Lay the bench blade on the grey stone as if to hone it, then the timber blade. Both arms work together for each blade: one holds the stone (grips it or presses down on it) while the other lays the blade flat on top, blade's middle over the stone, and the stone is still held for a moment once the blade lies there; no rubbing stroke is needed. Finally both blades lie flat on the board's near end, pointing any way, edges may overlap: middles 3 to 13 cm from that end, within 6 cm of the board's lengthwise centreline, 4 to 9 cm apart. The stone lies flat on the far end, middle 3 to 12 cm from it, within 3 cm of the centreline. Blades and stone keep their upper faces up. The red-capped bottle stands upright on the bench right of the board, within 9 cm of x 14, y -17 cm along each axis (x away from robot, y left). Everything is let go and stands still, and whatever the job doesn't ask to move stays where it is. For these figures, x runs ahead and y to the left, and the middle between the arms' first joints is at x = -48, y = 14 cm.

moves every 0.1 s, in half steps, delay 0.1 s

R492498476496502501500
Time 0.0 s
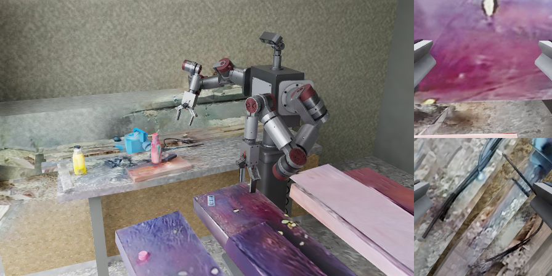C520 R460680805472595489415480548082e478637861 L539679587498600501463498593082e578633560

R486496457491506501500 L505500493
R479492430485508505500 L505500493
R473492416481510506500e476498468 L504502495
R467490397474512508500e481500470 L504502495
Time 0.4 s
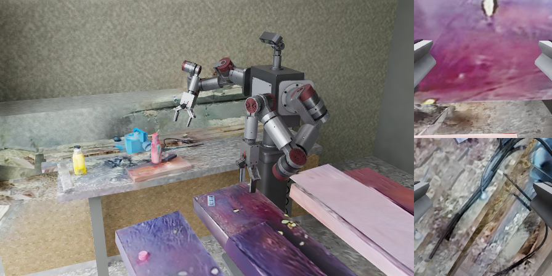C520 R456679794468593483417482553082e476639855 L539679587498600501463498593082e578633560

R460486388468516512500 L504500495
R460486377465518513500
R460488375464518512500
R464490383466516511500
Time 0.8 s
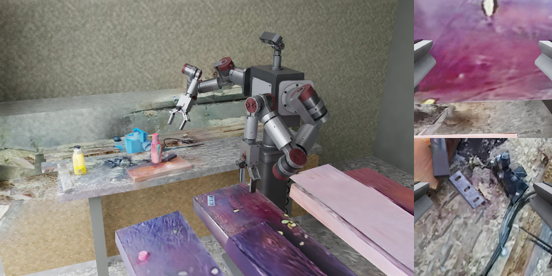C520 R447676770457584467426488567082e473642846 L539679587498600501463498593082e578633560

R469494393471514509500
R475496410479512505500
R479496424484508503500
R484496445489506502500
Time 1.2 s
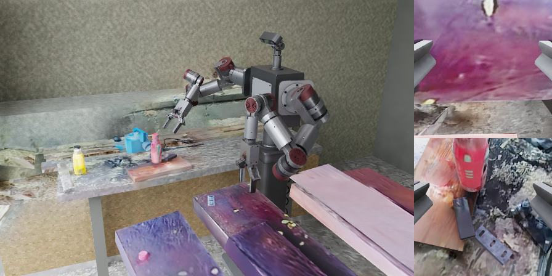C520 R440674749448573456433496574082e474648836 L539679587498600501463498593082e578633560

R488500462493504502500
R494502481
R499504496e508510495
R499504504e509508499
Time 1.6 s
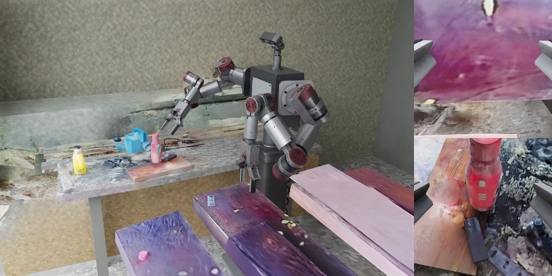C520 R438673742445570454434498575082e475650831 L539679587498600501463498593082e578633560

R501506504
R501506504
R501506504
R499504504
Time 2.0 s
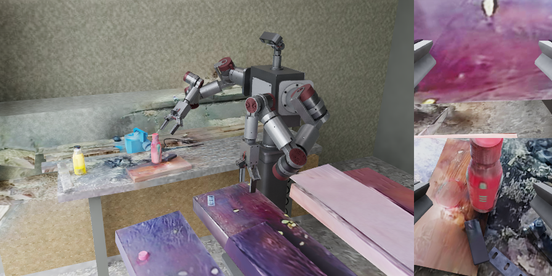C520 R438673741445570454435499576082e475650830 L539679587498600501463498593082e578633560

hold
hold
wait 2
R488520491
R476538485
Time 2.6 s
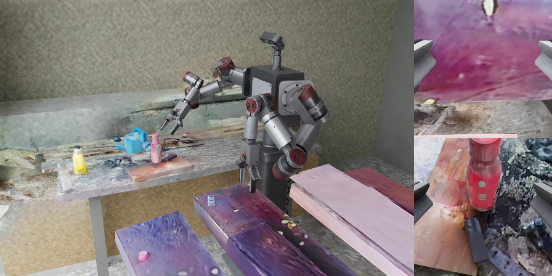C520 R438674741445570454435499576082e476651831 L539679587498600501463498593082e578633560

R464556476
R458566470501502498500
R462562469
R467552469
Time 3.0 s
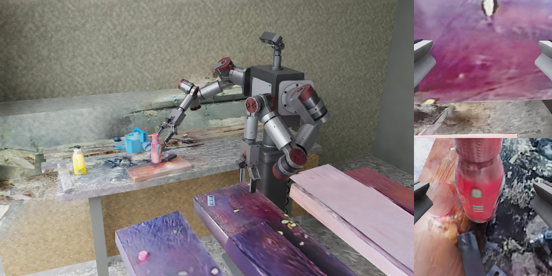C520 R430684736445570455436500577082e478654832 L539679587498600501463498593082e578633560

R475536476
R485524484
R492512493
R499504497
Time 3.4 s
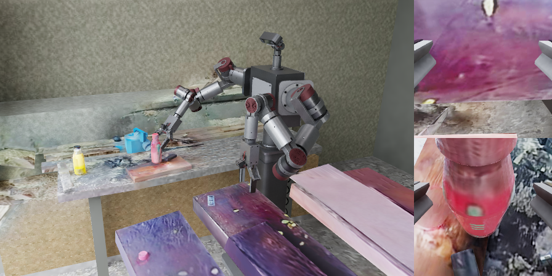C520 R425691732446571455436500577082e479655830 L539679587498600501463498593082e578633560

hold
hold
R500500500500500500460
R500500500499500502460
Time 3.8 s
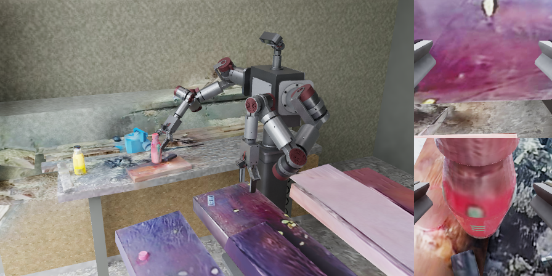C520 R425691732446571455436500577082e480655830 L539679587498600501463498593082e578633560

R500500500499500502470
R499500502500500500487
R500500500500500500487
R498500499500500500487
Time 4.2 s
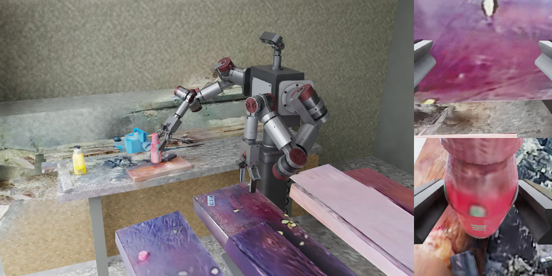C520 R425691732445570454436499577056e479655830 L539679587498600501463498593082e578633560

R500478500
R500456500
R479450511500504500490
R458450521497508501490
R433474537497512501490
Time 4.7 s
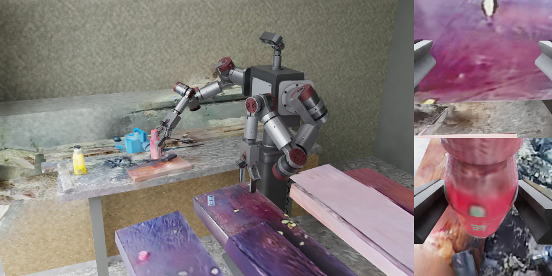C520 R423685733445571456437500578056e477653828 L539679587498600501463498593082e578633560

R414498550500516500490
R415518552500518500490
R422528546499516502490
R448544532502510501490
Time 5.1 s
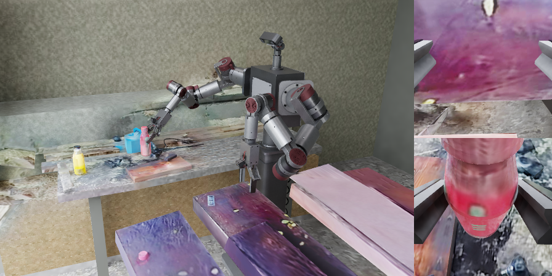C520 R407685742441570461446500584056e476651831 L539679587498600501463498593082e578633560

R474554518
R491548507e519520505
R497536503e518518502
R502524501
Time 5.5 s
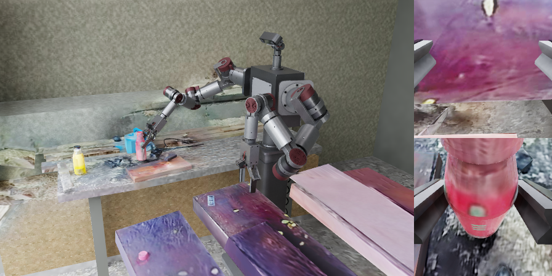C520 R401695746439571464448499586056e478653833 L539679587498600501463498593082e578633560

R502516501
R500508500
hold
hold
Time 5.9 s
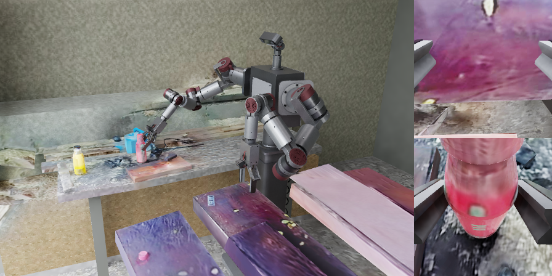C520 R401697746439571464448499586056e479654834 L539679587498600501463498593082e578633560

hold
R500498500500502500528
R500498500500502500528
R500500500500500500522
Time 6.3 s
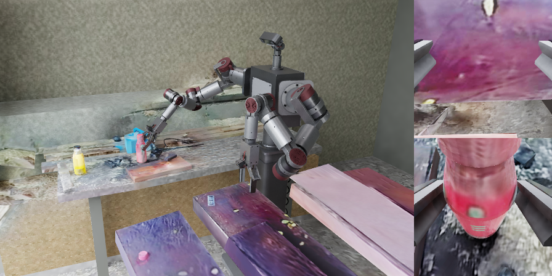C520 R401697746439571464449499586060e479654833 L539679587498600501463498593082e578633560

R500500500500500500505
hold
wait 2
R512486509
R524470515
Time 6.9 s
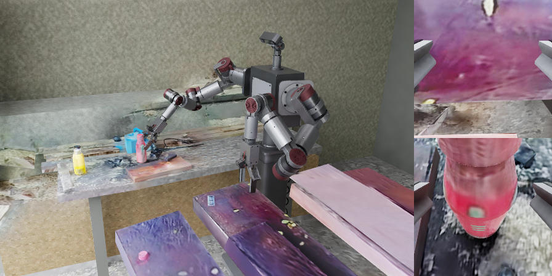C520 R401697746439571464449499586082e479654833 L539679587498600501463498593082e578633560

R536456524
R545450527
R566464522506488494500
R586482516511476487500
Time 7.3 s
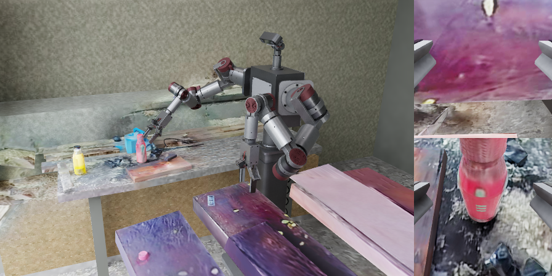C520 R408688750439571464449499586082e479653837 L539679587498600501463498593082e578633560

R590514503515468482472
R586538493518464481472
R581546487518466481481
R578544486515468482500
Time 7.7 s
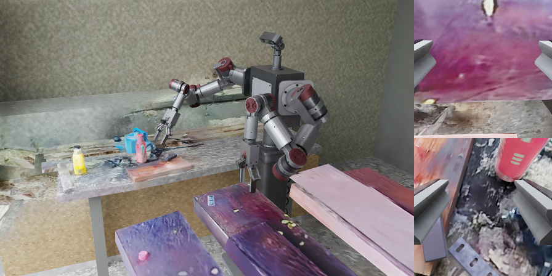C520 R429692751459582461429497570056e477651839 L539679587498600501463498593082e578633560

R567538486512474485500
R557532489510482489500
R544524490506488494500
R533518491504490495500
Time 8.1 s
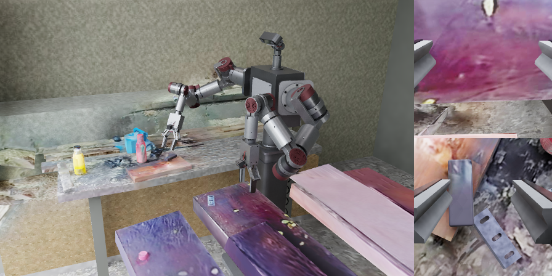C520 R441700749473589463418499557054e477651836 L539679587498600501463498593082e578633560

R518510496
R507502498
hold
hold
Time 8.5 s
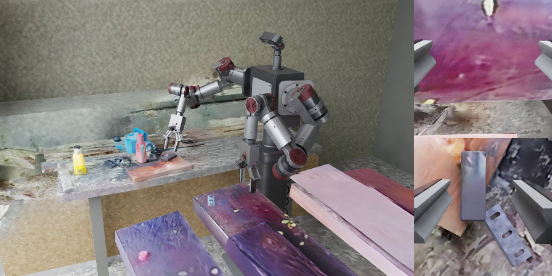C520 R444701748476590463416500554054e477652835 L539679587498600501463498593082e578633560

R502512490
R503524480
R504528482
R504526489
R502522494
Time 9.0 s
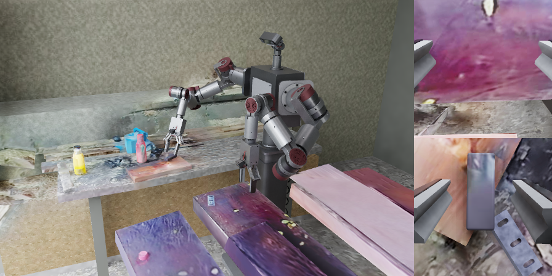C520 R445705744476590463416500554054e478653833 L539679587498600501463498593082e578633560

R501516498
R500508500
hold
hold
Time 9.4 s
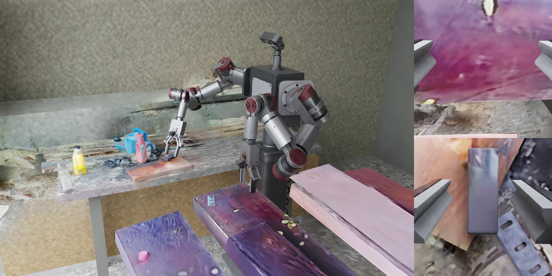C520 R445708744476590463416500554054e479654833 L539679587498600501463498593082e578633560

hold
R500504500
R500508500
R502506501500500500464
R502502501500500500464
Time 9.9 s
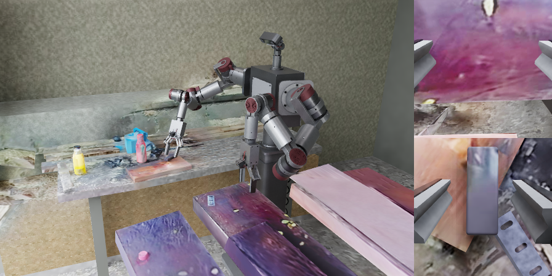C520 R445708744476590463416500554054e479654834 L539679587498600501463498593082e578633560

R500500500500500500475
R500500500500500500490
R500500500500500500490
R500500500500500500490
R503480499
R507458498
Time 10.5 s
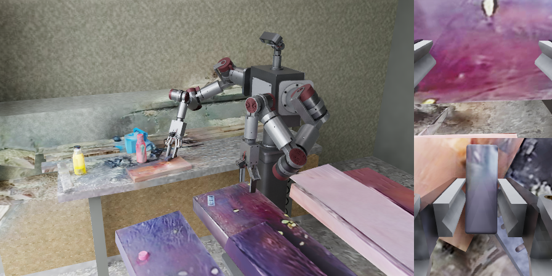C520 R446709745476590463416500554029e479654834 L539679587498600501463498593082e578633560

R537466492499494502490
R566480483499490502490
R592496482500484500490
R603502480500478500490
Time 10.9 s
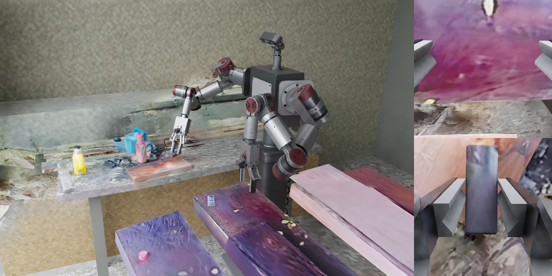C520 R455703742477589462414499550029e479654831 L539679587498600501463498593082e578633560

R609506480500478500490
R610504478500478500490
R604508478501482498490
R597512480501486498490
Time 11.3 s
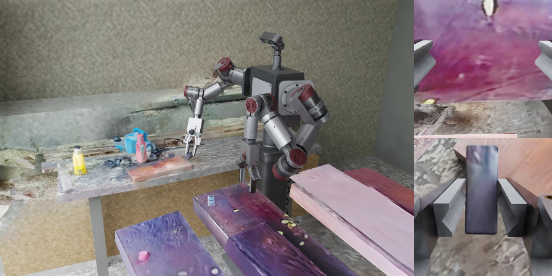C520 R477704738483590459407499537029e482658828 L539679587498600501463498593082e578633560

R567528486500492500490
R541546492
R520544499
R508534501
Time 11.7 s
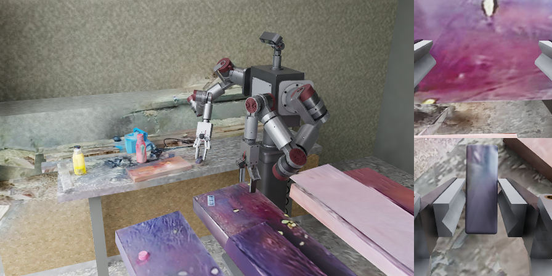C520 R489710736485590458405499532029e486662825 L539679587498600501463498593082e578633560

R500522500
R499516502
R499508502
hold
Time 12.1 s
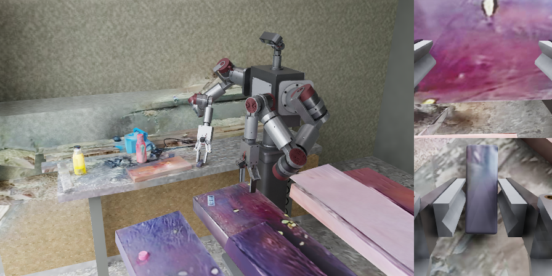C520 R490714735486590458405500532029e488663827 L539679587498600501463498593082e578633560

hold
hold
R500500500500500500520 L491504520500500500460
R500500500500500500520 L480506542500500500460
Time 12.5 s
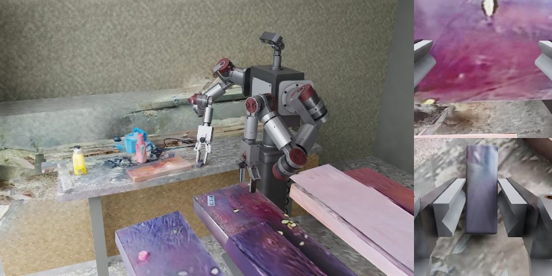C520 R490714736486590458405500532031e488663827 L539679587498600501463499593078e577633560

R500478500500500500515 L470508564500502500460e461482513
R497454501 L464510576500502500460e453476517
R470456517500496500500 L454512590502512507467
R447468534502490501500 L447514604503522514480
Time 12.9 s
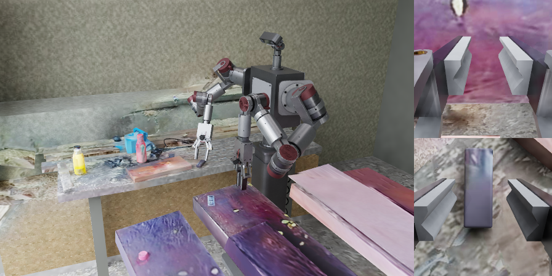C520 R489710737486590459405500531047e486662827 L533681600498600500464499593018e569631564

R420490556504486499500 L445516616506530519500
R406506566507480498500 L445516622506534519500e455508547
R396514575509480499500 L446518625507536522500e461512550
R394512576509478499500 L446518625506540524500
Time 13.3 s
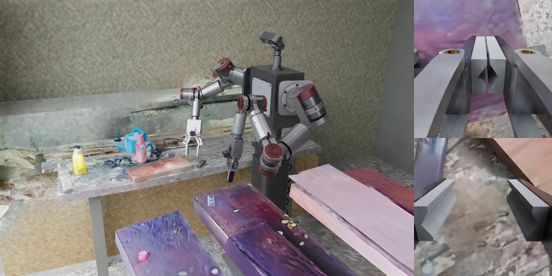C520 R476708746492591460402499519047e481656838 L524684620488599505481493598001e560633573

R402510571507480498500 L452522625506540524500
R411508563505484498500 L455522624508540524500
R428508552505488498500 L459524624508542524500
R437506543505492498500 L460524622508542526500
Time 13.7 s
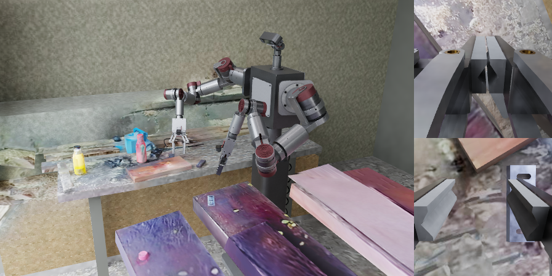C520 R454711761499594465400499500047e478648848 L511688649470594517517488598001e555639584

R455502530 L462526622508540526500
R466500522 L466528624506540524500e504538546
R483502511 L467528624507540522500e504536548
R494500504 L470530630509538522500
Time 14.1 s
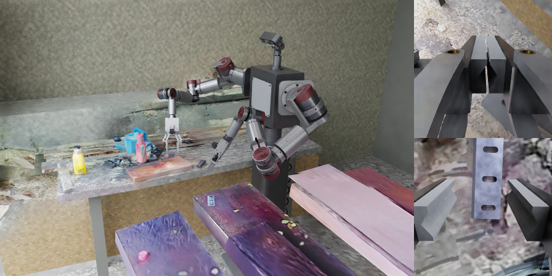C520 R446712767501594467400500497047e476645849 L502693674461586532548490587001e554645592

L471530628507536522500
L473530626505536521500
L477526615506530517500
L481524604506524513500
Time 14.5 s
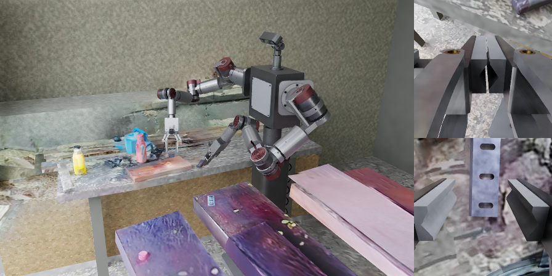C520 R445712768501594467400500498047e476645849 L495699700458578546570496571001e554649602

L486520586503518510500
L488516574502512507500
L490512556502506505500
L492508544
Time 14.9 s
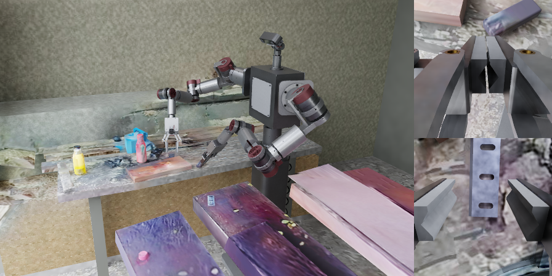C520 R445712768501594466400500498047e476645849 L492704716459575552578499563001e552650611

L498504523
L501500509
hold
hold
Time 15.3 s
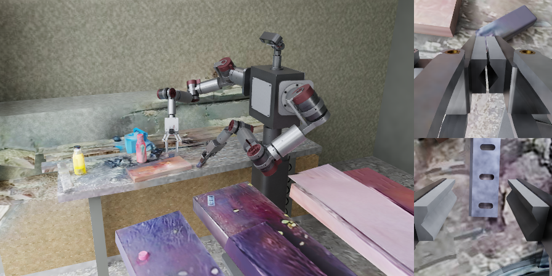C520 R445712768501594466400500498047e476645849 L492705720459574553578499562001e551650615

R496514501500502500500 L489506513
R493526502500506500500 L477512523
R495524502 L475514529
R499518502 L475516529
R500510500 L484516520
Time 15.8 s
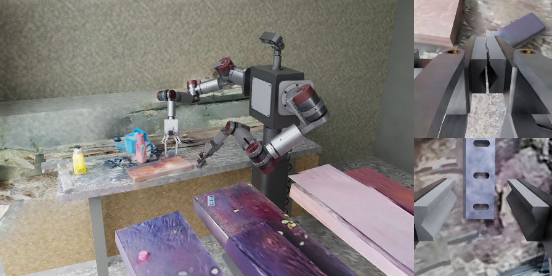C520 R444715767500594466400500500047e477646850 L487708724458574553578499562001e550649619

L493516512
L498514506
L499512502e494492500
L500506500e492492497
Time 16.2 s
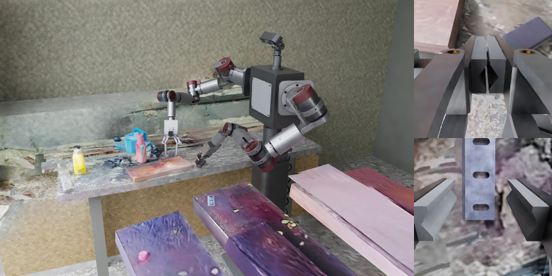C520 R444716767500594466400500500047e477646850 L485710726458574553578500562001e550649622

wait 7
R500502500
hold
Le492490497
Le491488497
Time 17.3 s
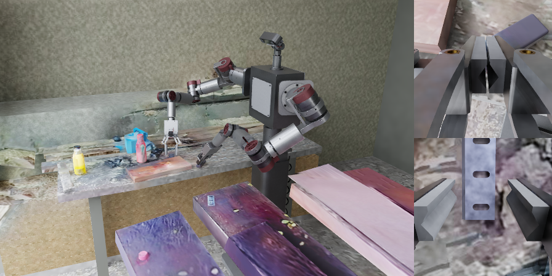C520 R444716767500594466400500500047e477646850 L486711728459574554579499562001e549648622

R500502500
L500502500
R500502500
R500504500
hold
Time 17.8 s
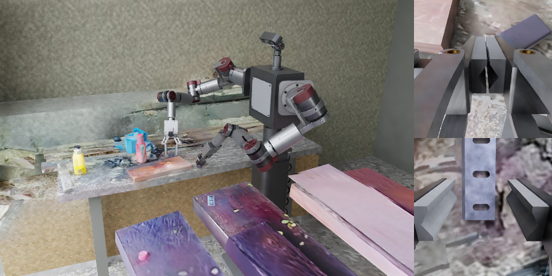C520 R444716767500594466400500500047e477647850 L486711727459574553579500562001e548647621

hold
R500504500 L500502500
R500504500
hold
hold
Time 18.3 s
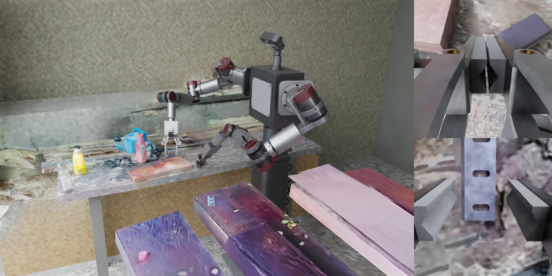C520 R444717767500594466400500500047e478647850 L486711728459574554579499562001e548647621

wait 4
R500500500500500500494
R500498500500500500494
R500498500500500500489 L500502500
R500498500499500502490
R499498502500500500481
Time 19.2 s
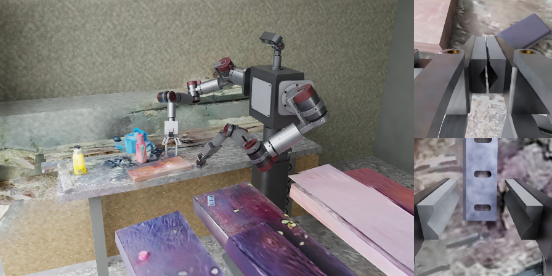C520 R444717767500594466400500500042e478647850 L486711728459574554579499561001e548647621

R497500501500500500485
R497500501500500500490
R499502502500500500495
R497502501500500500495
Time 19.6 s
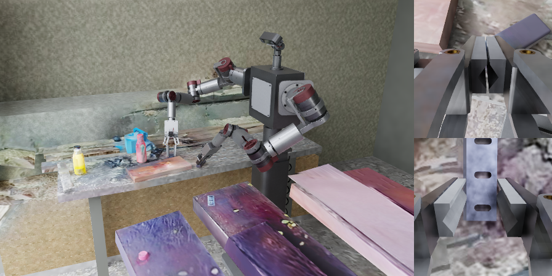C520 R444716767500594465400500500029e478647850 L486711728459574554579499561001e548647621

R497500501500500500495
R499500502500500500505
hold
hold
hold
hold
hold
hold
hold
hold
L500502500
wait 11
R500480500
R503458499
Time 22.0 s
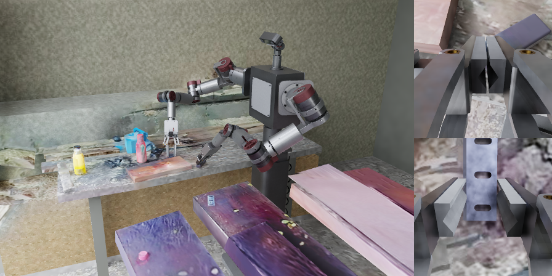C520 R445716768501594466400500500028e478646850 L486711728459573554579499561001e548647621

R524458487499516502500
R542468477499532502500
R551484476501538503500
R551494476502542501500
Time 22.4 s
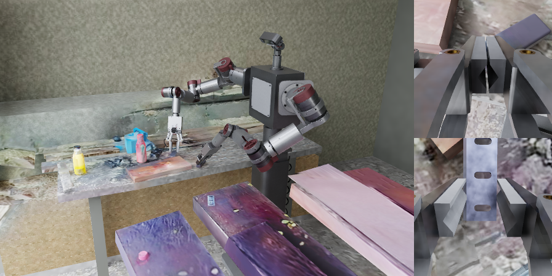C520 R450709765494594466402500517028e478646850 L486711728459573554579499561001e548647621

R551500476500542500500
R549500475499542502500
R547500477499542502500
R548500475500540500500
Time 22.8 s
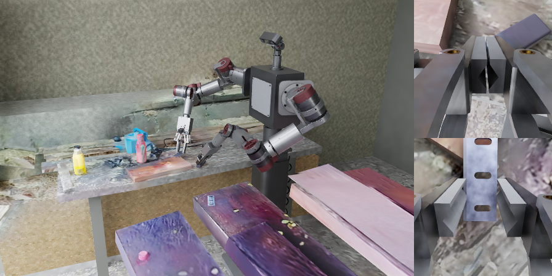C520 R459709761484594470411500546028e479651845 L486711728459573554579499561001e548647621

R548500475500540500500
R548498473499538502500
R551498472499538502500
R554498469500540500500
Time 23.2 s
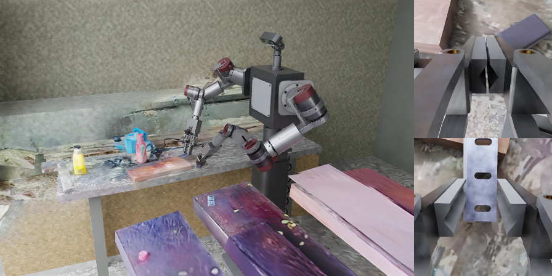C520 R469709756474594477434500575028e482658830 L486711728459573554579499561001e548647621

R564498466500534500500
R569498461500530500500
R575500459500516500500
R577500458
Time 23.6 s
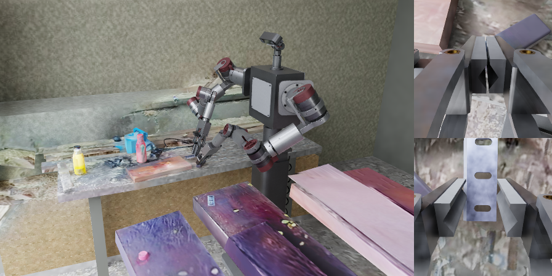C520 R482709750469594484455500589028e489663811 L486711728459573554579499561001e548647621

R561504467
R544508473 L500502500
R525514484e503498486
R515516488e495498496
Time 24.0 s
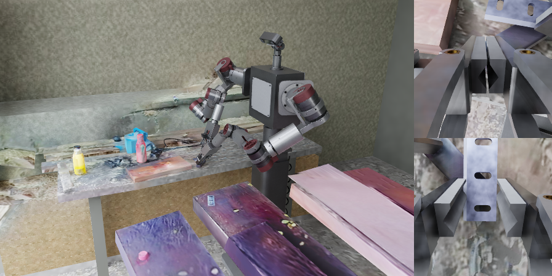C520 R493710744469594484455500589028e494664802 L486711728459573554579499561001e548647621

R503512492
R501508496
R501504498
hold
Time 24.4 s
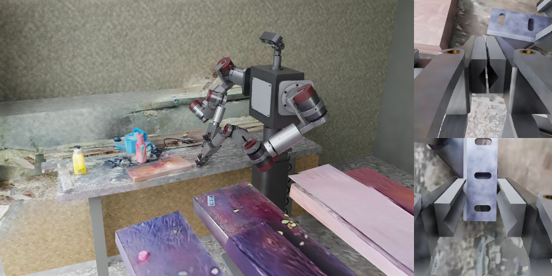C520 R494712743469594484455500589028e494664801 L486711728459573554579499561001e548647621

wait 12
L500502500
hold
hold
hold
hold
hold
hold
hold
hold
hold
R499500502500500500514
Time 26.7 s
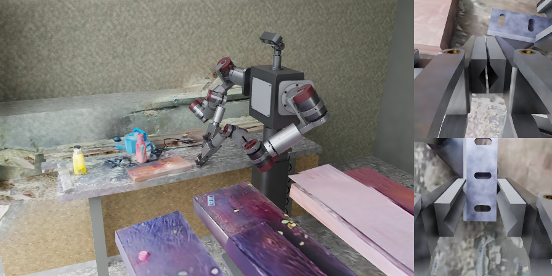C520 R494712743469594484455500589028e494664801 L486711728458573554579499561001e548647621

R500500500500500500510 L500502500
R500500500500500500506
hold
hold
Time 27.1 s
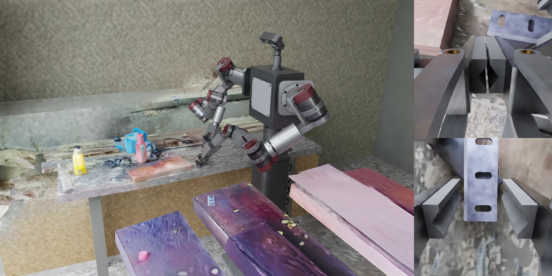C520 R494712743469594484454500589038e494664801 L485711728458573554579500561001e548647621

hold
hold
R500502500
hold
hold
hold
L500502500
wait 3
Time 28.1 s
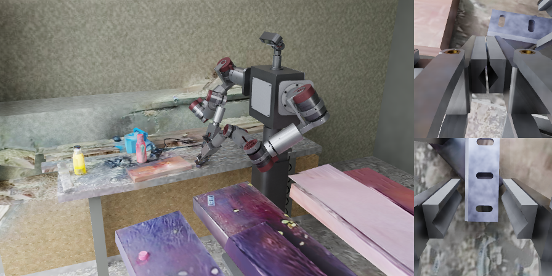C520 R494712743469594484454500589038e494664802 L485711728458573554579500561001e548647621

R500502500
R500502500500500500485
R500502500500500500485
R500500500500500500490
R500500500500500500495
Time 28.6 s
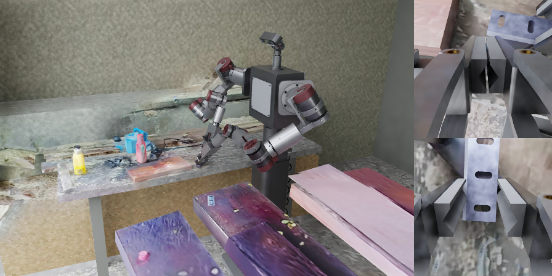C520 R494712743469594484454500589028e494664802 L485711728458573554579500561001e548647621

R500502500500500500495
R500500500500500500495
R500500500500500500505
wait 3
R495482507
R490462516
R464462510
R440470502
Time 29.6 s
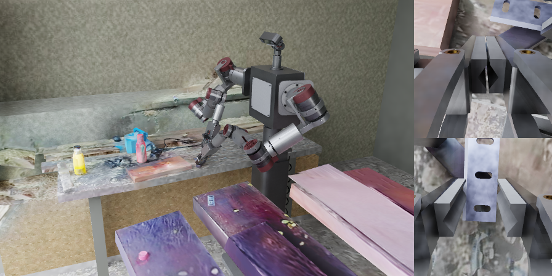C520 R493710745469594485455500589028e493663801 L485711728458573554579500561001e548647621

R415484493500496500500
R401494485500490500500
R395500485499484502500
R393500484497480501500
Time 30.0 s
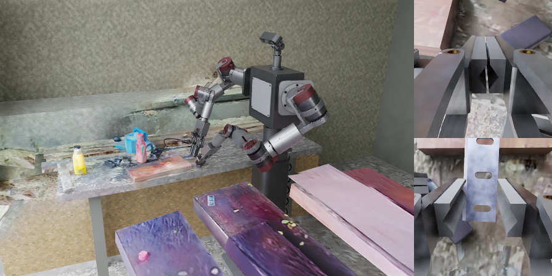C520 R475706742470594483448499585028e484658807 L485711728458573554579500561001e548647621

R400500487498482499500
R409498488500486500500
R429502489500492500500
R446508491500496500500
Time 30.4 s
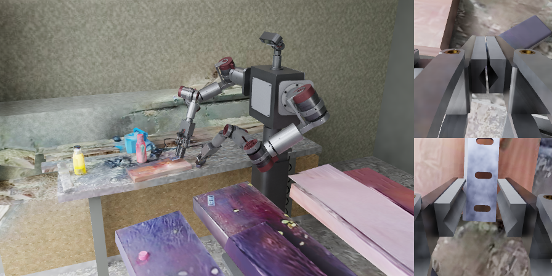C520 R456706739473594479437499578028e477653814 L485711728458573554579500561001e548647621

R470516495e510512502
R486518497e519520501
R501518498
R502514501
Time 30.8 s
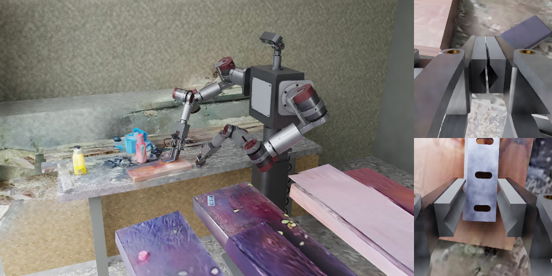C520 R450709738473594479436499577028e477653814 L485711728458573554579500561001e548647621

R502506501
hold
hold
hold
R500500500500500500514 L507482488
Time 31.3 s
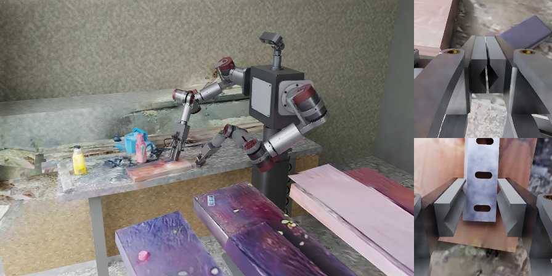C520 R450710738473594478436500577028e478654814 L485711728458573554579500561001e548647620

R500500500500500500514 L513460477
R507478498500500500511 L504454448501490496500
R513458498 L493456425502482494500
R543468494495486502500 L484466409502468490500
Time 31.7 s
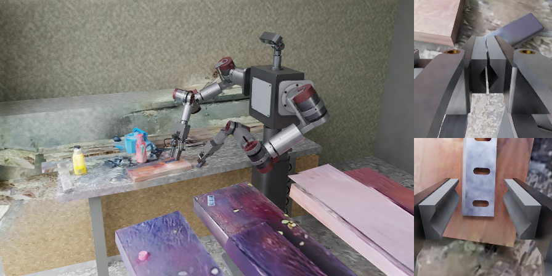C520 R451710739473594479436499577041e478654814 L488707723459574553577498563001e548647616

R571486492492474505500e525528518 L480474403503456486500
R587500495491464507507e534536536 L482478410503452486500
R591504495489456507507 L485480418504452484500
R591506495489454507505 L488480423505454485540
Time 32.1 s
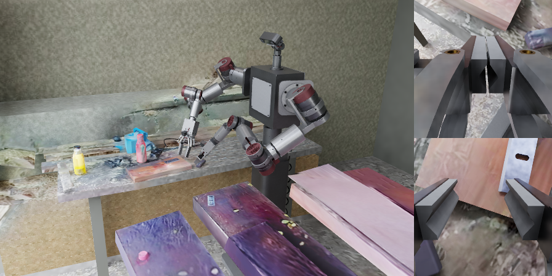C520 R466704736475591467421500562045e481657818 L484700702451578540551489585001e550647609

R591506497489456507500 L488482428505454487540
R582510502490466505500 L494484430503454486536
R571512509492474504500 L496486430504454484516
R553514513497486503500 L498486435505454485506
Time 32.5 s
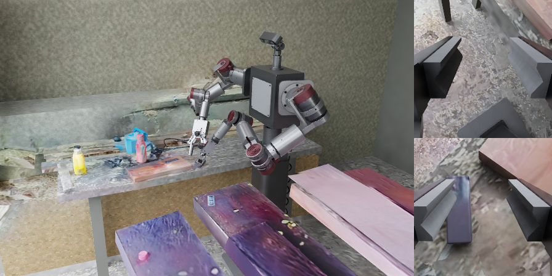C520 R483705735482587454407500537047e486661828 L482697685449583524516482597045e550647609

R537514516 L500486436505452485500
R520508509 L502488435505452485500
R508502503 L506490438504454484500
L508492437504454484500
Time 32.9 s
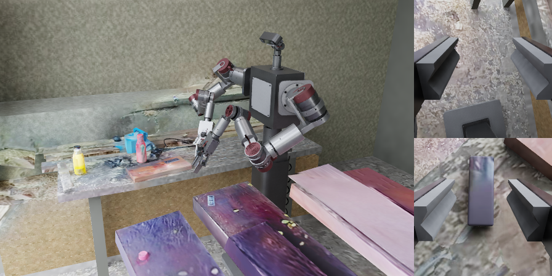C520 R490707737483586452405499532047e488663832 L482695671453588510479478595047e549647612

L510490438505454487500
L510492438505454485500
Re511508498 L513494436505454485500
Re513508498 L514494437504452484500
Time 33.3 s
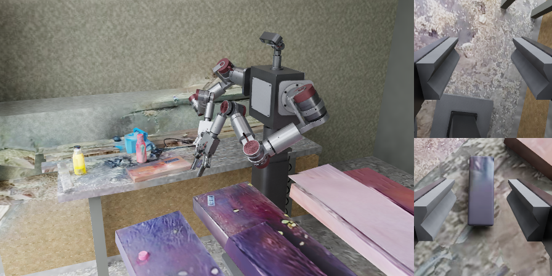C520 R490707738483586452405499532047e489663832 L485694658462592498445479581047e547645614

L517496436504452484500
L519496437505454485500
L522498434505454485500e490484479
L523498430505452485500e491482473
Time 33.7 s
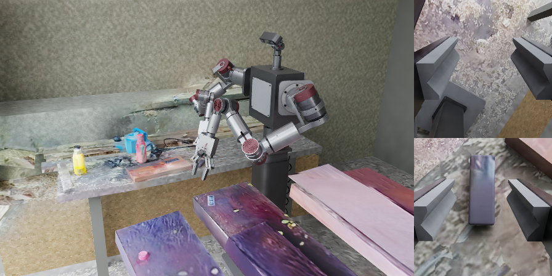C520 R490707738483586452405499532047e490663832 L489694645475596491418484555047e545643614

L524498423504452484500
L526500422504452484500
L529500421505452485500
L532500412505454485500
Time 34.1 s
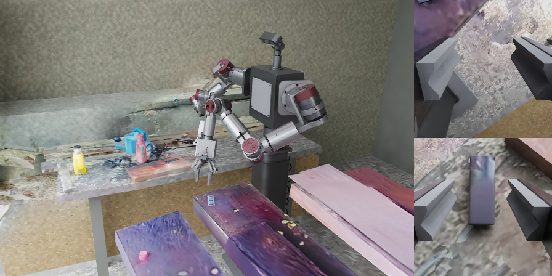C520 R490707738483586452405499532047e490664832 L493694632489599488404492527047e544641610

L534500406505456485500e507484441
L531504414503472491500e516490433
Re511508498 L524506422499490497500
Re511508498 L517516447
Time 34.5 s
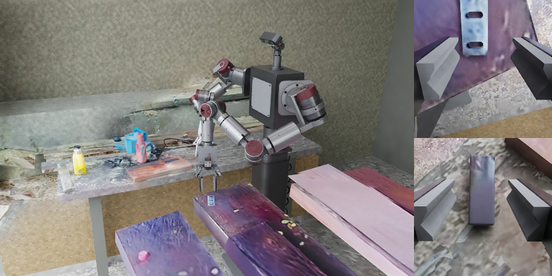C520 R490707738483586452405499532047e490664832 L500694612501599490400501498047e547639598

L512522468
L507514486e512500479
L504504495e504494484
hold
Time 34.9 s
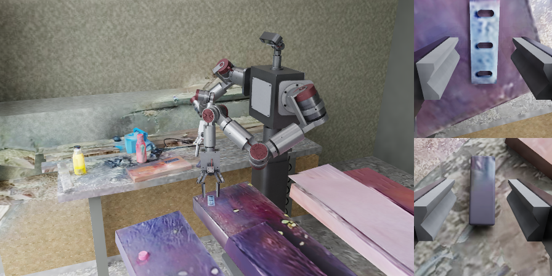C520 R490707737483586452405499532047e491664832 L503697606502599489400502497047e550641593

hold
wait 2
R503512514 L498514499
R507522528 L498526499502502501500
R506528530 L501524498
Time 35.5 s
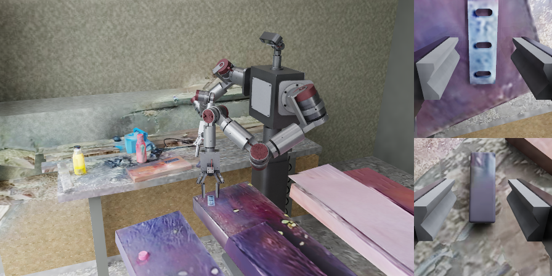C520 R491708739483586452405500533047e492665834 L502698606501599490400501498047e550641592

R503530520 L503518497
R503524510 L503508499
R501518504
R499510502 Le498490493
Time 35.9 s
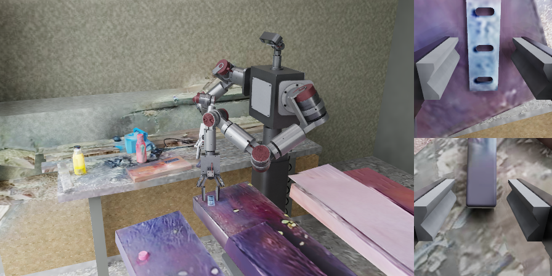C520 R491713742483586452405500532047e495665840 L502701606501600490400501498047e552642591

Re511506500 Le498490493
Re510506497
hold
hold
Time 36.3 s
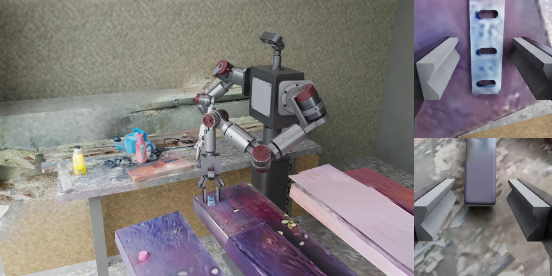C520 R491714742483586452405499532047e496666841 L503702605502599490400502498047e552642590

hold
L500502500
hold
L500502500
L500502500
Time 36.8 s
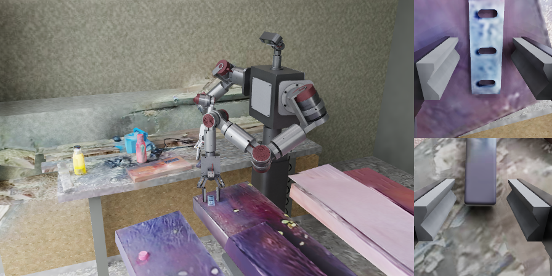C520 R491714742483586452405499532047e496666841 L503702605502599490400502498047e552642590

L500504500
L500504500
L500504500
hold
L500504500e498492493
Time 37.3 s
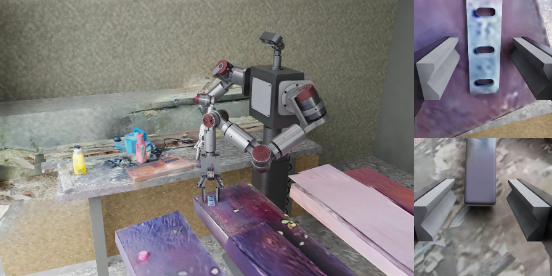C520 R491714742483586452405499532047e497666841 L503702606502599490400501498047e552641590

Le499492491
L500500500
L500500500
hold
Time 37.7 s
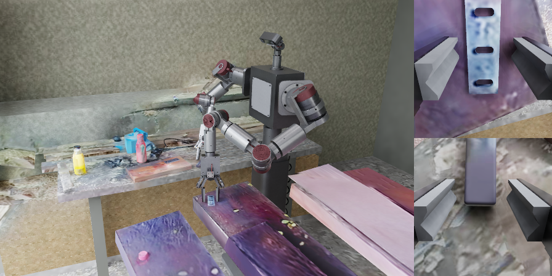C520 R491714742483586452405499532047e497666841 L502702606501599490400501498048e552641589

hold
R500504500 L500498500
R500508500
R500506500500502500471 L500496500500500500493
R502502501500502500471 L500496500500500500493
R502500501500500500480 L500496500500500500488
R500500500500500500490 L500496500500500500491
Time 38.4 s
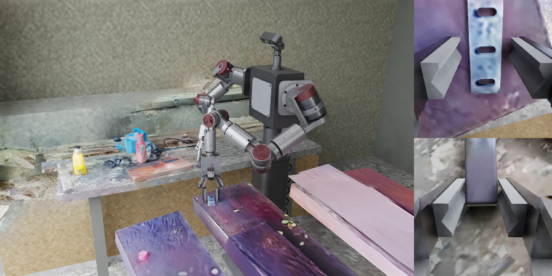C520 R491715742482586452406499533030e497666841 L503702606502599490400502499043e552641589

R500500500500500500490 L500498500500500500480
R500500500500500500490 L497498501500500500483
L497498501500500500488
L499498496500498500494
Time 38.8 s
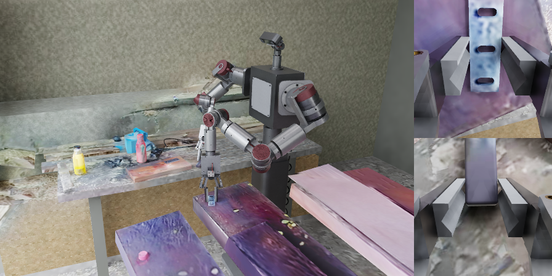C520 R491715742482586452406499533030e497666841 L503702606502599490400502499028e552640589

L501498498500500500494
L500498500500500500494
L500498500500500500504
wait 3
L499476502
L499452502
L485446529498514506500
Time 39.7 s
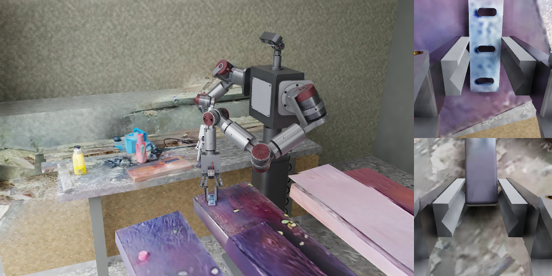C520 R491715742482586452406499533030e497666841 L503700606503599490400502498028e552640589

L476452555497528509500
L471474579495540513500
L468492588495546515500e482488527
L470498587493548512500e485488524
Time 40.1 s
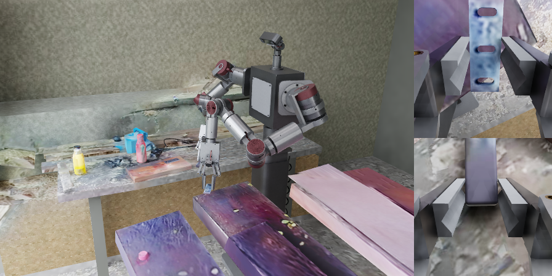C520 R491715742482586452406499533030e497666841 L499691617493599487402496519028e547636594

L471498579493548512500
L474498578495548515500
L475500574495548515500
L476500572495548513500
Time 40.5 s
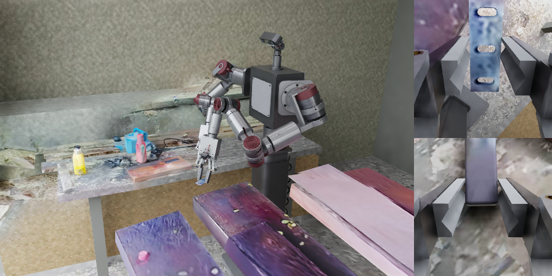C520 R491715742482586452406499533030e497666841 L493691633478597488416488553028e544635599

L477500570495548513500
L479500569495546515500
L480502567493546514500
L484502569493548514500
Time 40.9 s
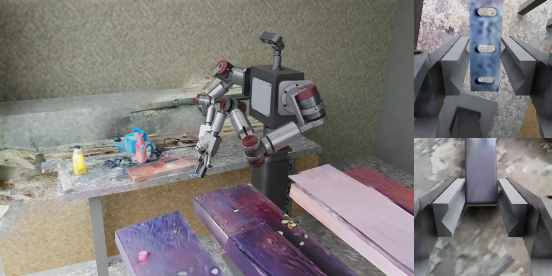C520 R491715742482586452406499533030e497666841 L488691648465593494441483579028e543635602

L484502569495548513500
L486504567495548513500
L489504566495546515500
L490504569495546515500
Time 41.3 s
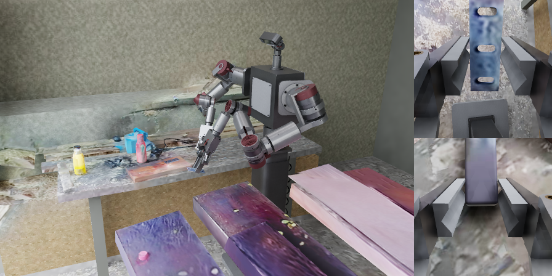C520 R491715742482586452406499533030e497666841 L485691661456590503471483594028e543635603

L492506569495546513500
L493508572493546512500
L495508573493546512500
L497508578495546513500
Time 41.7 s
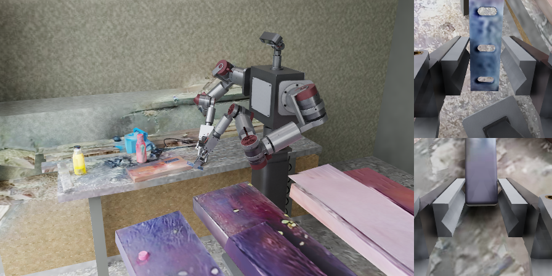C520 R491715742482586452406499533030e497666841 L483692678450585517512487598028e543636604

L500510581495546513500
L506514587495548513500
L511514593495548513500
L515518604496540511500
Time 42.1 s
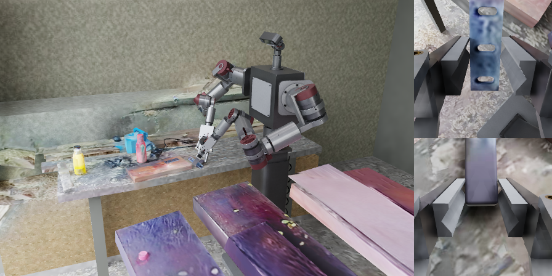C520 R491715742482586452406499533030e497666841 L484695695451581532546494588028e543636607

L520520614496532511500
L523522617498518506500
L523522613499506502500
L516532591
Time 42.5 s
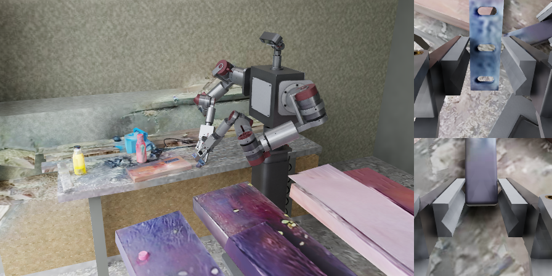C520 R491715742482586452406499533030e497666841 L487699714452579538561499579028e541636618

L507542569
L501540539
L499532519
L499524508
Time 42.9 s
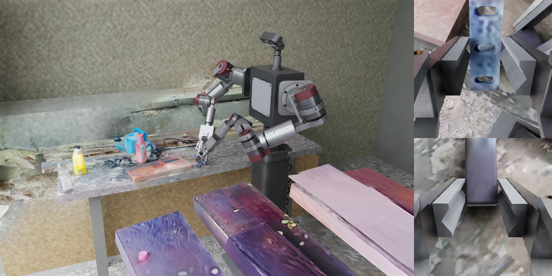C520 R491715742482586452406499533030e497666841 L487706728452579538562500578028e543638631

L499518504
L499508502
Le494492498
Le494492498
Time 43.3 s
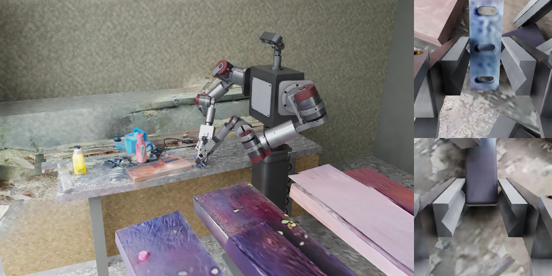C520 R491715742482586452406499533030e497666841 L487710729452579539562500578028e544639632

hold
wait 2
L500502500
L500504500
L500506500
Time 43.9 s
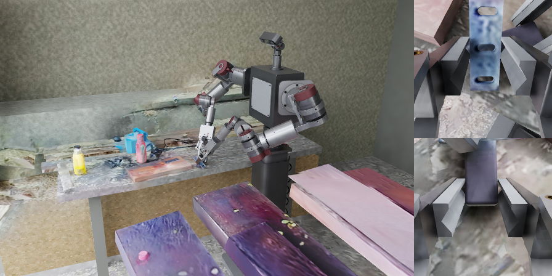C520 R491715742482586452406499533030e497666841 L488710730452579539562499578028e543639633

hold
L500502500501500498514
L500500500500500500509
L500500500500500500505
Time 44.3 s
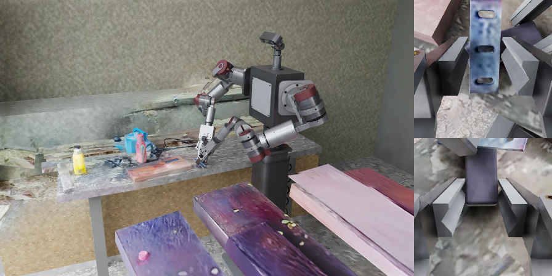C520 R491715742482586452406499533030e497666841 L488711730452579539562499578034e543639633

hold
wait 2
L500502500
L500504500
L500504500
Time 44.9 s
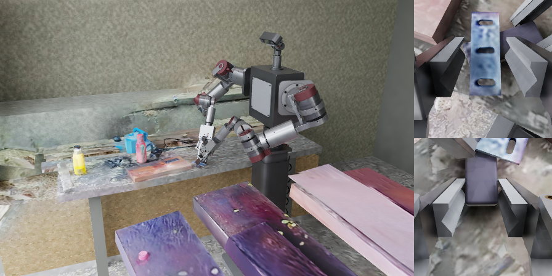C520 R491715742482586452406499533030e497666841 L487711730452579539562499578037e543639633

hold
L500504500e494490498
Le494490498
hold
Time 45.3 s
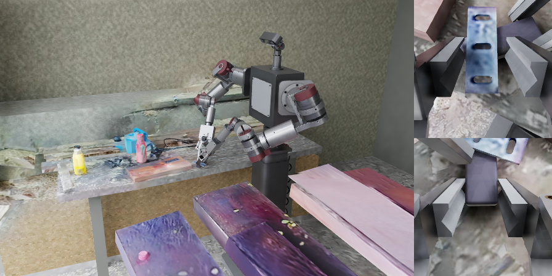C520 R491715742482586452406499533030e497666841 L488712730453579539562498578037e543638633

hold
hold
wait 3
L500500500500500500485
L500498500500500500485
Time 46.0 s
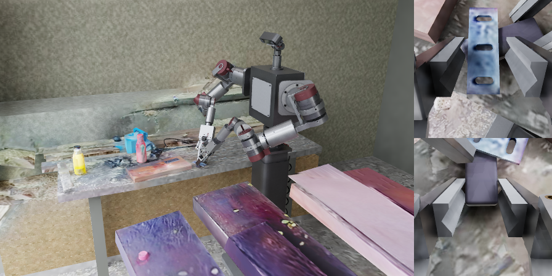C520 R491715742482586452406499533030e497666841 L488712730453579539563499578035e543638633

L500498500500500500490
L500500500500500500494
L500500500500500500494
L500502500500500500494
L500504500500500500504
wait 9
L498476499
L496452499
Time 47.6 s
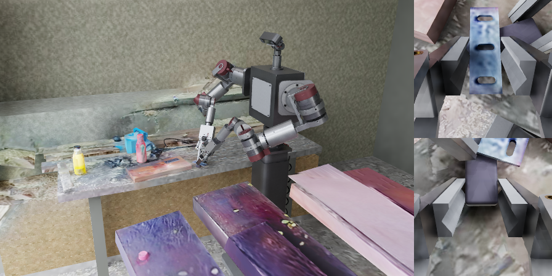C520 R491715742482586452406499533029e497666841 L488712731453579539563499578028e543638633

L462456493
L429470485500502500500
L408484479500504500500
L402494481502506501500
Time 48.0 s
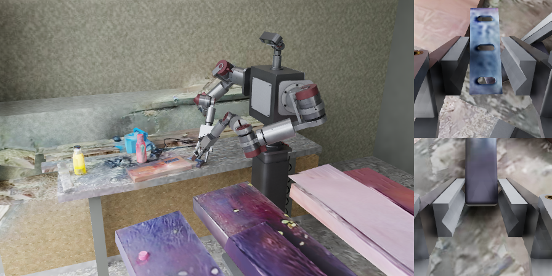C520 R491715742482586452406499533029e497666841 L479705728454579540564499577028e540632633

L414502484
L432504488500500500500
L461512496e497484520
L481520499e500492513
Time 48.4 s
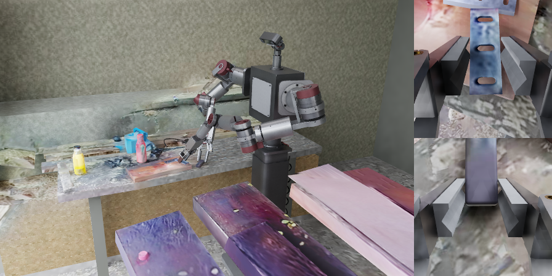C520 R491715742482586452406499533029e497666841 L462706724454579540566500576028e538627635

L494518500
L500512500
L502506501
hold
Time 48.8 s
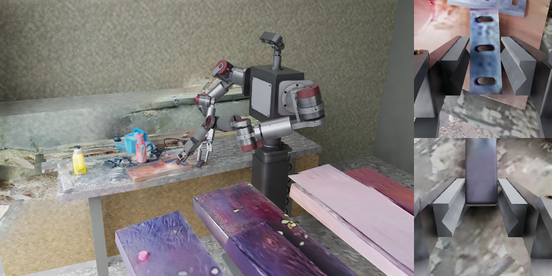C520 R491715742482586452406499533029e497666841 L460708724454579540565500576028e538626637

hold
hold
L500500500500502500514
L500500500500502500514
L500500500502500501510
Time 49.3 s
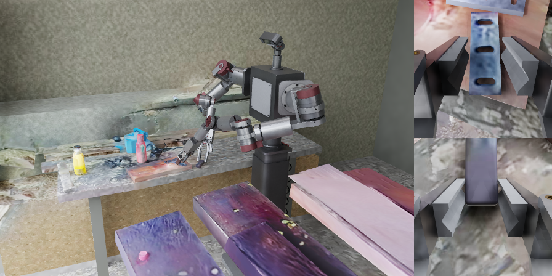C520 R491715742482586452406499533029e497666841 L460708724454579541566500575035e538626637

hold
hold
hold
hold
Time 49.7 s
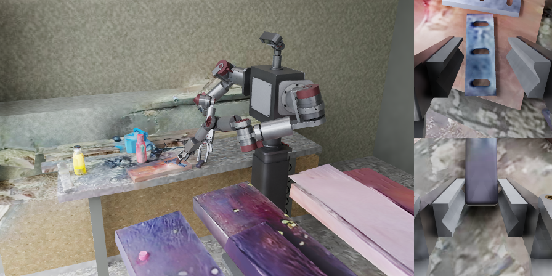C520 R491715742482586452406499533029e497666841 L461708725454579541566499575040e538627636

L509478493
L516458485
L535454462
L552456444
R500476500 L568460425
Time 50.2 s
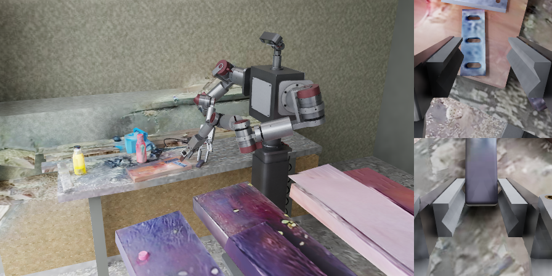C520 R491715742482586452406499533029e497666841 L467703723455579542567498574040e536625629

R500454500 L580462414
R483438489500502500490 L580466414
R468432482500506500490 L577470417
R434454465497512501490e474492444 L566474430
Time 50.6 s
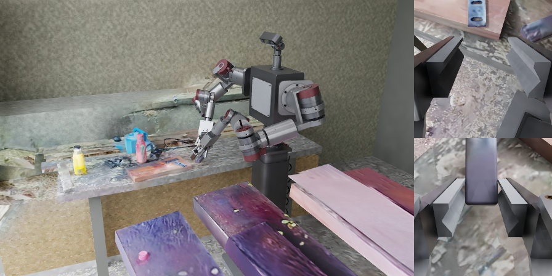C520 R489707743482587454406499535029e493665835 L485693706454578542567499574040e538626606

R406482455497516501490e480492456 L555480441
R396496453498522499490 L541484457
R396496452500522500490 L531488469
R396496452500524500490 L516494485
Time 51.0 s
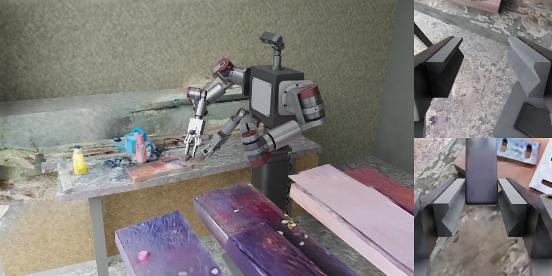C520 R471703735477587456412500547029e488663825 L495689695454578542567499574040e542627595

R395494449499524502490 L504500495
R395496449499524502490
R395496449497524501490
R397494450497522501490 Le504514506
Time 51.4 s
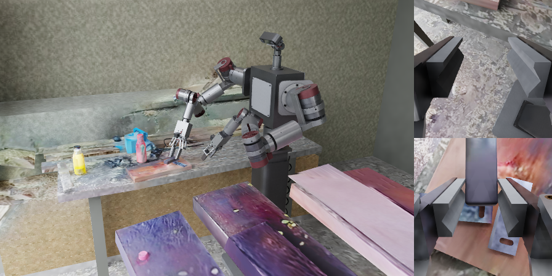C520 R449703725469587461421499562029e483658813 L497689694454578542567499574040e543627593

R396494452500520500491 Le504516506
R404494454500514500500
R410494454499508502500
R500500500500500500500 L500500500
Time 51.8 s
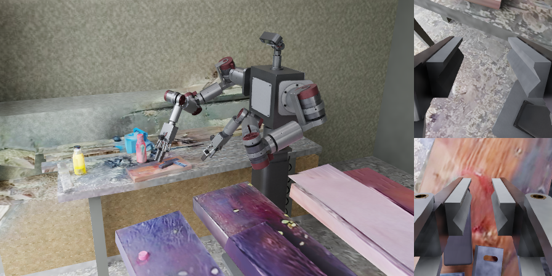C520 R428703716464587465430500571019e479652803 L497689693454578542566499575040e544628593

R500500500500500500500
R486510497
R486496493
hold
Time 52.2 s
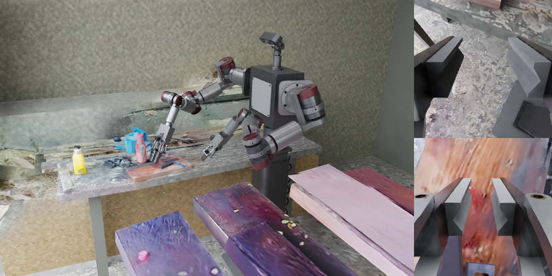C520 R425704716464587467431499572019e479650801 L497689693454578542566499575040e544629593

hold
hold
R524496504500498500532
R547490511500496500532
R562492516500492500521
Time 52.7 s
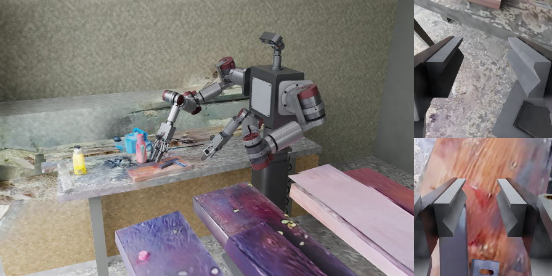C520 R428702715464586465429499571037e479651801 L497689693454578542566499575040e544629593

R570496517498492499500
R558502517e526530516
R544506514500496500500e526526510
R526506505
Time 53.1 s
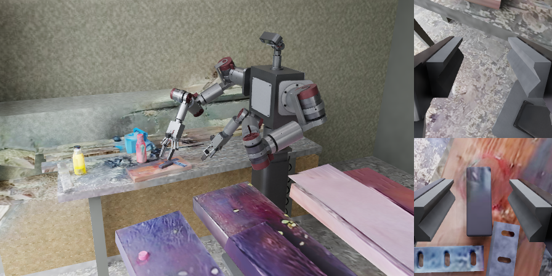C520 R441701718465586463427500568049e482656805 L497689693454578542566499575040e544629593

R508504503
hold
hold
R497516503
R494534504
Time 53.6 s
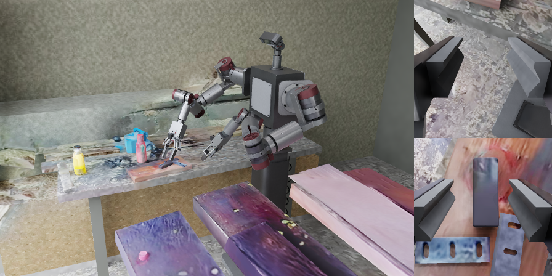C520 R443702718466586462426500567049e484657806 L497689693454578542566499575040e544629593

R496536505
R499528504
R499514502
R499504502
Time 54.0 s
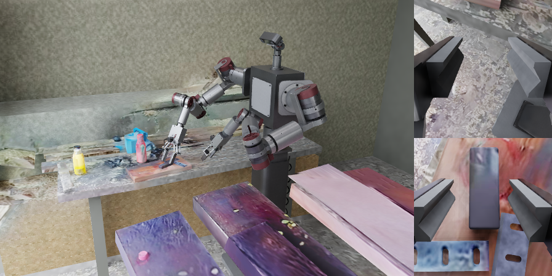C520 R442707719466586462426500567049e486659808 L497689693454578542566499575040e544629593

hold
hold
R497504501
R494508504
R497508503500498500469
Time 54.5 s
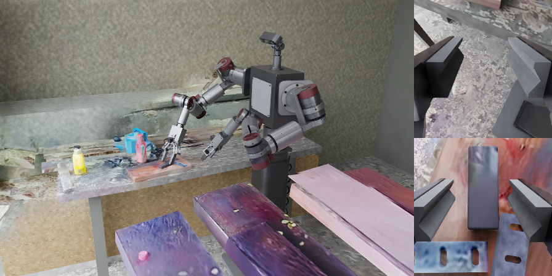C520 R442708719466586462426500567049e486659808 L497689693454578542566499575040e544629593

R499502502500498500469
R500500500500500500479
R500500500500500500490
R500500500500500500490
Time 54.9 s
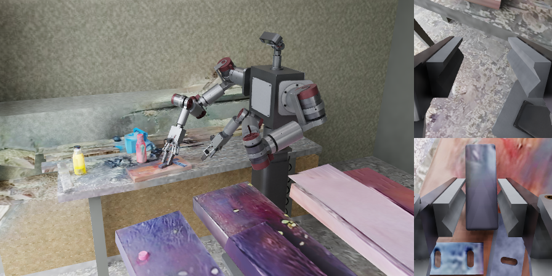C520 R441708719466586462425500567029e486660809 L497689693454578542566499575040e544629593

R500500500500500500490
R494478498
R487456495
R455466477500504500490
R424484462500506500490
R412492455499506502490
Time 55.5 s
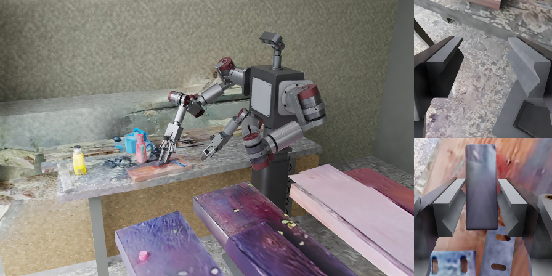C520 R435704717466587464427500568029e482655804 L497689693454578542566499575040e544629593

R409492452497508501490
R421500459498506499490
R436504464500504500490e500468449
R463514478e509488463
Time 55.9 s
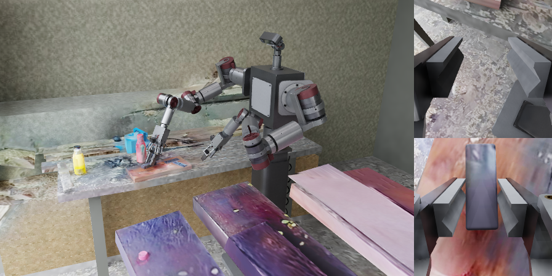C520 R418705710464587465430500571029e479647795 L497689693454578542566499575040e544629593

R488520485
R498520495
R501514498
R501508498
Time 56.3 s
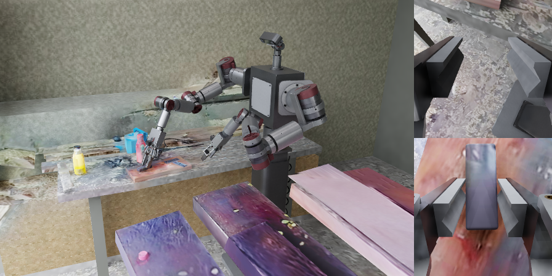C520 R414707707464586465430500572029e480646790 L497689693454578542566499575040e544629593

hold
hold
hold
hold
R500498500499500502522
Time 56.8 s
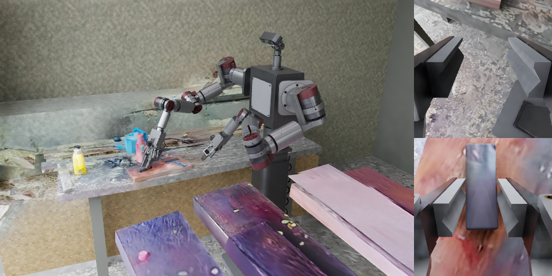C520 R414708707464586465430500572029e480646790 L497689693454578542566499575040e544629593

R500500500500500500522
R499502502500500500517
hold
hold
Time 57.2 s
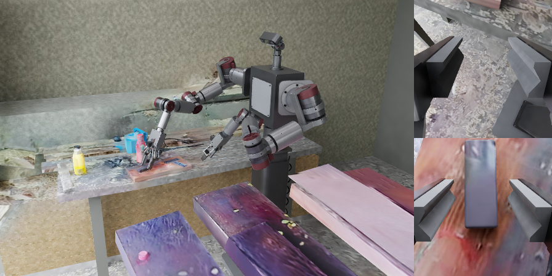C520 R415709707464587465430500572049e480646791 L497689693454578542566499575040e544629593

hold
hold
R508478507
R516458514
R526446529
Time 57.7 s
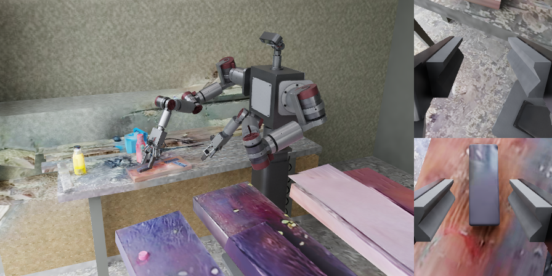C520 R416706707464586465430499571049e480647792 L497689693454578542566499575040e544629593

R535442538
R546440549
R552440555e509520522
R545450551e512518515
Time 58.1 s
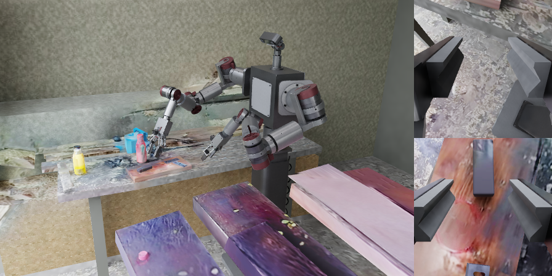C520 R424693716463586465430499571049e479648796 L497689693454578542566499575040e544629593

R540458542
R530468530
R520476522
R510488512
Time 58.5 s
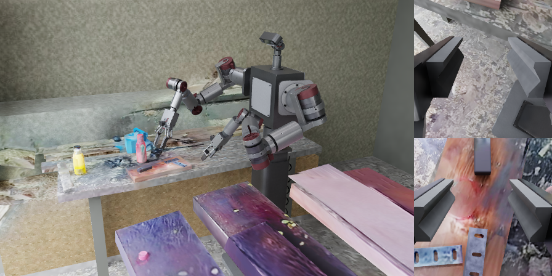C520 R431685723463586465430499571049e480650799 L497689693454578542566499575040e544629593

R503496503
hold
hold
hold
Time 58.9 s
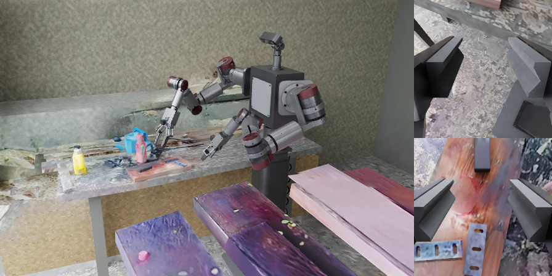C520 R432684724463586465430499571049e480650799 L497689693454578542566499575040e544629593

hold
hold
hold
hold
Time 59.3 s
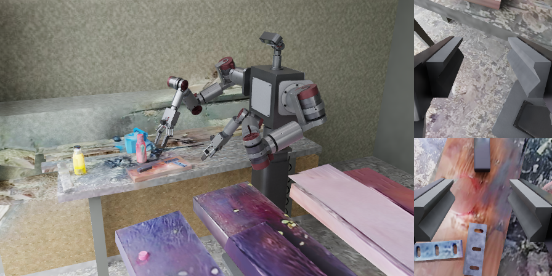C520 R432684724463586465430499571049e480650799 L497689693454578542566499575040e544629593

hold
hold
hold
hold
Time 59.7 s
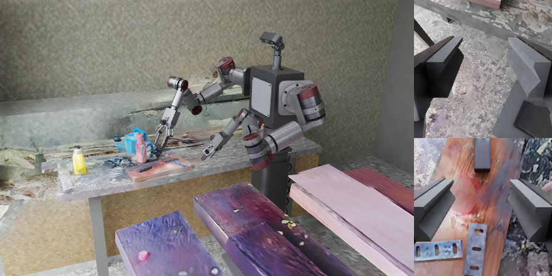C520 R432684724463586465430499571049e480650799 L497689693454578542566499575040e544629593

hold
hold
hold
hold
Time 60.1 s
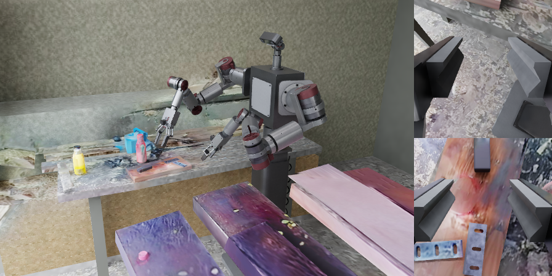C520 R432684724463586465430499571049e480650799 L497689693454578542566499575040e544629593

done
